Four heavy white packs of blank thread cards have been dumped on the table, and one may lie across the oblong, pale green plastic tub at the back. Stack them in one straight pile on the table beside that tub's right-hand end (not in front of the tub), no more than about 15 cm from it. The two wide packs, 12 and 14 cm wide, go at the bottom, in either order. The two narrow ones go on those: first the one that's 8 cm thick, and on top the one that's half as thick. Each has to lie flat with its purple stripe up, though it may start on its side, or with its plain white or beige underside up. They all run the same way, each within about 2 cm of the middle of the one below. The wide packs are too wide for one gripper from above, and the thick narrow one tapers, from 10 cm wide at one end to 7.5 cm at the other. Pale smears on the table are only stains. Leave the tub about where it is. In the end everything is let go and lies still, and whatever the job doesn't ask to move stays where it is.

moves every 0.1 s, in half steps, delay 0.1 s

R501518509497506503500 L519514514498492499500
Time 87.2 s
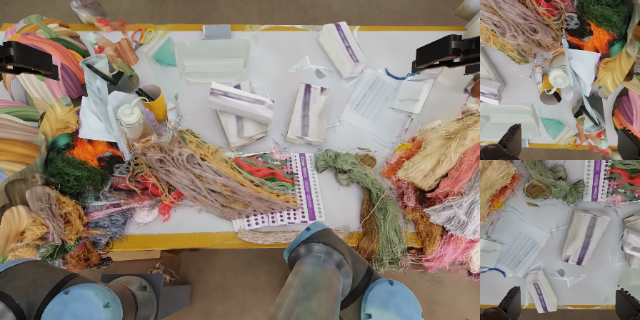C565 R587582334500586550400501498088 L415583328499586550400501496087

R500534519493512504500 L536530526496486499500
R501560532487522509500 L567556548494474500500
R501572538484528510500 L580570558494468500500
R502590547483534514489 L600582570492462500500
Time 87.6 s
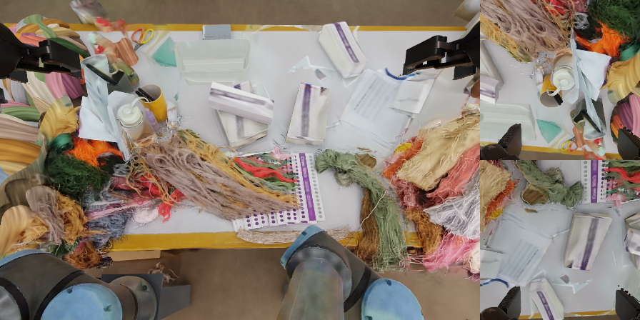C565 R588591339502590544401497511088 L425591335492588547402501482087

R503598553483536516489 L602586571490462497500
R503606557482538518472 L605590572490460497500
R503606557483540520482 L605588574492460498500
R501606557485540521467 L607588575492460498500
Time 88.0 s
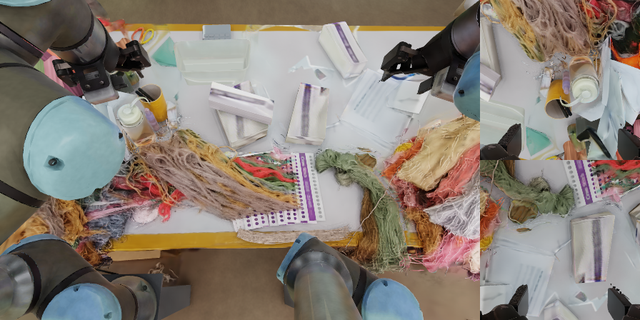C565 R588610349501594534407489535060 L444608348483591539410501457087

R501606557485540523483 L605588574493460496500
R501606557487540523469 L605590574494460494500
R501606557489540524484 L605592574494460494500
R499604558490540524469 L605594572494460494500
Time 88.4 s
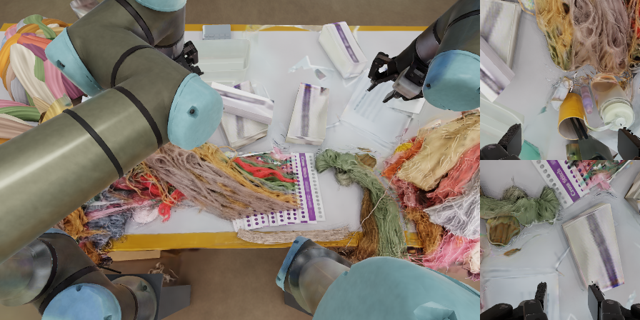C565 R589629359495596526422480559028 L463624362477593529423501436087

R499606558490540524483 L604594572494460494500
R501606559492540525474 L602596569494462494500
R501604559494540525489 L602596571494462494500
R501604559496538526490 L600600568494462492500
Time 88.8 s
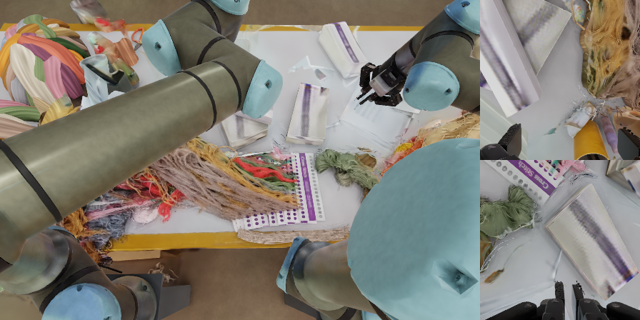C565 R589649370486596524443473577001 L482642375474595519442500419087

R501604557499538525500 L598602568496462493500
R503596553501536523500 L590606561496466493500
R500586546502534521500 L583604557497470495500
R501568538501526517500 L554594535497480497500
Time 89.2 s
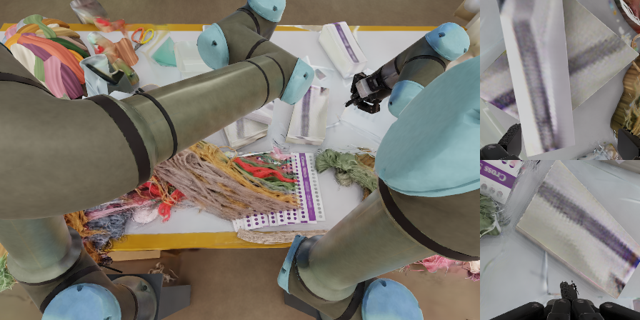C565 R589666380478593528467466588000 L499661387475596510462500408087

R501556530500520513500 L531582520499488498500
R502530515500510508500 L511546505
R502512507501506504500 L503520503
hold
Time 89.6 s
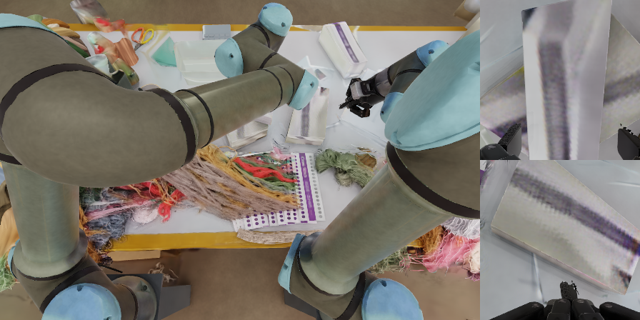C565 R589673384474592530477464590000 L503671389476597509466500406087

hold
hold
hold
L503512503
L506524506
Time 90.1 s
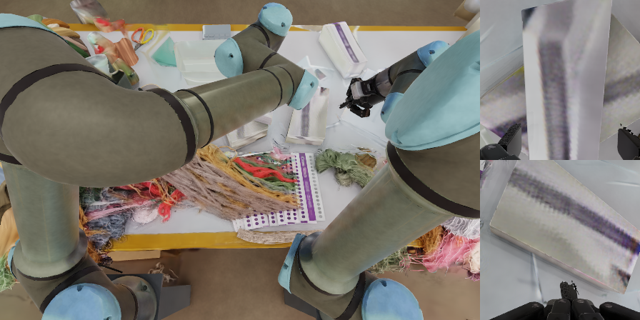C565 R589673384474592531478463590000 L503671389476597509466500406087

L506530506
L503526503
L500524500
L498528499
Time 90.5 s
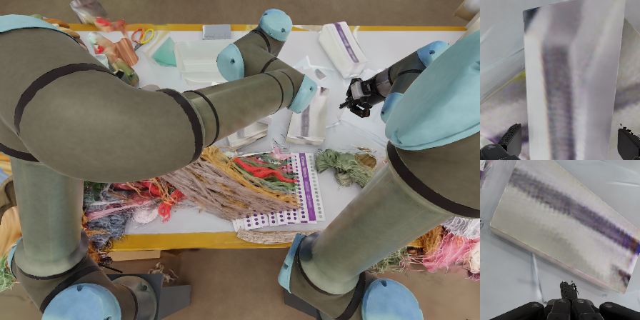C565 R589673384474592531478464590000 L503676390476597509466500406087

L500534500
L500538500
L500526500501500502460
L499510498501500502460
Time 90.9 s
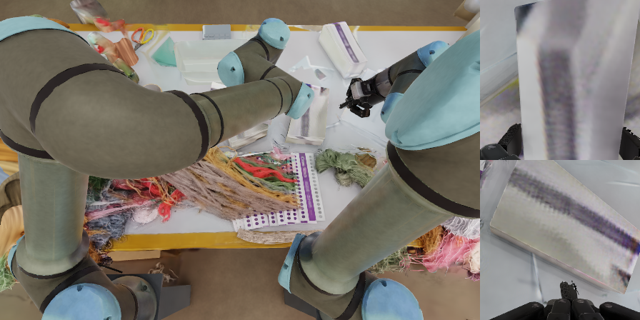C565 R589673384474592531478463590000 L503682390476597509467500406086

L501502498500500500460
L501502496500500500460
L501502496500500500460
L501502496500500500460
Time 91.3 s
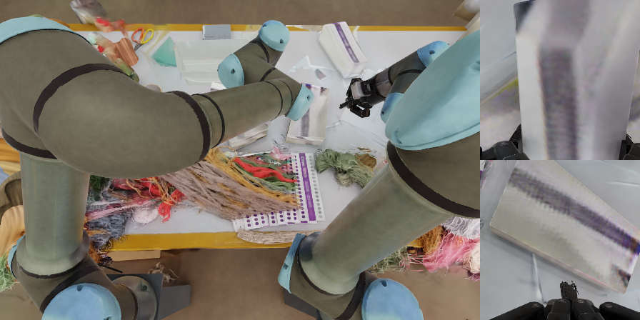C565 R589673384474592531478463590000 L503682391475596510467501406075

L501494496
L501486496
L501474498
L501464502
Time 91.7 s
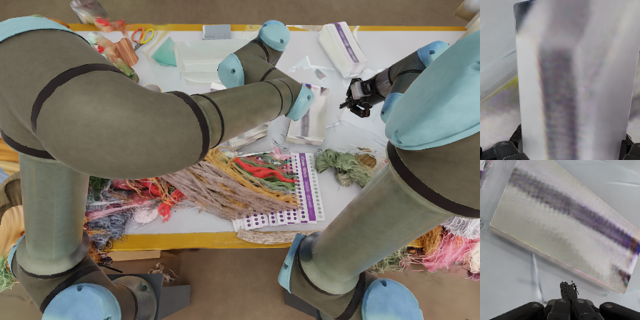C565 R589673384474592531478463590000 L503681390475596509467500406075

L501464502
L502466501
L502478501
L502488501
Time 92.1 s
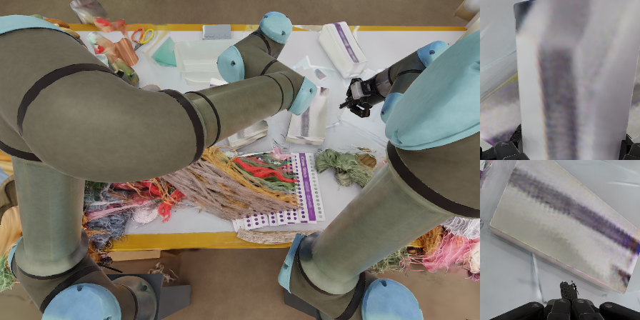C565 R589673384474592531478463590000 L503675390475596509467500406075

L502496501
L502496501
L501496502
L502496501
L502496501
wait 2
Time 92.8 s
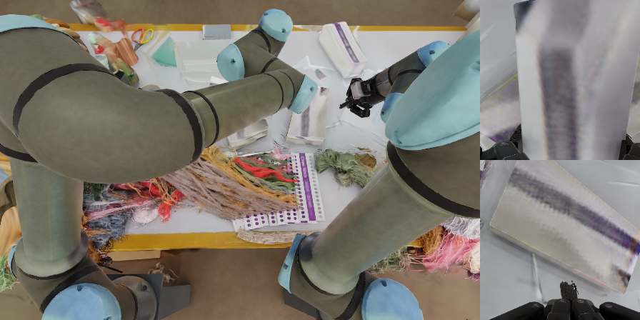C565 R589673384474592531478463590000 L503675390476597509467501406075

hold
L490482518500510500490
L480464538500520500490
L463452572500538500490
L453454592500546500490
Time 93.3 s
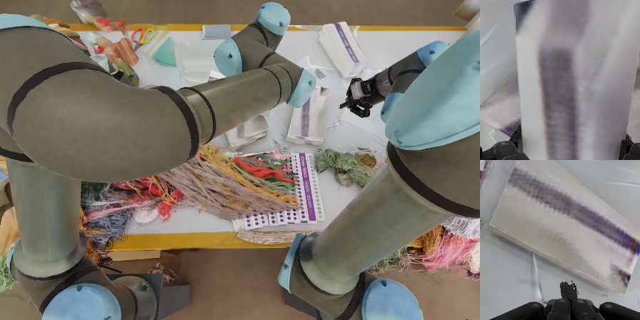C565 R589673384474592531478463590000 L500670396477597512456500410075

L444462606500554500490
L442470608499556502490
L441478610499558502490
L443482612500558500490
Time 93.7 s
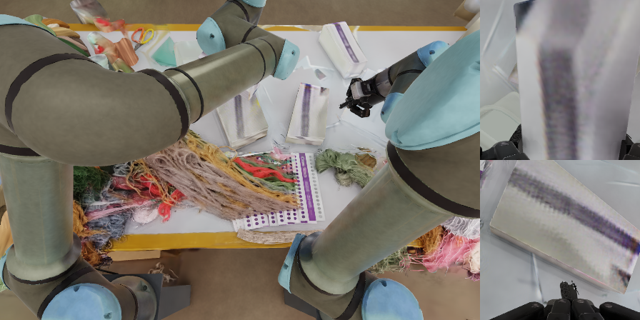C565 R589673384474592531478463590000 L490663416482596519427500432075

L443492612498556499490
L443496612498558499490
L446514603499554502490
L448526595500550500490
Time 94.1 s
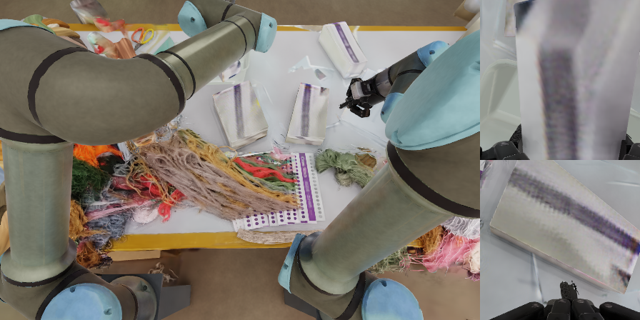C565 R589673384474592531478463590000 L480661436490597524407500463075

L466544563500532500490
L481550536500518500490
L495548509
L494540505
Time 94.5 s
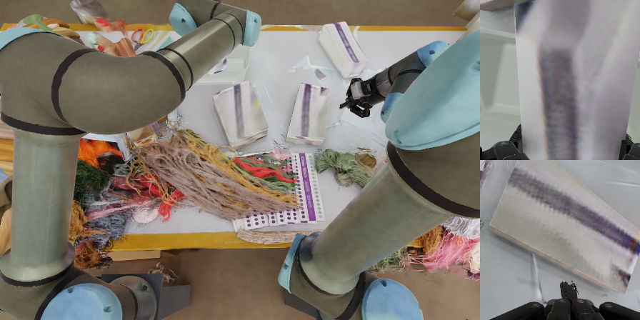C565 R589673384474592531478463590000 L476669445494596526403500478075

L496530501
L496526501
L498520499
L498516499
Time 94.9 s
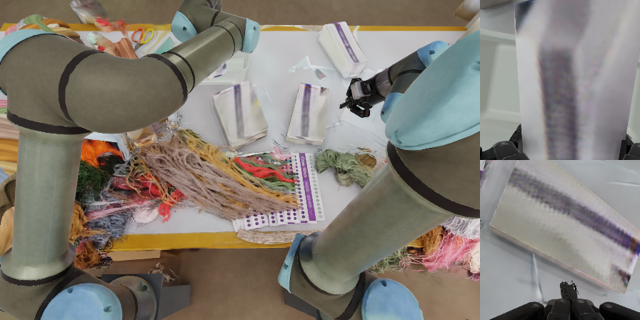C565 R589673384474592531478463590000 L476673445494596526403500478075

L498512499
L498508499
L498506499498500499514
L498506499498500499512
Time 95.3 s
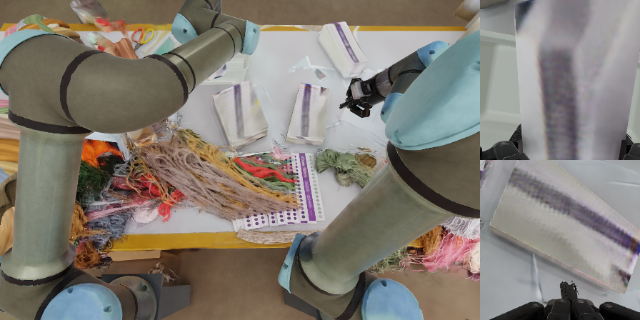C565 R589673384474592531478463590000 L476674445494596526403500478075

L498506499498500499512
L498502499500500500507
hold
hold
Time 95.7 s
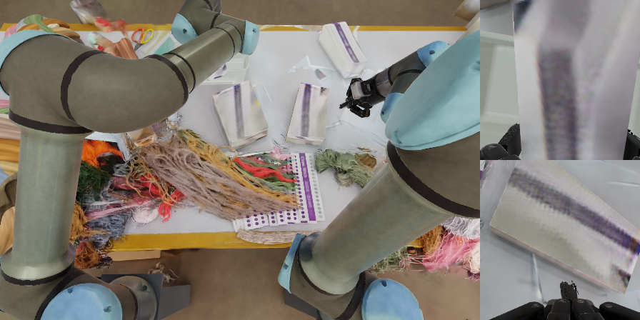C565 R589673384474592531478463590000 L475675445494597525403500478087

hold
hold
R499506502 L500470500
R499512502 L500444500
R499520502 L504402499
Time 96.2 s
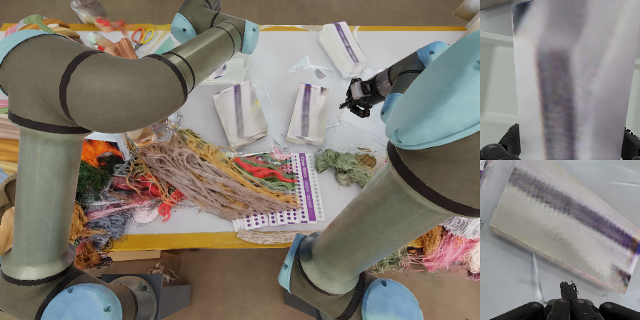C565 R589674384474592531478463590000 L475670444494597525403500478087

R498522501 L510382495499498498500
R498524501 L553400464495488488500
R498524501 L595436435492480479500
R498522501 L625484413490476472471
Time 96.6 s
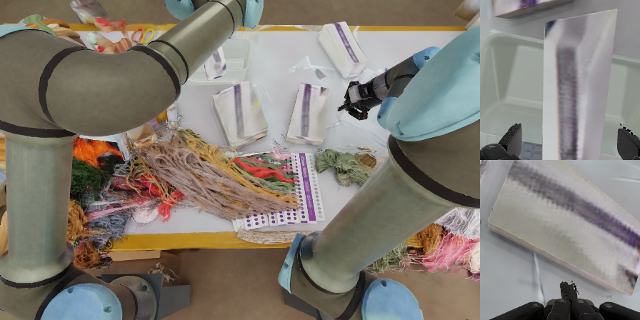C565 R589678385474592531478463590000 L483653439499597522404505471087

R497520503 L625508413488476471471
R498512501 L626534411490474470460
R498506501 L625540413492474470466
L623548414495476469460
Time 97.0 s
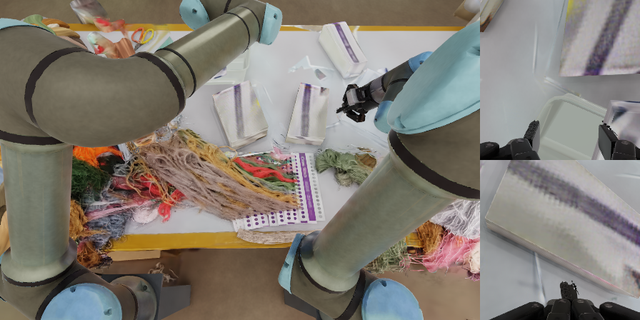C565 R589681385474592531478463590000 L506657423514597517413521455044

L622552416495476469465
L618558417496476472467
L618562417496476472483
L610564421498478472491
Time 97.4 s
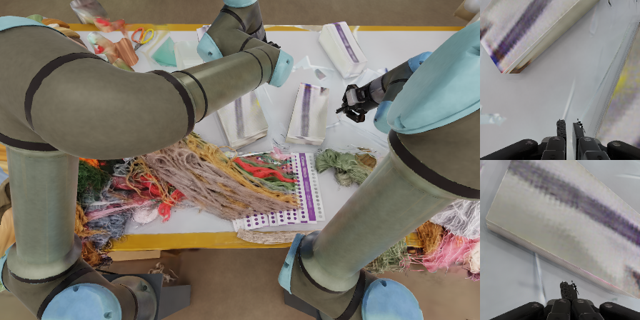C565 R589681385474592531478464590000 L528668408530594518426535442000

L602566427499480475500
L576566444499486483500
L557562459500490487500
L527538481500494494500
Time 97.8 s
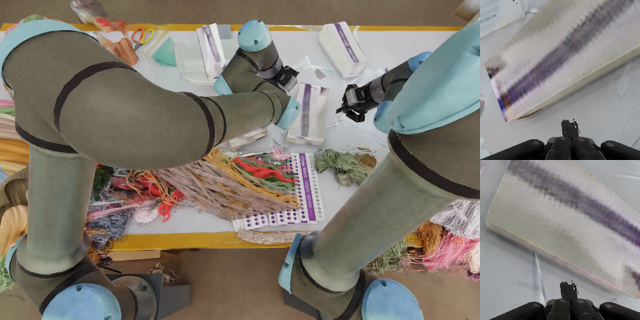C565 R589681385474592531478463590000 L543679397540589522438544435000

L514518490
hold
L501502496
hold
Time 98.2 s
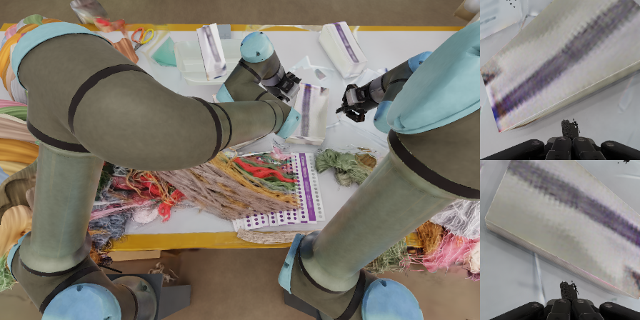C565 R589681385474592531478463590000 L544681396541589522439544434000

hold
hold
hold
R501508498 L500508500
R501516498 L500518500
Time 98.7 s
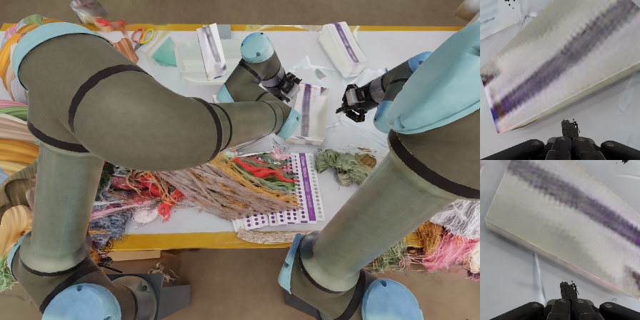C565 R589681385474592531478463590000 L544681396541589522439544434000

R501524498 L502524501
R501526498499500502500 L501526498
R501526498 L502526499
R501524498 L501526498
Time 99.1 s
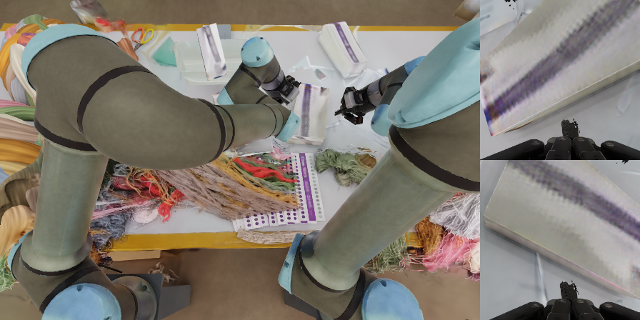C565 R589685385474592531478463590000 L544685396541589522439544434000

R494532498 L507534498
R489542501 L511542497
R479538502 L520540496
R474528504 L525526495
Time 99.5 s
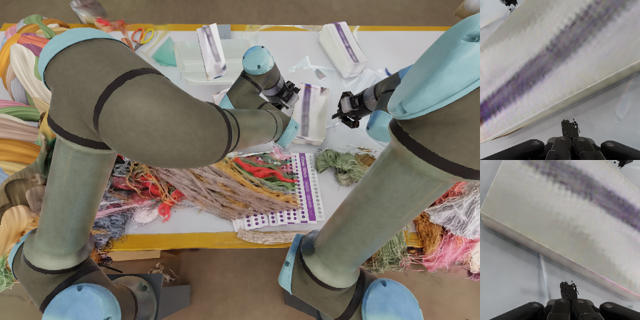C565 R588692386474591531478463590000 L546692395540589522439544434000

R479512502 L520512496
R487506500 L514504496
R492502498 L509500499
R492502500 L507500498
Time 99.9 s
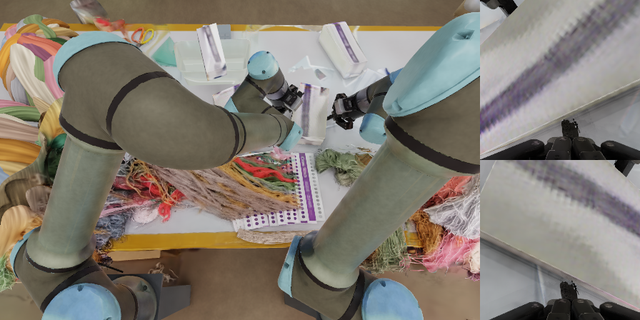C565 R585693386474591531478463590000 L549693394540589522439544434000

R494500498 L506500500
R494500498 L505500497
R496500499 L507500498
R494500500 L507500498
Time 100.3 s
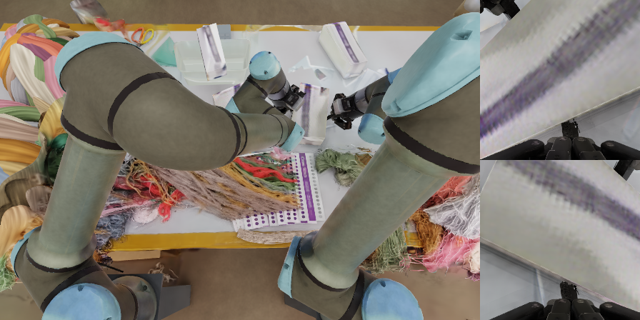C565 R584693386474592531478463590000 L550693394540589523440544434000

R494500500 L507498498
R494500500 L507498498
R494500498 L507498498
R494500498 L507498498
R494500498 L507498498
R494500498 L507498498
R494500498 L507498498
R494500498 L507498498
R494500498 L507498498
R494500498 L507498498
R494500498 L507498498
R494500498 L507498498
R494500498 L507498498
R494500500 L507498496
R492500500 L507498496
R492484500 L509482497
R492470500 L510468495
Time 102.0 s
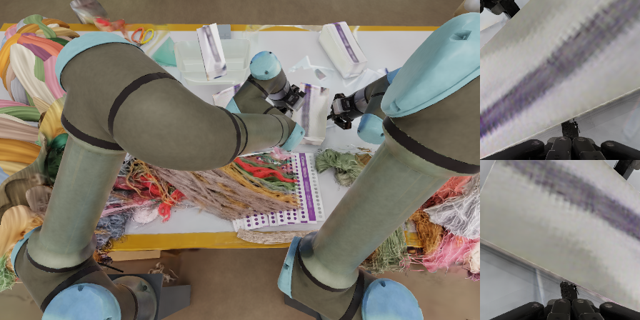C565 R584693386474592531478464591000 L550693394540589522439544433000

R491442503 L511440497
R489428507 L513424500
R484426531501490502500 L505420516501494498500
R477434554501482502500 L496428532501486498500
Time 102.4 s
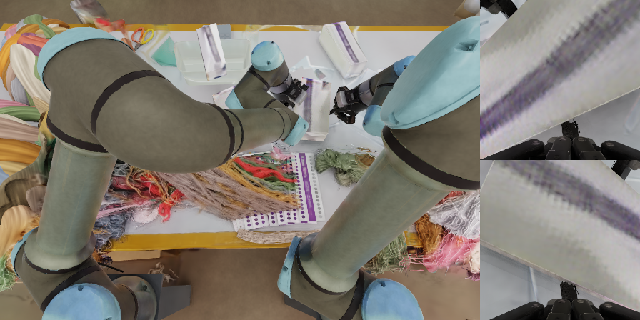C565 R584682387474592530478464591000 L550683395539589523440543433000

R469450572501478502500 L490444545501480498500
R468466570501478502500 L488458545501480498500
R468480570501478502500 L488470545501480498500
R468484570501476502500 L490474545501480498500
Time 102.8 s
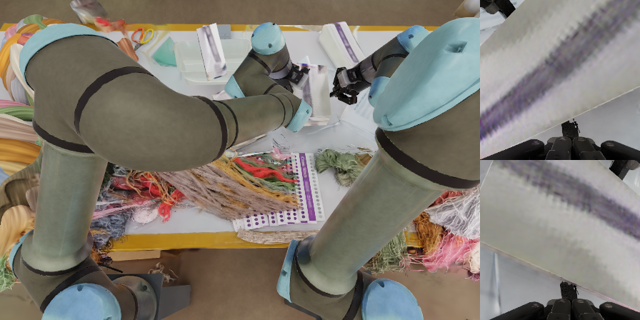C565 R581675401471592527465463586000 L546675403535589528449543425000

R466490569499478504500 L490482547501480498500
R466492569499478504500 L490486545501480498500
R466496569499478504500 L490490545501482496500
R466498569499476502500 L490490545501482496500
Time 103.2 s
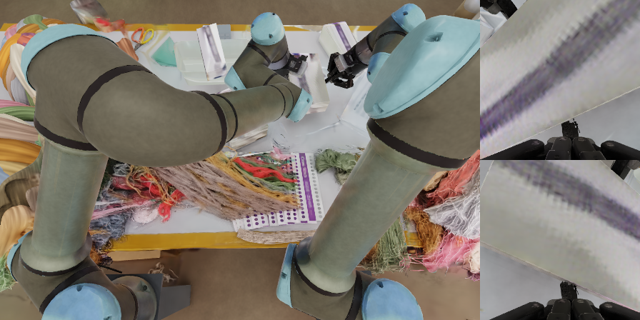C565 R577673414467592523455464581000 L542673412531589532460543419000

R466500569499476502500 L492494546501480498500
R465502567499478502500 L492496546501480498500
R465506567499478502500 L492500546501480498500
R463510566499478502500 L492502548501480498500
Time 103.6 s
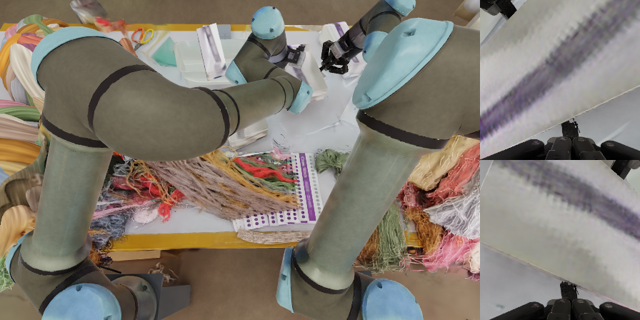C565 R573673427465592518444464574000 L539674420527589536471543415000

R462514568499476502500 L492506548501480498500
R463518566499478504500 L494508548501480498500
R463526566499478504500 L494518546501480498500
R464534564499478504500 L494524546501480498500
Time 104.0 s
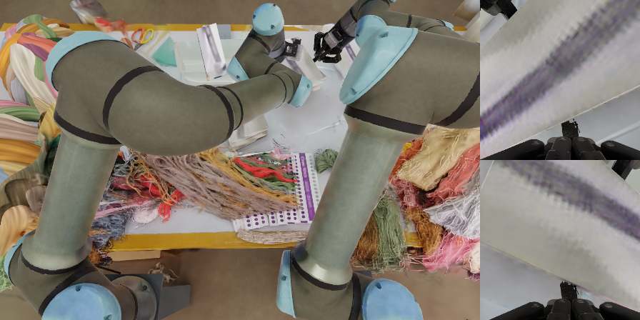C565 R569676440462592513434464566000 L537676429521589539483543411000

R467546546499482502500 L496536534501486498500
R474552532499488502500 L501542525501490498500
R482536511 L505528512
R484514504 L508506509
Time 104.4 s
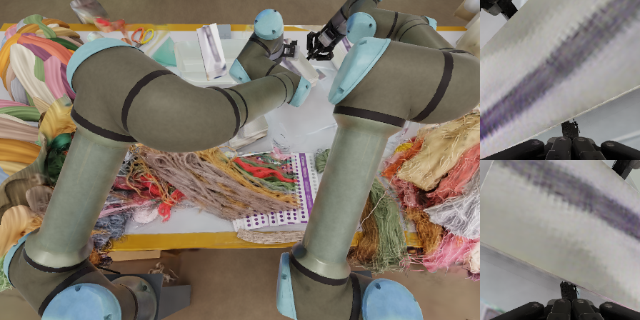C565 R567685447461592510429464561000 L535684433518590540490542410000

R487500496 L507492504
R487500496 L507492504
R487500496 L508492502
R487498496 L508492502
R487498496 L508492502
R487498496 L508492502
R486498498 L510492503
R486498498 L510492503
R487498496 L508492502
R487500496 L508492502
R487500496 L508492502
R487498496 L510492501
R487498496 L510492501
R486510498 L510504503
R486520498 L510514503
R486530498 L510524501
R485532495 L510522501
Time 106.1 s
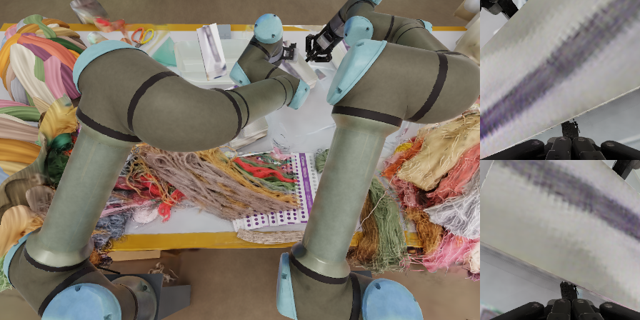C565 R567687448461592510429463560000 L535687434518590541490543410000

R485528495 L510518501
R487520496 L508512500
R487514496 L508506502
R487512494 L508504500
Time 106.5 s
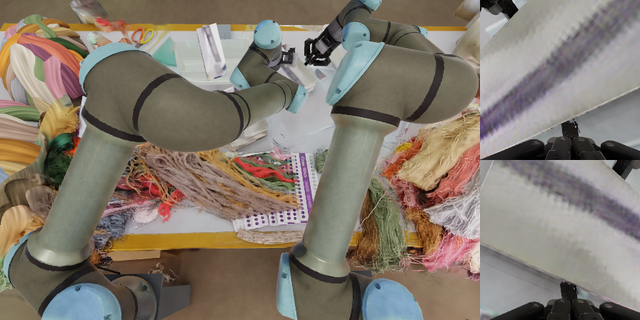C565 R567691448461592510429464560000 L535691434518590541490543410000

R489510496 L508504502
R489510496 L508502502
R492508498 L504500501
R496504499 L502498501
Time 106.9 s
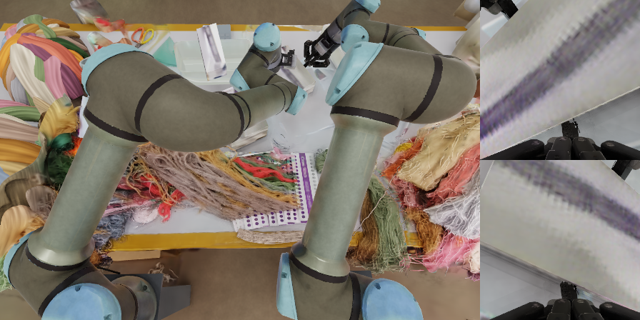C565 R567693448461592510429464560000 L535693434518590541490543410000

R500502500 L498498501
R504500501 L496498501
R508500502 L492498500
R512500502 L487500500
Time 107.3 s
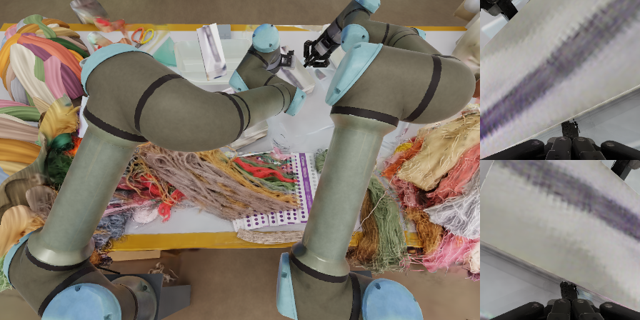C565 R567693448461591509429463560000 L534693433519589541490543410000

R519498506 L480496498
R525494508 L475492494
R519496506 L481490494
R508498500 L492494500
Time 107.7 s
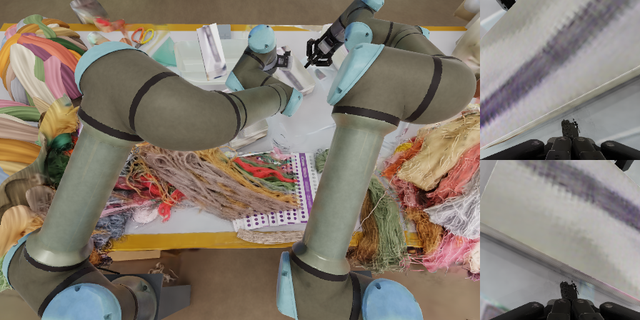C565 R570692449461591509429463560000 L531692432519589541490543410000

hold
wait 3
R504478501 L496470501
R506454502 L494444498
R501416498 L494400494
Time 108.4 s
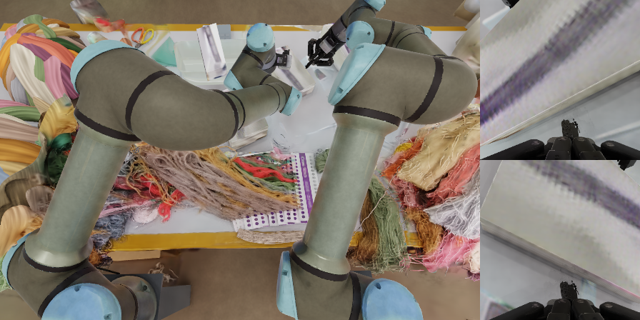C565 R570689449460591509429464560000 L530687433519589541490543410000

R492396493 L491382489499500498500
R461410457499502502500 L456392453494502494500
R431436424499504504500 L422424420489502488500
R412466398498506506500 L396456395485502487500
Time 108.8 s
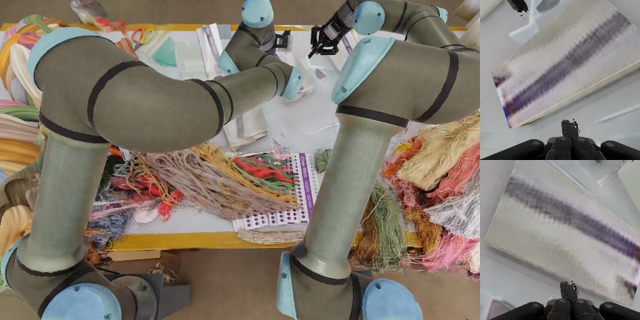C565 R565675441459591508430463562000 L523670425522590537491540409000

R412480398500506506500 L395470392484500485500
R413496396500506506500 L392488389483500486500
R413502396500504506500 L390494389483500486500
R413506396500504506500 L392506389485502487500
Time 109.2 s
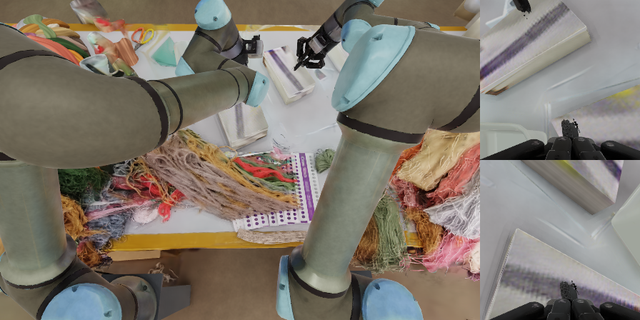C565 R549674422456589509434461564000 L504666404531591528494531405000

R413510396500504506500 L392512389484502485500
R419510404498506506500 L400528396485502487500
R423512411498506506500 L405538402485500487500
R440510431499504504500 L435552432490500493500
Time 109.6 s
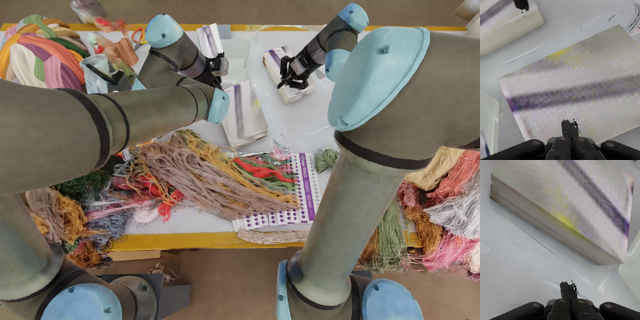C565 R534676404453588510438459567000 L485671385539590518495522403000

R451508443501502504500 L457556457494500494500
R473502471 L484538485
R487498488 L490518491
R498496501
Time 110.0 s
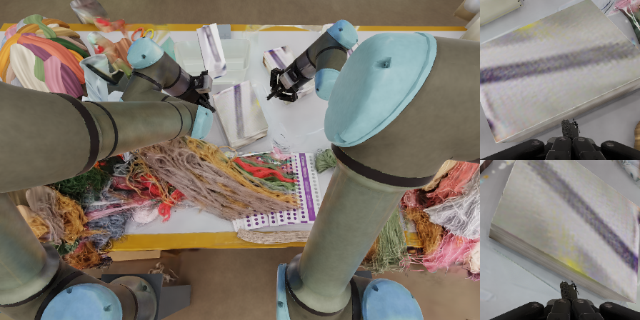C565 R528678396451587510440458568000 L479677380541590516496519402000

R499496502
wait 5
R500510500 L500508500
R500518500 L500518500
R498528499 L500526500
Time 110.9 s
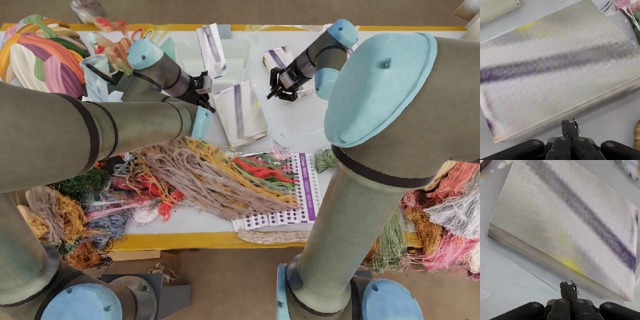C565 R528678397451587511440457567000 L479679380541590516496519402000

R499530498 L501528498
R499532498 L502528499
R499530496 L502528499
R495542494 L506536500
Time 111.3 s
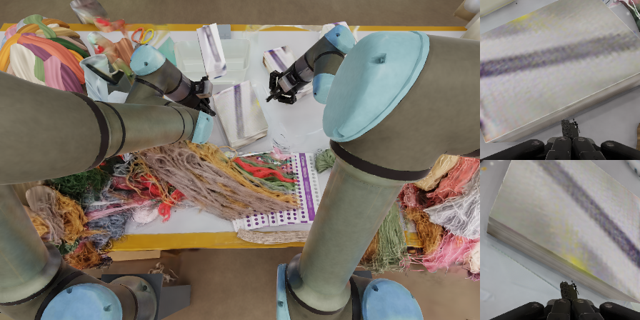C565 R528683397451587511439457567000 L479683380541590516496519402000

R490552493 L510546501
R480548490 L519542506
R472534487 L527530508
R478518489 L525512508
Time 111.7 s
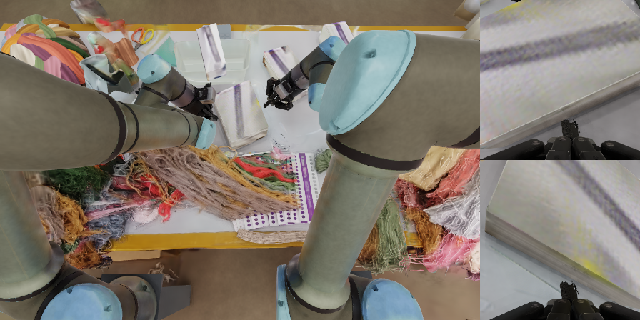C565 R525690396451587511439457567000 L482690380541590516496519402000

R486512491 L515506505
R494508494 L508500502
R494508494 L508500502
R495506494 L508500500
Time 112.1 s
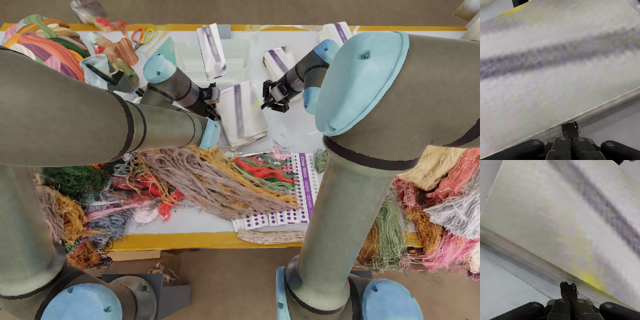C565 R523690395451587511439457567000 L484691381541590516496519402000

R495506494 L508500502
R494506494 L506500502
R493504496 L506500502
R495504496 L504500499
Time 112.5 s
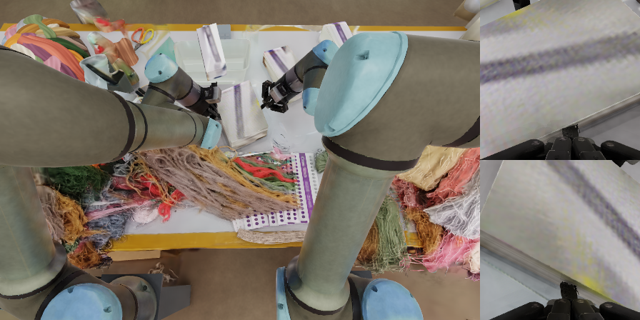C565 R522691395451587511439458567000 L485690381541590516496519402000

R497504497 L504500499
R497504497 L504500499
R497504497 L504500499
R497504497 L504500499
R497504497 L504500499
R497504497 L504500499
R497504497 L504500499
R497504497 L504500499
R497504497 L504500499
R497504497 L504500499
R497504497 L504500499
R497504497 L504500499
R495504496 L506500500
R495504494 L506498500
R494504494 L508498500
R494504494 L508498500
R492488493 L510482501
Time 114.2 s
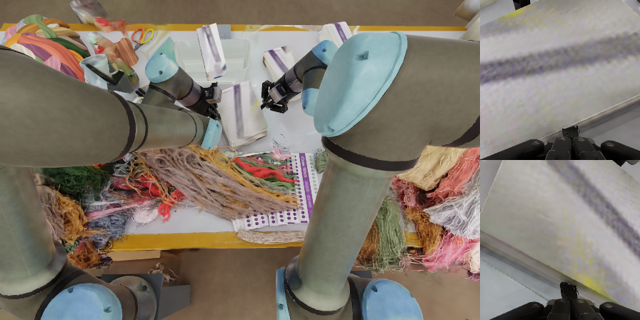C565 R522691395451587511440458567000 L485690381541590516496519402000

R492472493 L510466501
R491444495 L510438503
R490426497 L510420503
R490406497 L510400503
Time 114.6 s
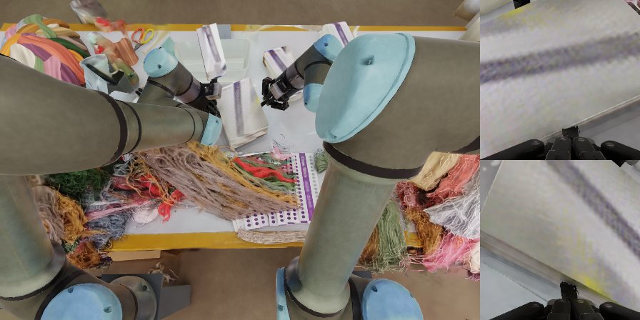C565 R522682394452587511440458568000 L485682381540590515496518402000

R490398497 L510390503
R492392498 L510384503
R492392498 L510384503
R502394507 L519388514
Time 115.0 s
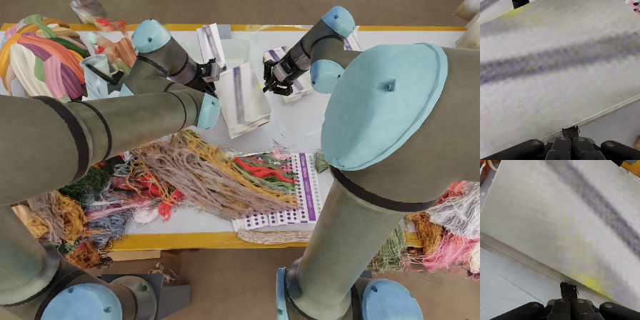C565 R522663395452587511440458568000 L485663381540590515496518402000

R511398518 L528392523
R533422542 L552416547
R549444559 L567438562
R561474573498500501500 L580468579
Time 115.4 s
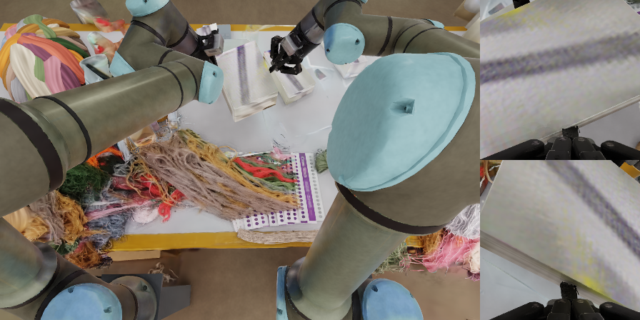C565 R528647402452587511439458567000 L491648388540590516496519402000

R563490574 L582482580500502500500
R563506574498502501500 L584498580
R564512576 L584502580499504498500
R563520576 L584512580
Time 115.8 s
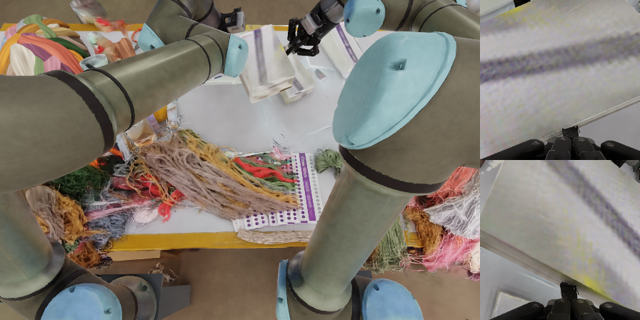C565 R541646416452587511440459569000 L504647403540590515495518402000

R564524576 L585516578
R561532573498502501500 L583524576
R561536573 L583528576501504498500
R558544570 L582536575
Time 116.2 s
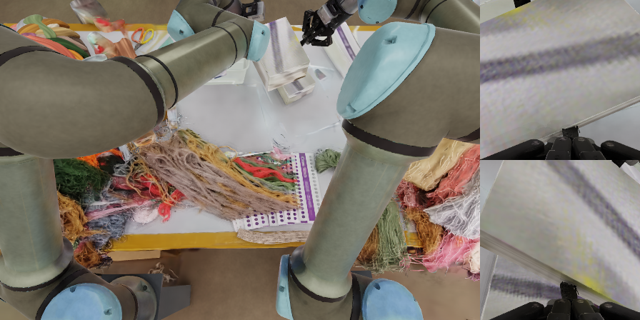C565 R554651430453587512441459569000 L517651418541590514495518402000

R558548570 L580540573
R553560565 L576550565
R550566561499502504500 L575556563500504500500
R531570541 L556560542
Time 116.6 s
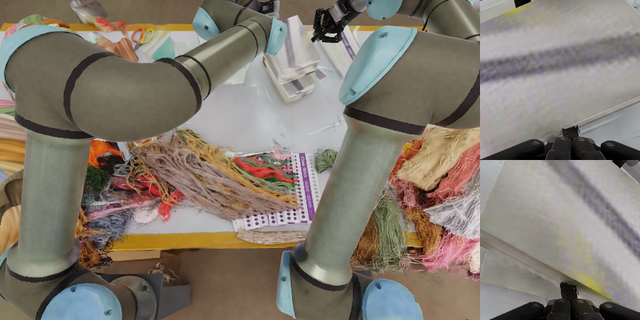C565 R566660443453587512441459570000 L529660431541590514494518402000

R513566525 L539558524
R498542508 L524534505
R493520502 L518510501
R490504499 L515494500
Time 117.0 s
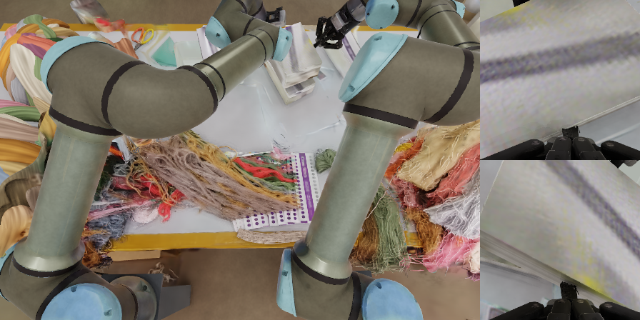C565 R570668447452587512442459570000 L532668435540591513493517402000

R490506499 L513494498
R490506499 L515494498
R490506497 L513494498
R490504497 L513494498
R489504496 L513494498
R488504498 L513494498
R490504499 L513494498
R490502499 L513494498
R489504496 L513494498
R489504496 L513494498
R489504496 L513494498
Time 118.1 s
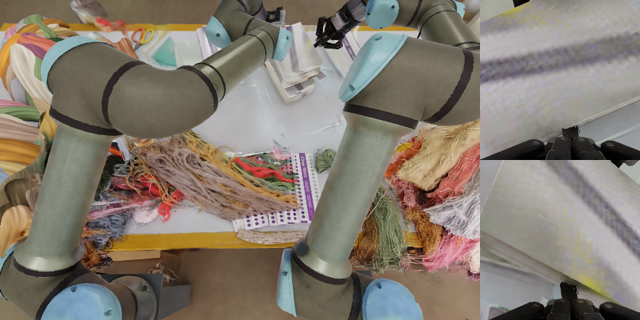C565 R570668447452587512442458570000 L532668435540591513493518402000

R488502498 L513494498
R488502498 L513494498
R490516499 L515508498
R490530499 L515520498
R490540497 L515530498
R491540495 L514530496
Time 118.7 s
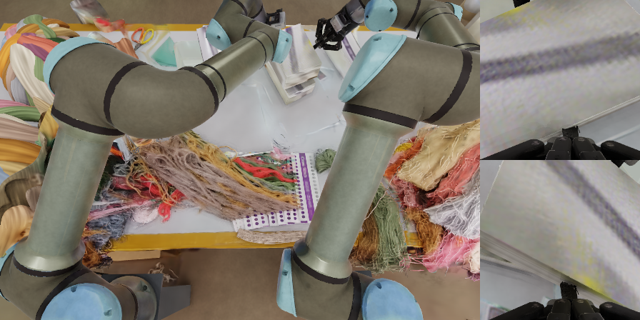C565 R570671447452587512442458570000 L532671435540591513493518402000

R491532495 L513522498
R492526498 L513516498
R492518498 L513510498
R492516498 L511508497
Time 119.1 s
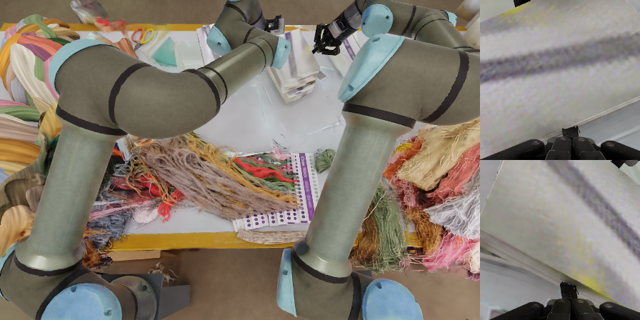C565 R570675447452587512442458570000 L532675435540591513493518402000

R496512499 L507506496
R498510499 L505504497
R502508501 L501502498
R506506500 L498502499
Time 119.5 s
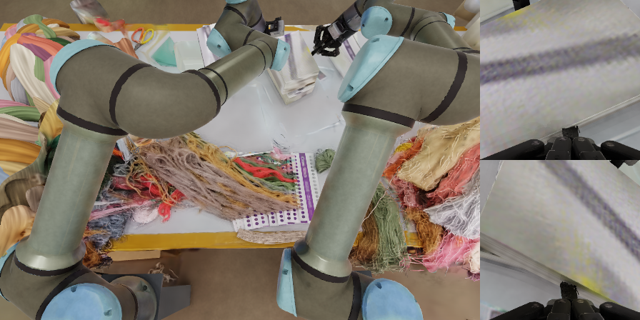C565 R570676447452587512442458570000 L532676435541590513492518402000

R510506501 L492502498
R514506502 L490500499
R520502504 L482496497
R524500505 L476492495
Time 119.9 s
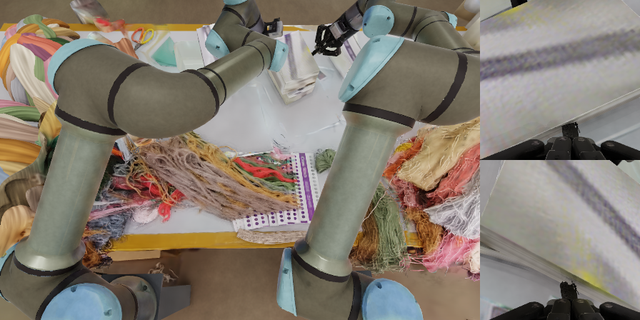C565 R572676447452587512442458570000 L531677434541590513492518402000

R520502504 L483492495
R508506500 L492496498
R502506499
R502506499
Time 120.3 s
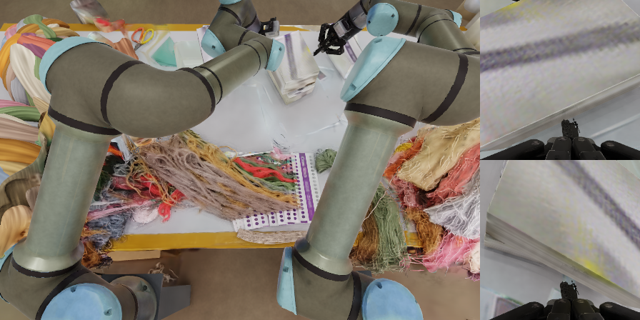C565 R574675448451587512442458570000 L528676433541590513492518402000

R502506499
R502506499
R501504498
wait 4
R502488501 L498474499
R504474501 L496450499
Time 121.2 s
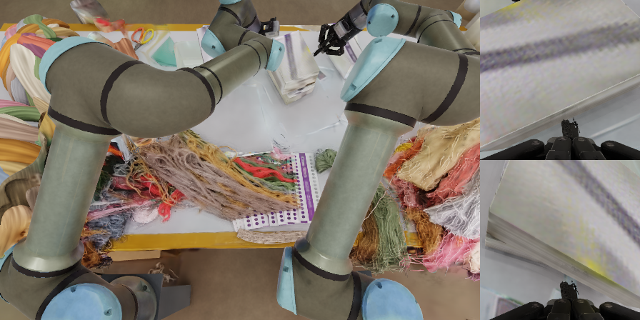C565 R574676448451587511442458570000 L528675433541590513492518402000

R506450502 L492412493
R505436504501498498500 L488394490
R522430503507484485500 L459392464499500502500
R541434502513472472500 L430404441499500504500
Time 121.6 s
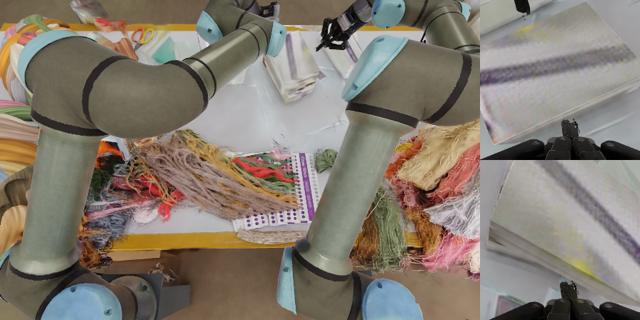C565 R576667448453588510440459569000 L526658431541590513492518402000

R562448502522460463515 L405420421498500506500
R570464505527456460515 L404426418498500508500
R577482507531452461538 L400436417498500508500
R580490506533452462525 L401438415498500508500
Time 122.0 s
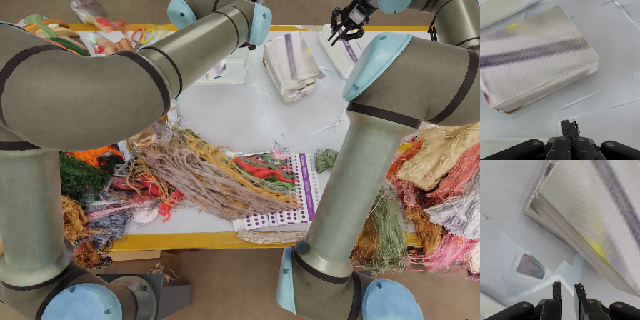C565 R588661448472595514415469543017 L508644416537592512491516402000

R580500506535452467540 L397440414498500508500
R577504507537452467532 L399442413498500508500
R577512507540452472540 L397444414498500508500
R575516506542454473538 L397446414498500506500
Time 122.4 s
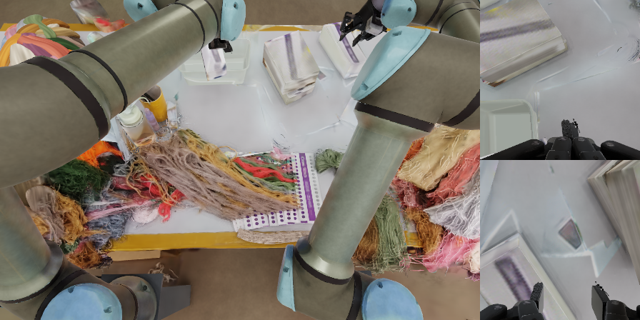C565 R603663450485594530402482508062 L489633400533594510491514401000

R572526505540456479526 L395446413498500506500
R567532506539458483513 L395448411498500508500
R551542505531468489500 L395448411498500508500
R535552502521478492500 L395450411498500508500
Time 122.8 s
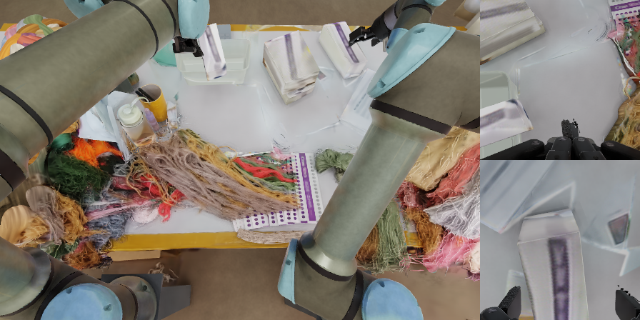C565 R615669451485586548402495479088 L470623383529595509490512401000

R514548502509492497500 L401454415498500506500
R506542502 L407458421498500508500
R499524502 L425466437498500506500
R500510500 L440474450
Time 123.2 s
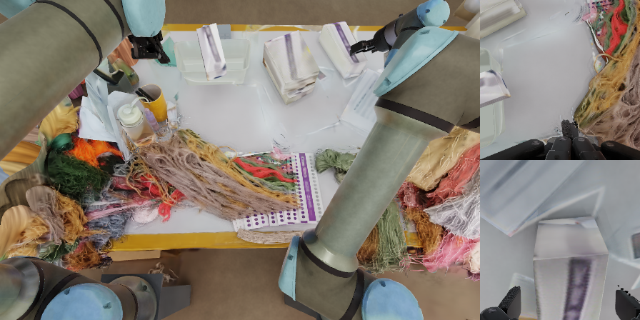C565 R617677451484585551403497475088 L452615369525597508490511401000

L468488474
L488496490
hold
hold
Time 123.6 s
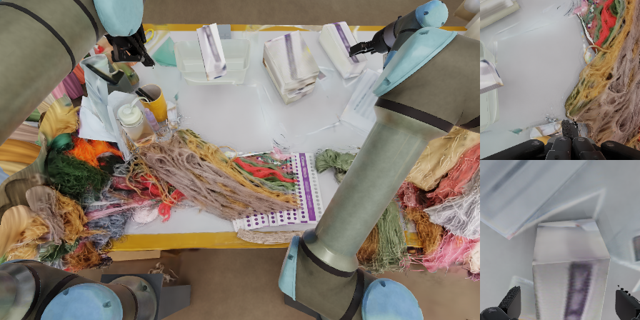C565 R617677451484585551403497475088 L448613366524597508490511401000

R496512501502498499500
R492526500503496497500
R492536500503496497500
R494532500
R498528501
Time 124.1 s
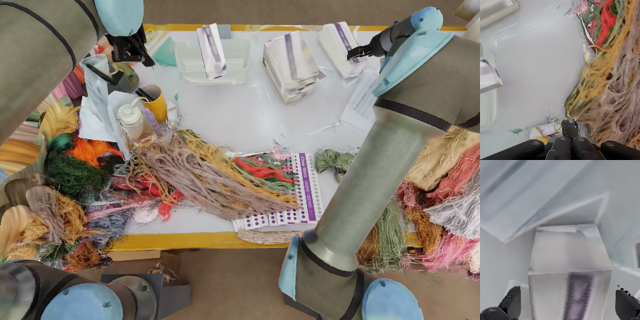C565 R616682451485584552404499473088 L449613366524597508490511401000

R498526499
R497532503
R496536507
R492530520
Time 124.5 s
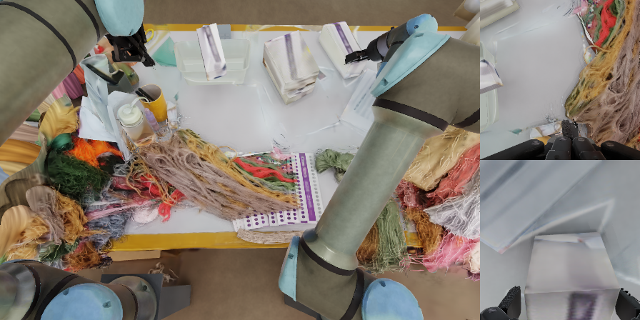C565 R616687451485584552404499473088 L449613366524597508490511401000

R489518530
R486508540
R486506540
R487502542
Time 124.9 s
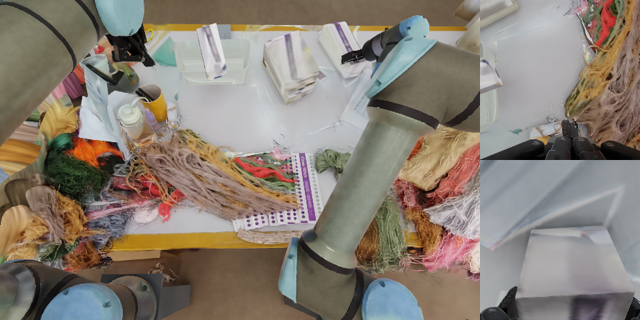C565 R614689457485584552404499473088 L449613366524597508490511401000

R487502542
R487502542
R485502541
R488502534
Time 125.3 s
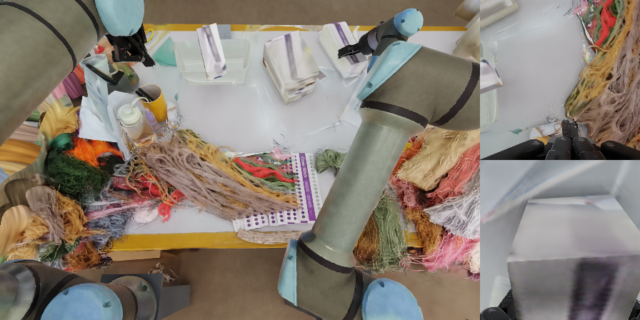C565 R612690465485584552404499473088 L449613366524597508490511401000

R489502528
R492502520
R492502520
R492502519
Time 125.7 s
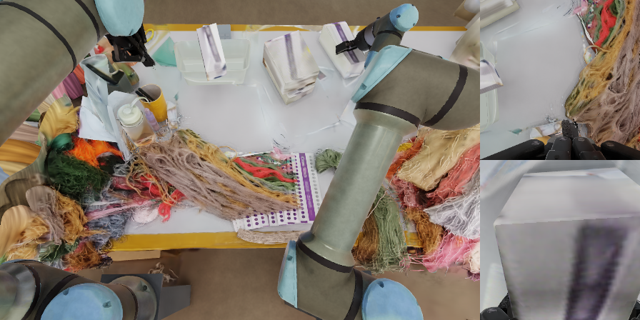C565 R611690469485584552404499473088 L449613366524597508490511401000

R492502519
R495500511500500500460
R496500505500500500460
R498500501500500500460
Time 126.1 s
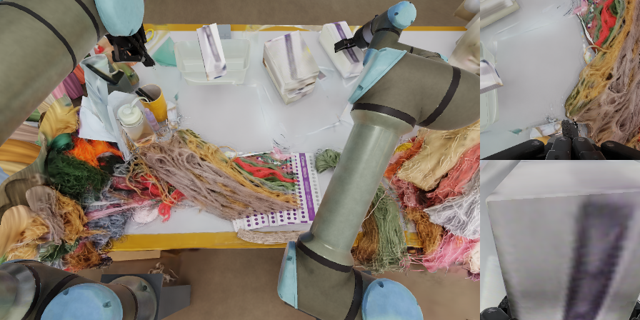C565 R611690472485584552404499473088 L449613366524597508490511401000

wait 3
R498492501
R498486501
R498474499
R499462502
R501454502
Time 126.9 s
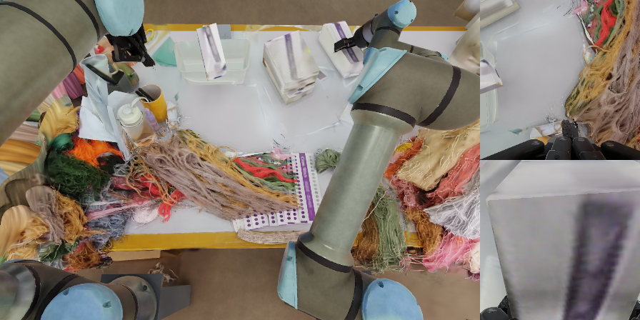C565 R610688471485584552404499473088 L449613366524597508490511401000

R501458502
R501468502
R501480502
R501488504
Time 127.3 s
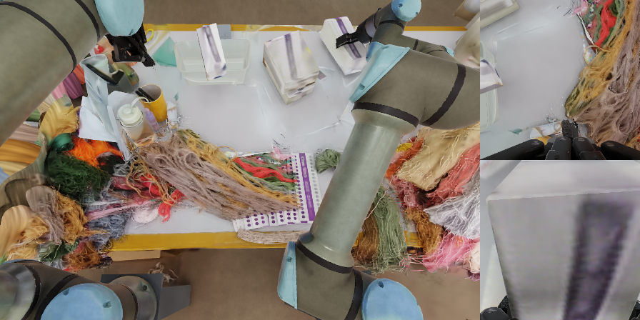C565 R610684471485584552404499473088 L449613366524597508490511401000

R501488504
R501490502
R502494501
hold
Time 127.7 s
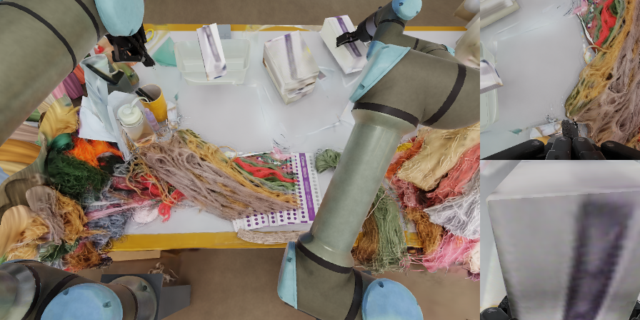C565 R610682472485584552404499473088 L449613366524597508490511401000

hold
hold
R496470499
R491440495
R466408481
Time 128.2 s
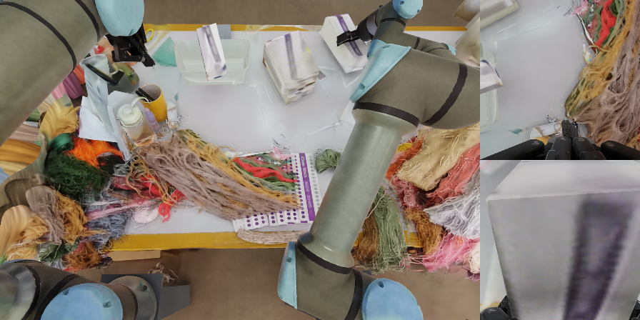C565 R610678472485584553404499473088 L449613366524597508490511401000

R443402468
R419408456
R410418452500498500490
R399434446
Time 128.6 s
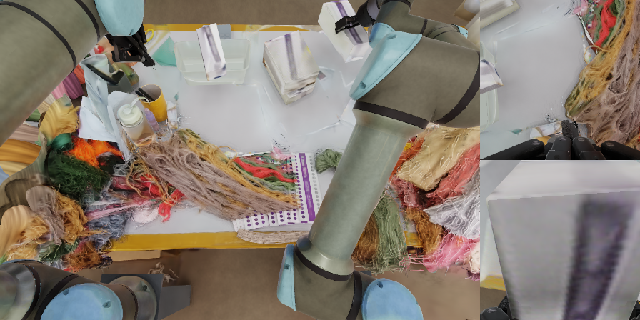C565 R597661465485584552404499473088 L449613366524597508490511401000

R396438443
R392450442500498500490
R389454439
R387466438
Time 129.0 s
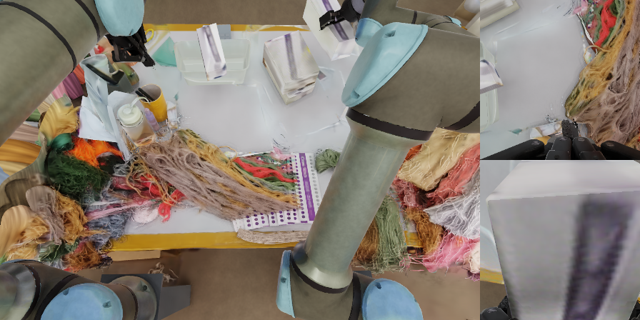C565 R578651454484584552404499471088 L449613366524597508490511401000

R385472438501498498490
R389490439
R389502439
R420528454
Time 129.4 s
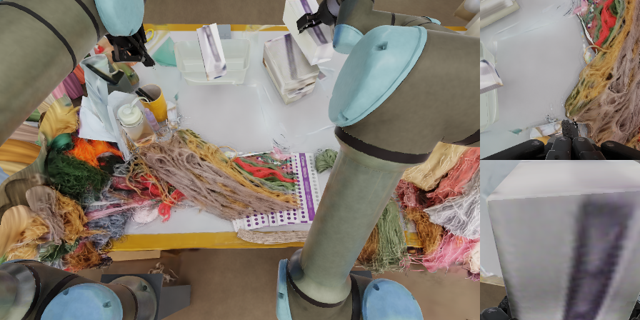C565 R557648442484584552404500471088 L449613366524597508490511401000

R448544472
R482548490
R489548495
R498534499
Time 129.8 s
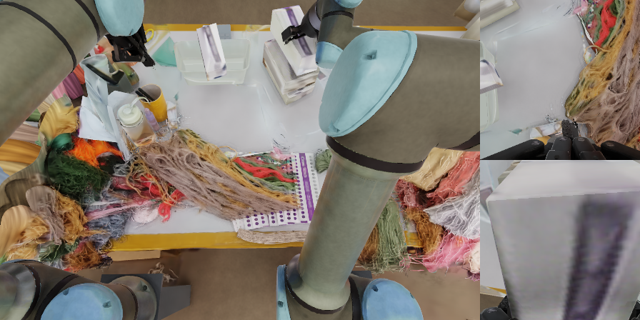C565 R551654439484583553404501471088 L449613366524597508490511401000

R499530498
R498522499
R498522499
R498516499
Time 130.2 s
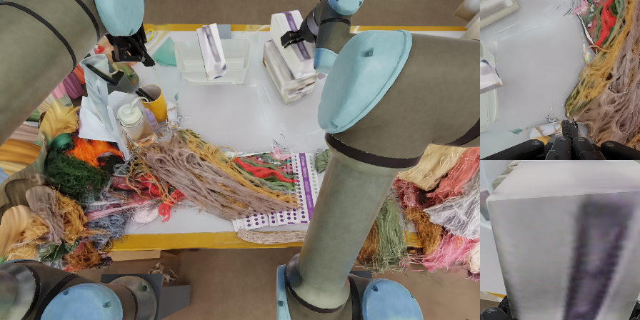C565 R551658439484583553404501471088 L449613366524597508490511401000

R499512498
R499508498498500501514
R499506498
R500506500
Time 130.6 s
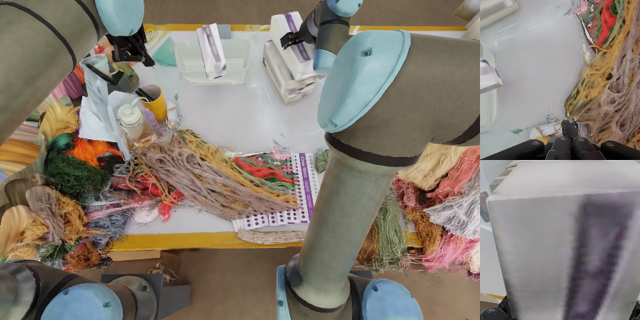C565 R550659439484584552404500470088 L449613366524597508490511401000

R502504501
R504504495
R504502487
R506500479
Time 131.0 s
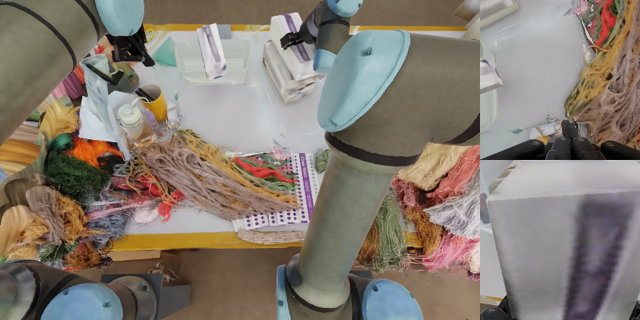C565 R551660438484584552404500471088 L449613366524597508490511401000

R506494479
R509492469
R512488462
R514486454
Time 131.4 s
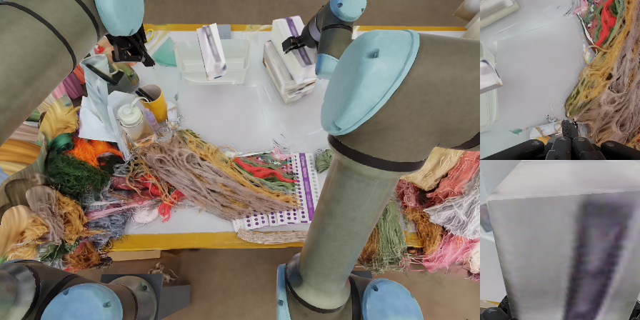C565 R552659433484584552404500471088 L449613366524597508490511401000

R516486455
R509490471
R504494489
hold
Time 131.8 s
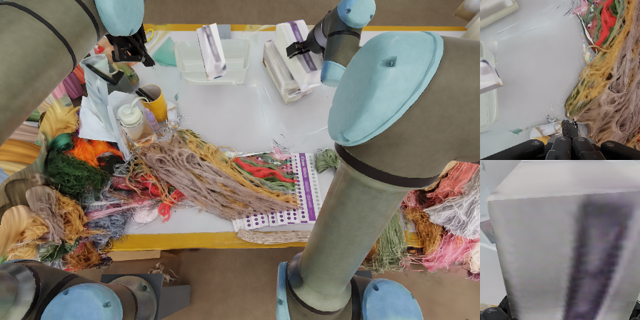C565 R554658427484584552404500471088 L449613366524597508490511401000

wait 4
R496498513
R492498527
R488502538
R488508538
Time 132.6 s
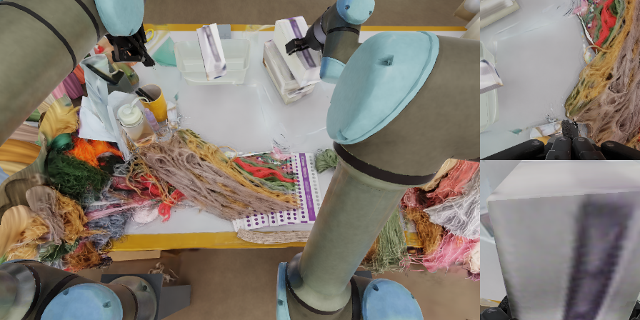C565 R553656431484584552404500470088 L449613366524597508490511401000

R488508540
R488510540
R490514533
R493518523
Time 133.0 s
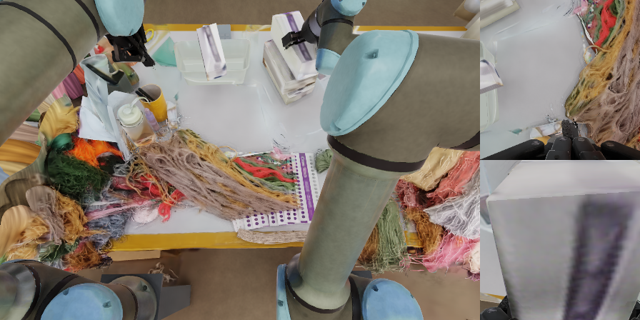C565 R551657439484584552404500470088 L449613366524597508490511401000

R498518508496500499500
R499516502494500498500
R501512496490500497500
R501512496489500496500
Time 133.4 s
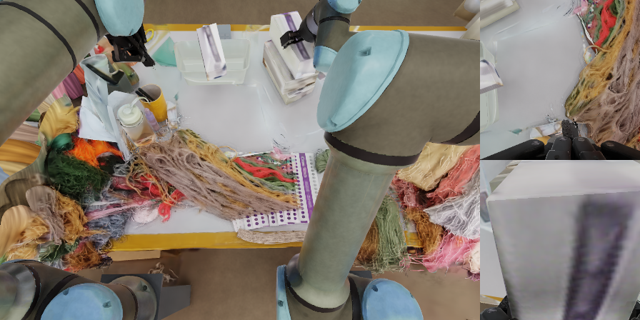C565 R550659440484585550404500470088 L449613366524597508490511401000

R502510494487500496500
R502512494487500496500
R502514492487500496500
R502514494487500496500
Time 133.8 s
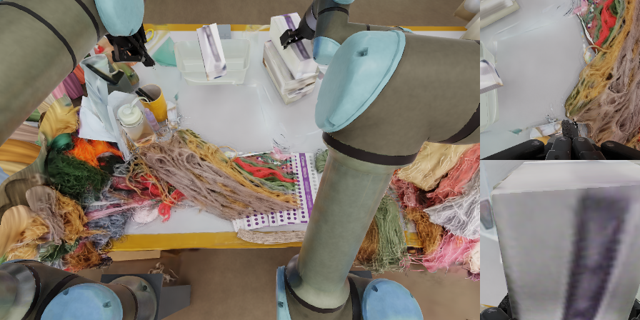C565 R551659439486589544404500470088 L449613366524597508490511401000

R502512494487500496500
R502512494487500496500
R500514492487500496500
R500514492487500496500
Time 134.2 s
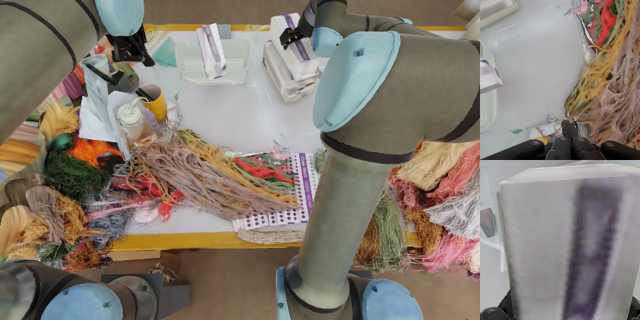C565 R551660438489592537404500470088 L449613366524597508490511401000

R502514492487500496500
R502514492487500496500
R502514494490500497500
R502514494494500500500
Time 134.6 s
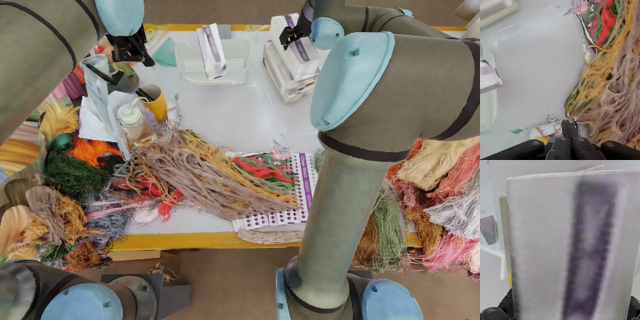C565 R551660438491595531405501470088 L449613366524597508490511401000

R501514496
R499514496
R499514496
R499514496
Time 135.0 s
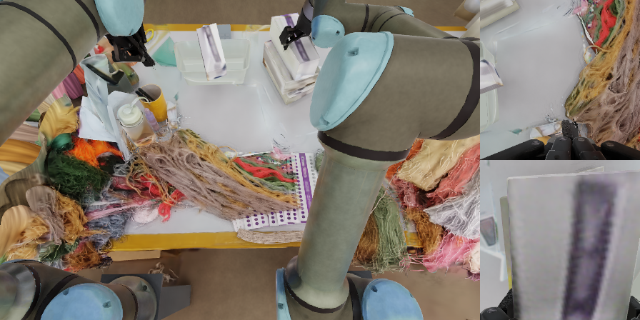C565 R551660438490595531405500470088 L449613366524597508490511401000

R499514496
R501514496
R501514496
R501514496
R500514494
R500514494
R502514494
R502512494
R502512494
R502514494494500498500
R502516492490500497500
R503518490489500496500
R503518490489500496500
R503520490487500496500
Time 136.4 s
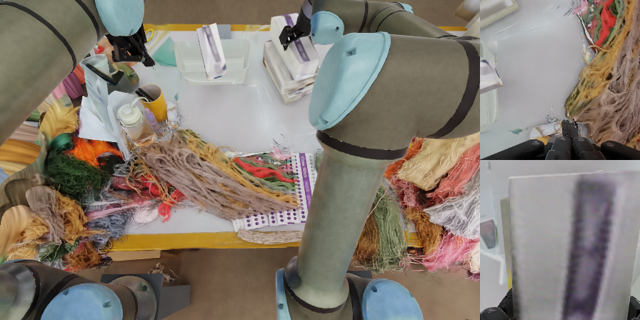C565 R551660437492596527405500470088 L449613366524597508490511401000

R504522489487500496500
R504522487487500496500
R500500500500500500500
hold
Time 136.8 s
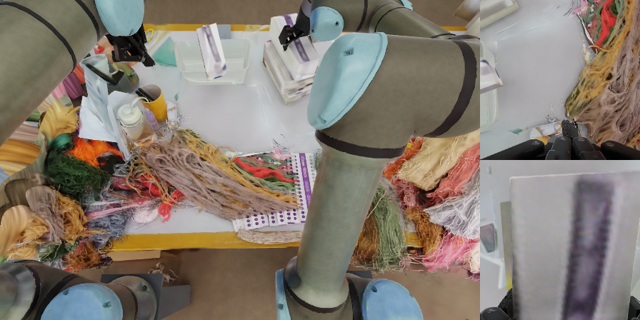C565 R551660437493597523405501470088 L449613366524597508490511401000

R495492509
R498492508
R500494506
hold
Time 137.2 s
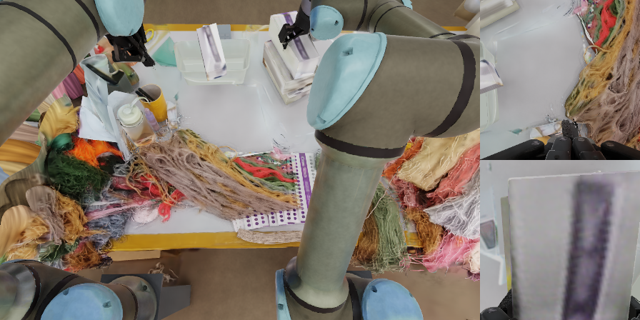C565 R550659438492596526405500470088 L449613366524597508490511401000

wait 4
R500504500496500499500
R501508498
R501510498494500498500
R499510498
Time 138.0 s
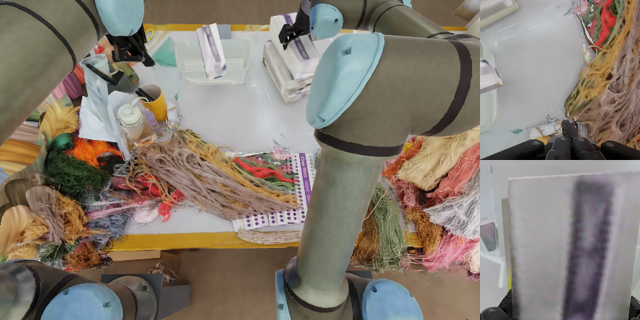C565 R551660438493597524405500470088 L449613366524597508490511401000

R499508496490500497500
R500506494489500496500
R500506494484500497500
R500506492486500498500
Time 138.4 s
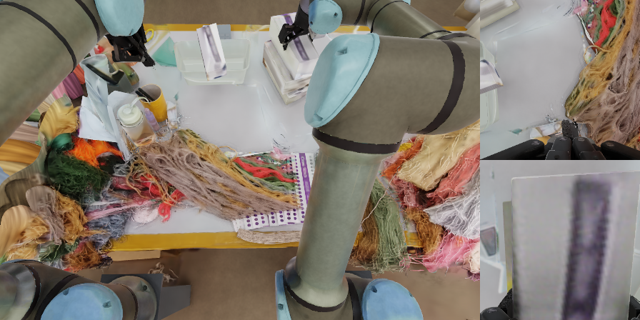C565 R551661437495598518405500470088 L449613366524597508490511401000

R500506494485500495500
R499506491485500495500
R500504494485500495500
R500504492484500497500
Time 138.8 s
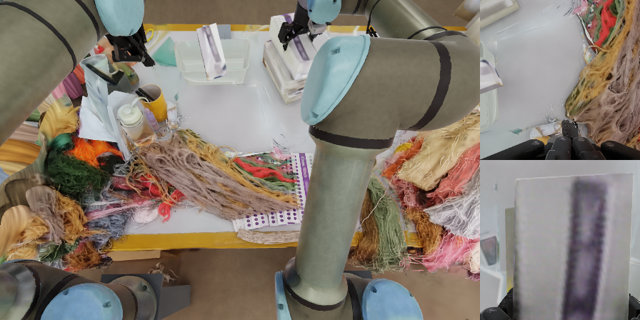C565 R551661437497600509405500470088 L449613366524597508490511401000

R500504492485500495500
R500504492485500495500
R500504494485500495500
R500504494485500495500
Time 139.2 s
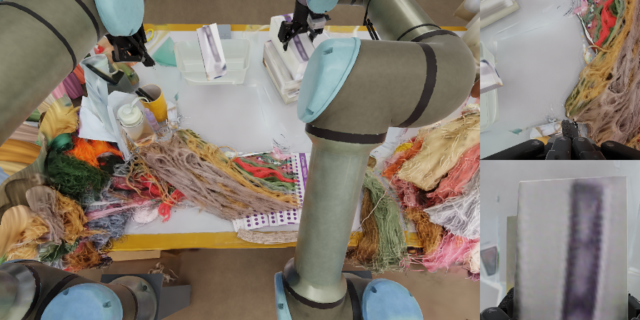C565 R552661436500600499405500470088 L449613366524597508490511401000

R500504494487500496500
R500502494487500496500
R500502494487500496500
R500502494487500496500
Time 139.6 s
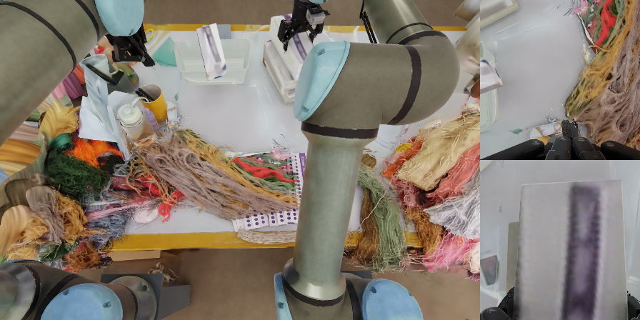C565 R552660435503600491405500470088 L449613366524597508490511401000

R499504496492500498500
R499504498
R499504498
R499504498
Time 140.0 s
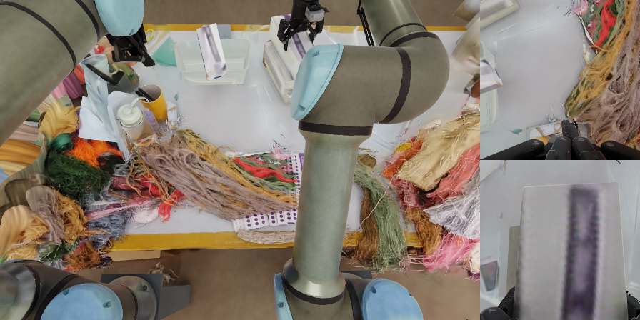C565 R552661434504599488405500470088 L449613366524597508490511401000

R499504498
R499502498
hold
R499502498
R499502498
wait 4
R499504498504500501500
R499504498508500502500
R499504498511500505500
R499506496511498505500
R501506496513498506500
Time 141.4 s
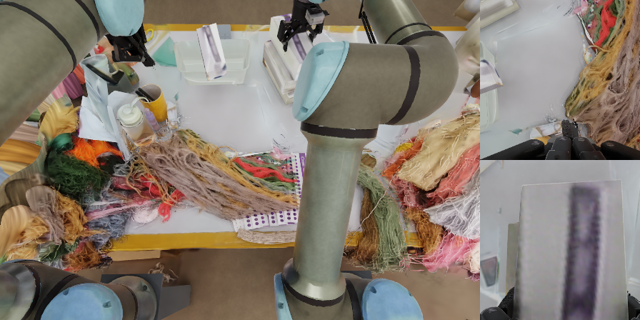C565 R552661435501600495405500470088 L449613366524597508490511401000

R502506494515500505500
R502506494515500505500
R502506494515500505500
R500500500500500500500
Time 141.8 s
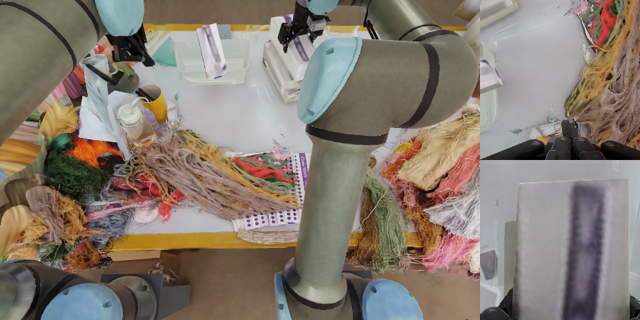C565 R551662435499600502405500470088 L449613366524597508490511401000

R500500500
R498498508
R496494505
R496494505
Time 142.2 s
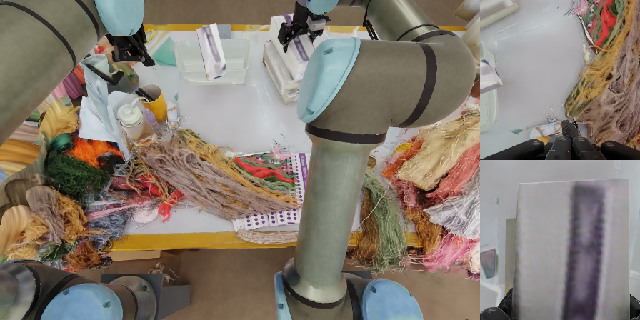C565 R551661436500600501405500470088 L449613366524597508490511401000

hold
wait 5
R501502496496500499500
R501502496494500498500
R501500496492500498500
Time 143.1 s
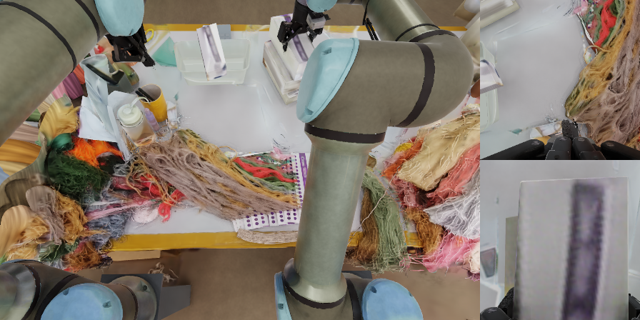C565 R551661435500600499405500470088 L449613366524597508490511401000

R502498499492500498500
R502500499492500498500
R502500499495500496500
R503500497495500496500
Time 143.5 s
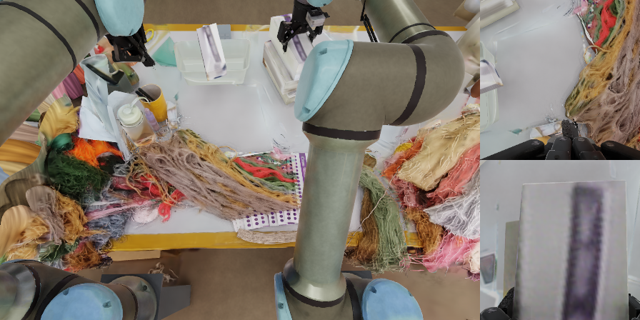C565 R551661434501600494405499470088 L449613366524597508490511401000

R503498497495500496500
R502498499492500498500
R502498499492500498500
R502498499494500498500
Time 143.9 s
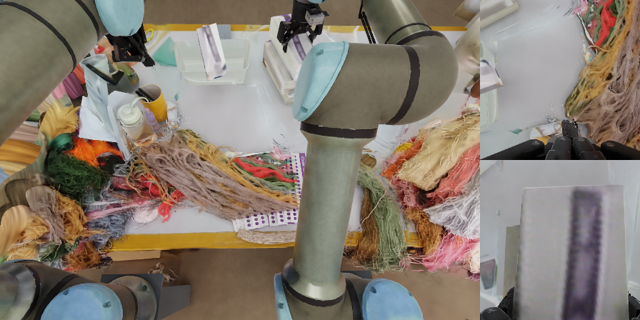C565 R551661434503599490405499470088 L449613366524597508490511401000

R503500497
R503498497
R505498497
R505494497
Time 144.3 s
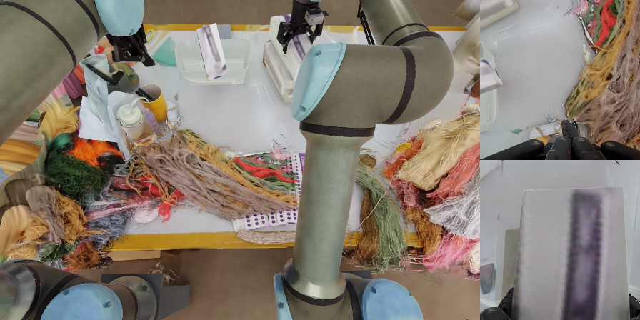C565 R552662433503599488405499470088 L449613366524597508490511401000

R505494497
R505494497
R505494497
R505492497
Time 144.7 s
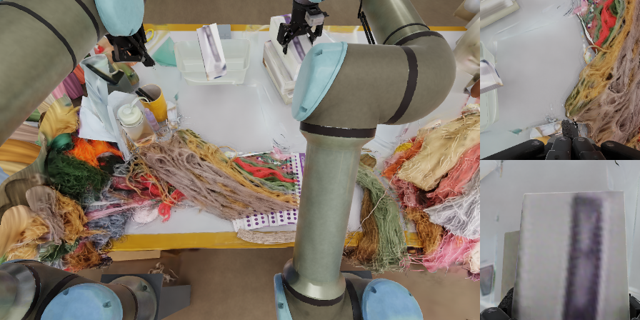C565 R552662432503599488405499470088 L449613366524597508490511401000

R507492496
R507492498
R506494500
R506494502
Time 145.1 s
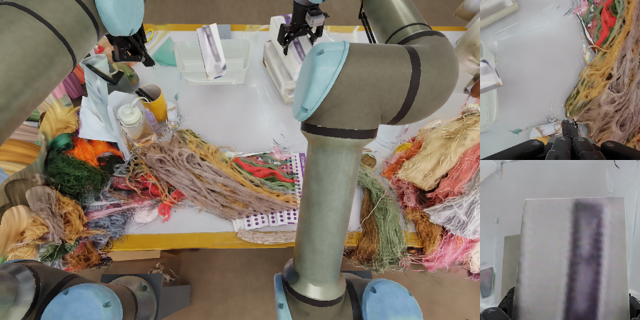C565 R552662431503599488405499470088 L449613366524597508490511401000

R506494502
R506492502
R505492504
R504494501
R502496501
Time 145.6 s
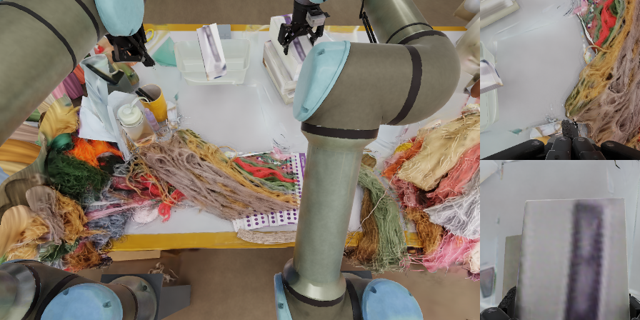C565 R552661431503599489405499470088 L449613366524597508490511401000

hold
hold
hold
R502498492
R504496487
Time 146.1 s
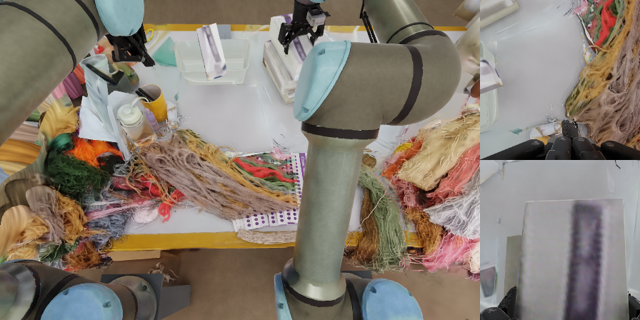C565 R552661431503599489405500470088 L449613366524597508490511401000

R506492479
R507490477
R506478473
R506470475
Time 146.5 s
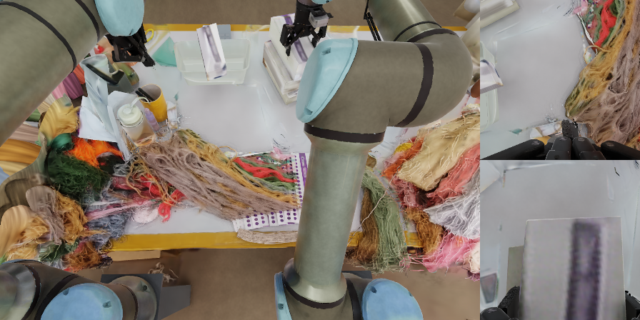C565 R554659427503599489405500470088 L449613366524597508490511401000

R506460475
R506460475
R503450482
R500442492
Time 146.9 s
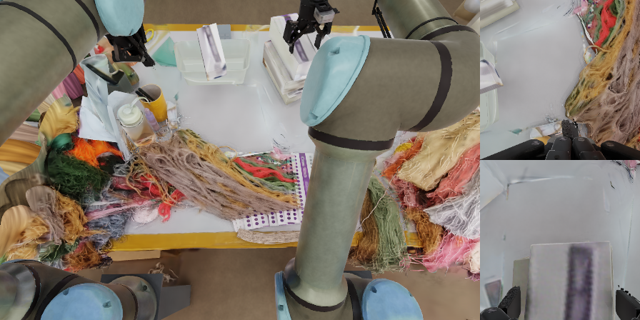C565 R555651422503599489405500470088 L449613366524597508490511401000

R470432508504500501500
R443428516508502502500
R395450528513504504500
R372476534515504505500
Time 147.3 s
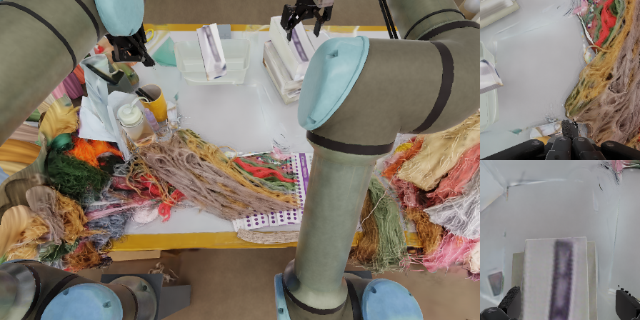C565 R547638425502600493404500471088 L449613366524597508490511401000

R355506537517504505500
R357516538517504507500
R359524536517504507500
R359528536517504505500
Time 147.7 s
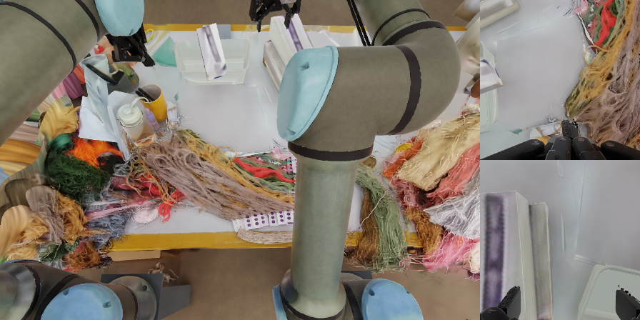C565 R521640432498600505404500474088 L449613366524597508490511401000

R359536536517504505500
R361540537517504505500
R364548536517504505500
R364554534517504505500
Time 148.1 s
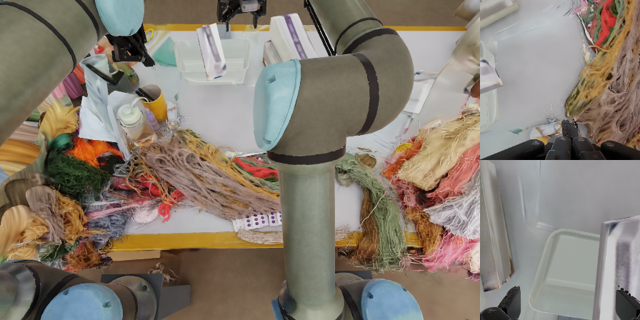C565 R496646439496599517403500476088 L449613366524597508490511401000

R380564530515502505500
R394572526513502504500
R433574515508502500500
R462572507
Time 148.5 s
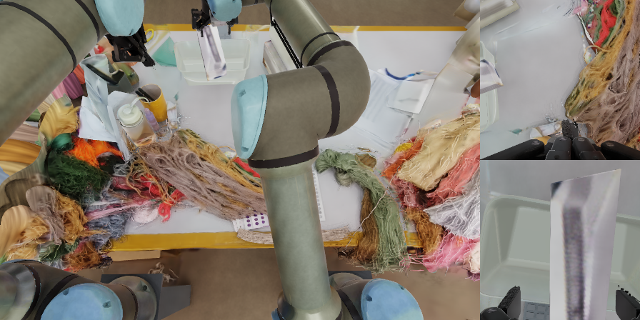C565 R477657444494596526402499478088 L449613366524597508490511401000

R489546501
R492526498
R495508496
R495508496
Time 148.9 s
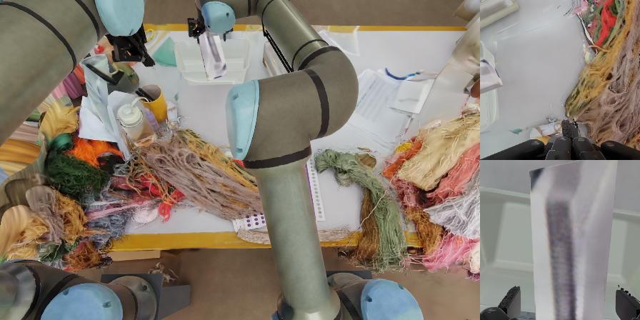C565 R475662445494596526402500478088 L449613366524597508490511401000

R499506498
R499504498
hold
hold
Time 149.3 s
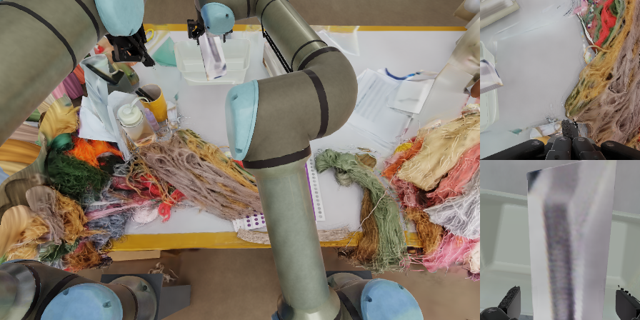C565 R475663444494596526402500478088 L449613366524597508490511401000

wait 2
R500510500
R499518502
R498526501
R498524499
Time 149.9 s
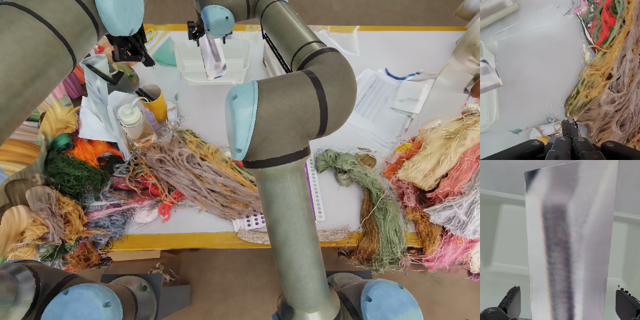C565 R475665445494596526402500478088 L449613366524597508490511401000

R498526499
R500528500
R500536500
R500540500
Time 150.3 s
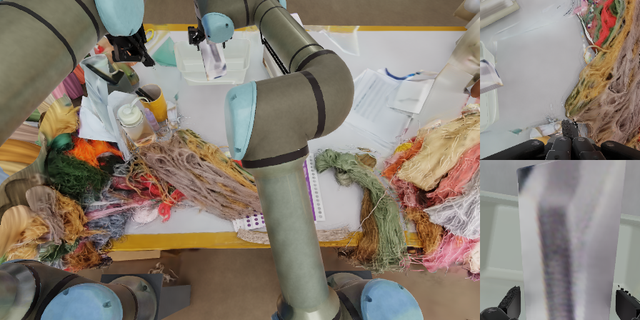C565 R475670444494596526402500478088 L449613366524597508490511401000

R500528500500500500460
R500512500500500500460
R500500500500500500460
R500500500500500500460
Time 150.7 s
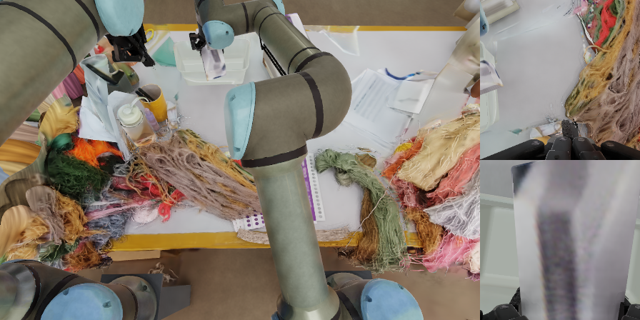C565 R475674444494596526402500478076 L449613366524597508490511401000

R500500500500500500460
R500500500500500500460
R500492500
R500484500
R500472500
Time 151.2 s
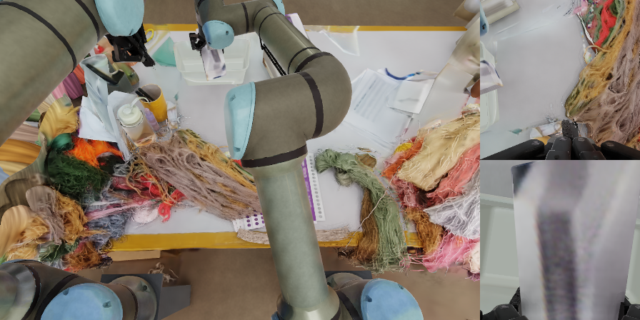C565 R475674444494597525402500478076 L449613366524597508490511401000

R499462502
R499456504
R499458502
R499470502
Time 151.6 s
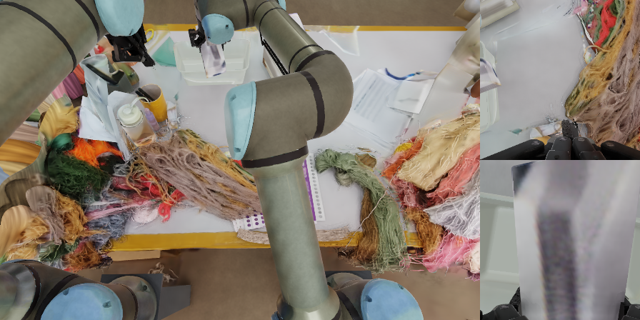C565 R475669444494597525402500478076 L449613366524597508490511401000

R499480502
R499488504
R499488504
R499492502
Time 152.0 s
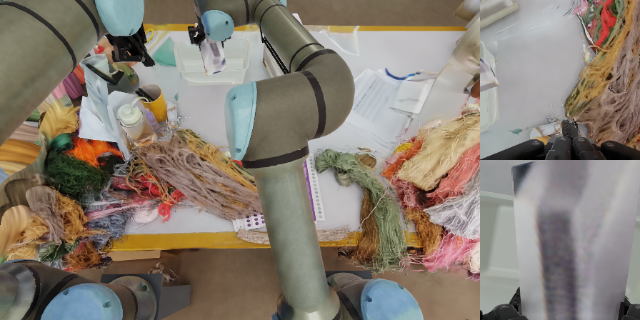C565 R475667444494597526402500478076 L449613366524597508490511401000

R500496500
hold
hold
hold
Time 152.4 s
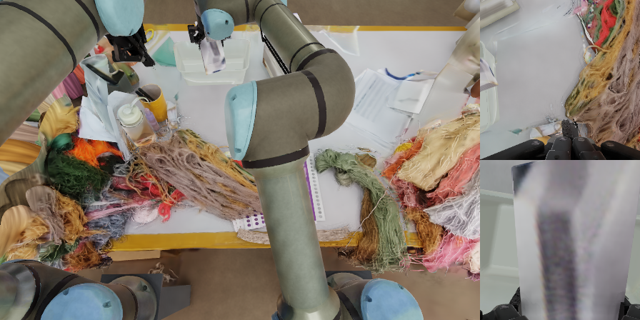C565 R475667444494596526402500478076 L449613366524597508490511401000

R521478500
R542458498500498500490
R582440498
R604440496500496500490
R618442497500496500490
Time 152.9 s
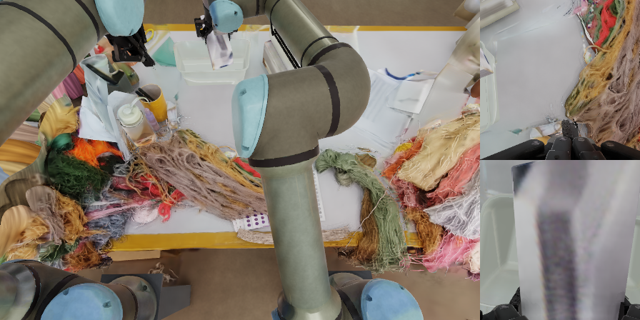C565 R487658444494596526403500477076 L449613366524597508490511401000

R618444497500494500490
R623448496
R625452494500496500490
R625456494500496500490
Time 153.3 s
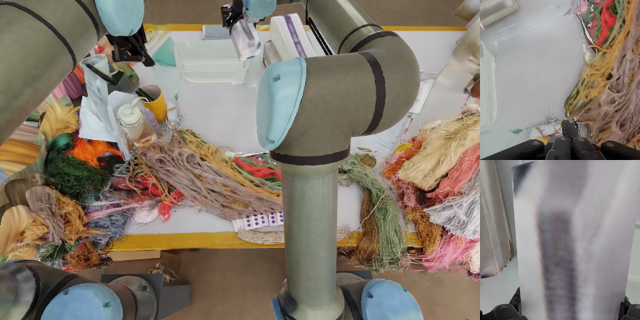C565 R509648443493596526403500474076 L449613366524597508490511401000

R625458496500494500490
R627464495
R630468494498496499490
R628482493498496499490
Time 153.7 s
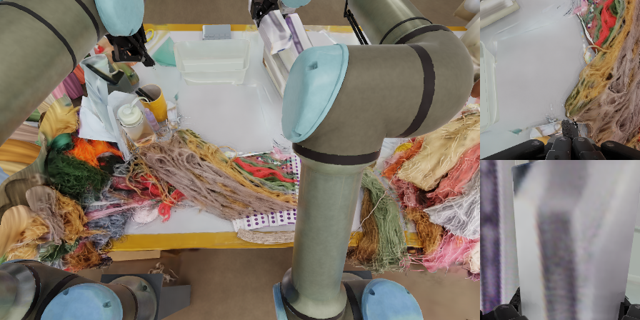C565 R531641442492596525404500471076 L449613366524597508490511401000

R625490494498494499490
R591518497
R559534499
R523544499
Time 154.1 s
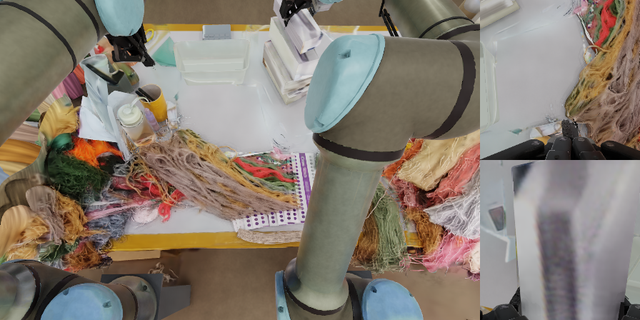C565 R549641441492597525405500469076 L449613366524597508490511401000

R513544500
R502536499
R502530501
R502522501
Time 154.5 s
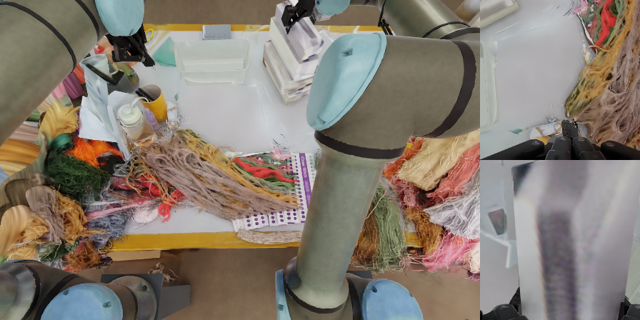C565 R550647441492596525405500469076 L449613366524597508490511401000

R502520501
R502514499
R502512499
R502508501500500500514
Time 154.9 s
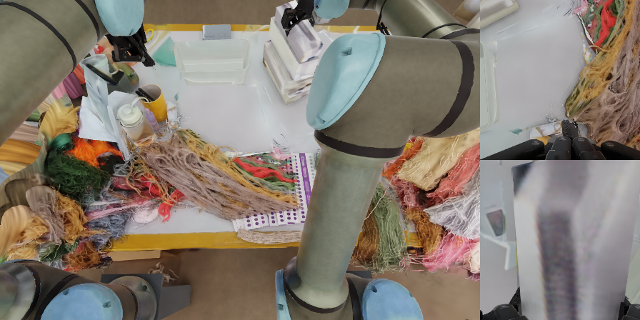C565 R550648441492597525405500469076 L449613366524597508490511401000

R502506501500500500513
R502506501500500500513
R502506499498500499508
R502506499
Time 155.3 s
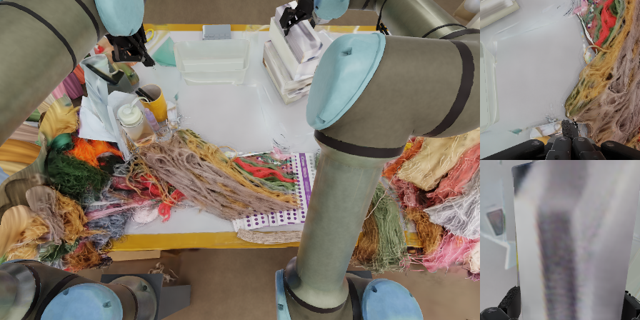C565 R550649441492596525405500469088 L449613366524597508490511401000

R502506499
hold
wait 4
R498478499
R496456499
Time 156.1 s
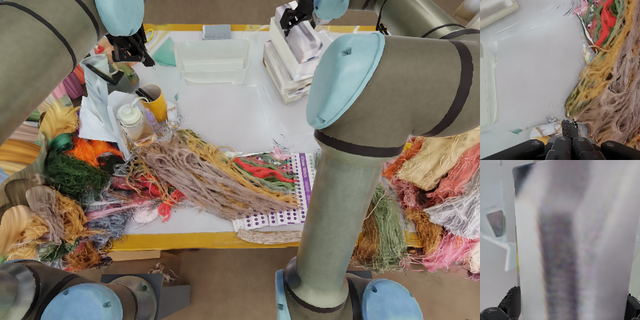C565 R550649441492597524405500469088 L449613366524597508490511401000

R498418499
R499396498
R504396459
R508410421
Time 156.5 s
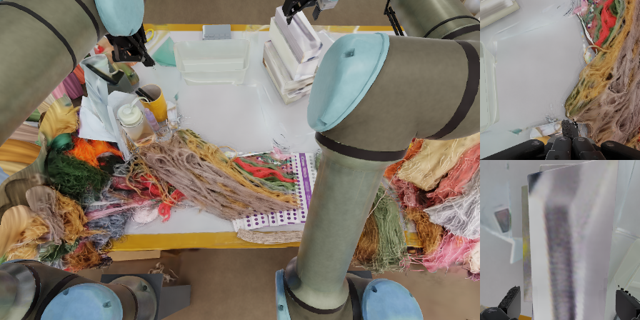C565 R550634440492597524405500469088 L449613366524597508490511401000

R511434395
R511450397
R509468415
R507474431
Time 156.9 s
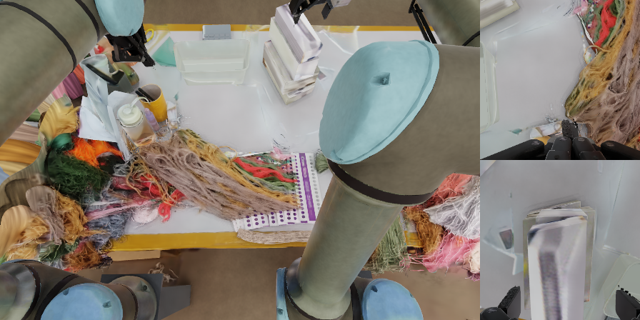C565 R553624421492597524405500469088 L449613366524597508490511401000

R502486465
R500490485
R498494499
R498496499
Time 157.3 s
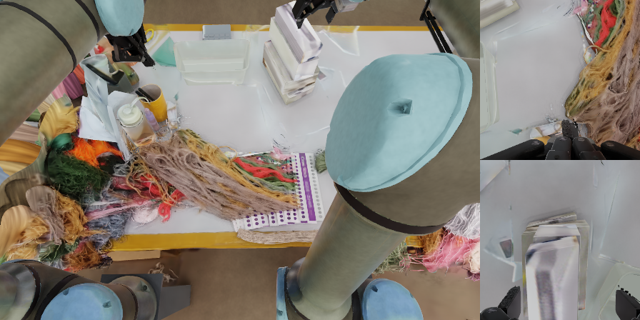C565 R553623417492597524405500469088 L449613366524597508490511401000

hold
R498496499
hold
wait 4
L500500500499500502540
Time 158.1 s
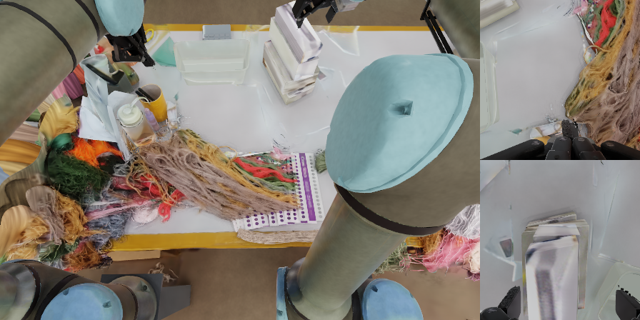C565 R553623416492597525405500469088 L449613366524597508490511401000

L500500500499500502540
L500500500500500500540
L500500500500500500540
L498500499500500500540
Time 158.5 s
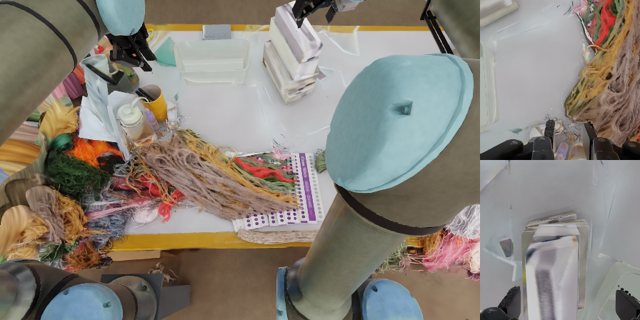C565 R553623416492597525405500469088 L449613366524597508489511401041

L498500499499500502540
L500498500500500500532
L500500500500500500519
L500500500500500500506
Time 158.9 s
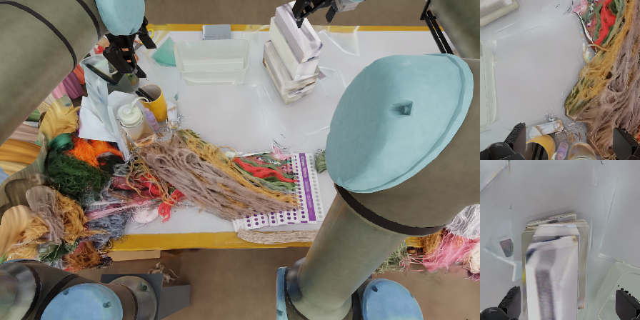C565 R553623416492597525405500469088 L449613366524597508489510401086

hold
hold
hold
hold
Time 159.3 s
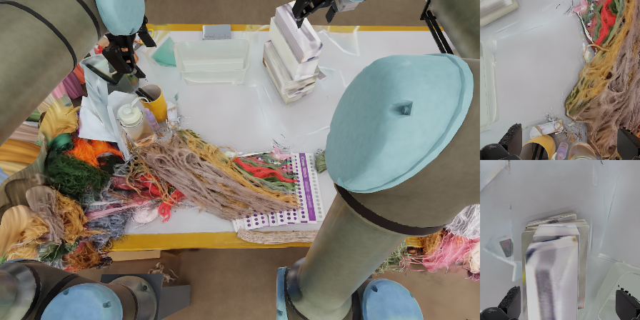C565 R553623416492597525405500469088 L449613366524597508489510401087

hold
hold
hold
hold
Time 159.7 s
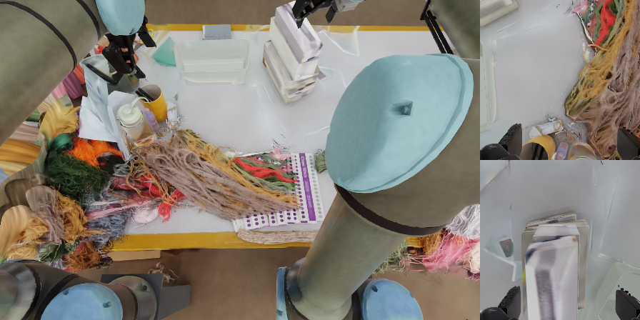C565 R553623416492597525405500469088 L448613366524597508489510401087

hold
hold
hold
hold
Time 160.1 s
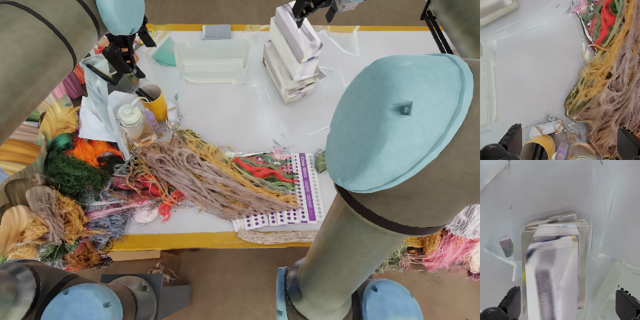C565 R553623416492597525405500469088 L448613366524597508489510401087

done
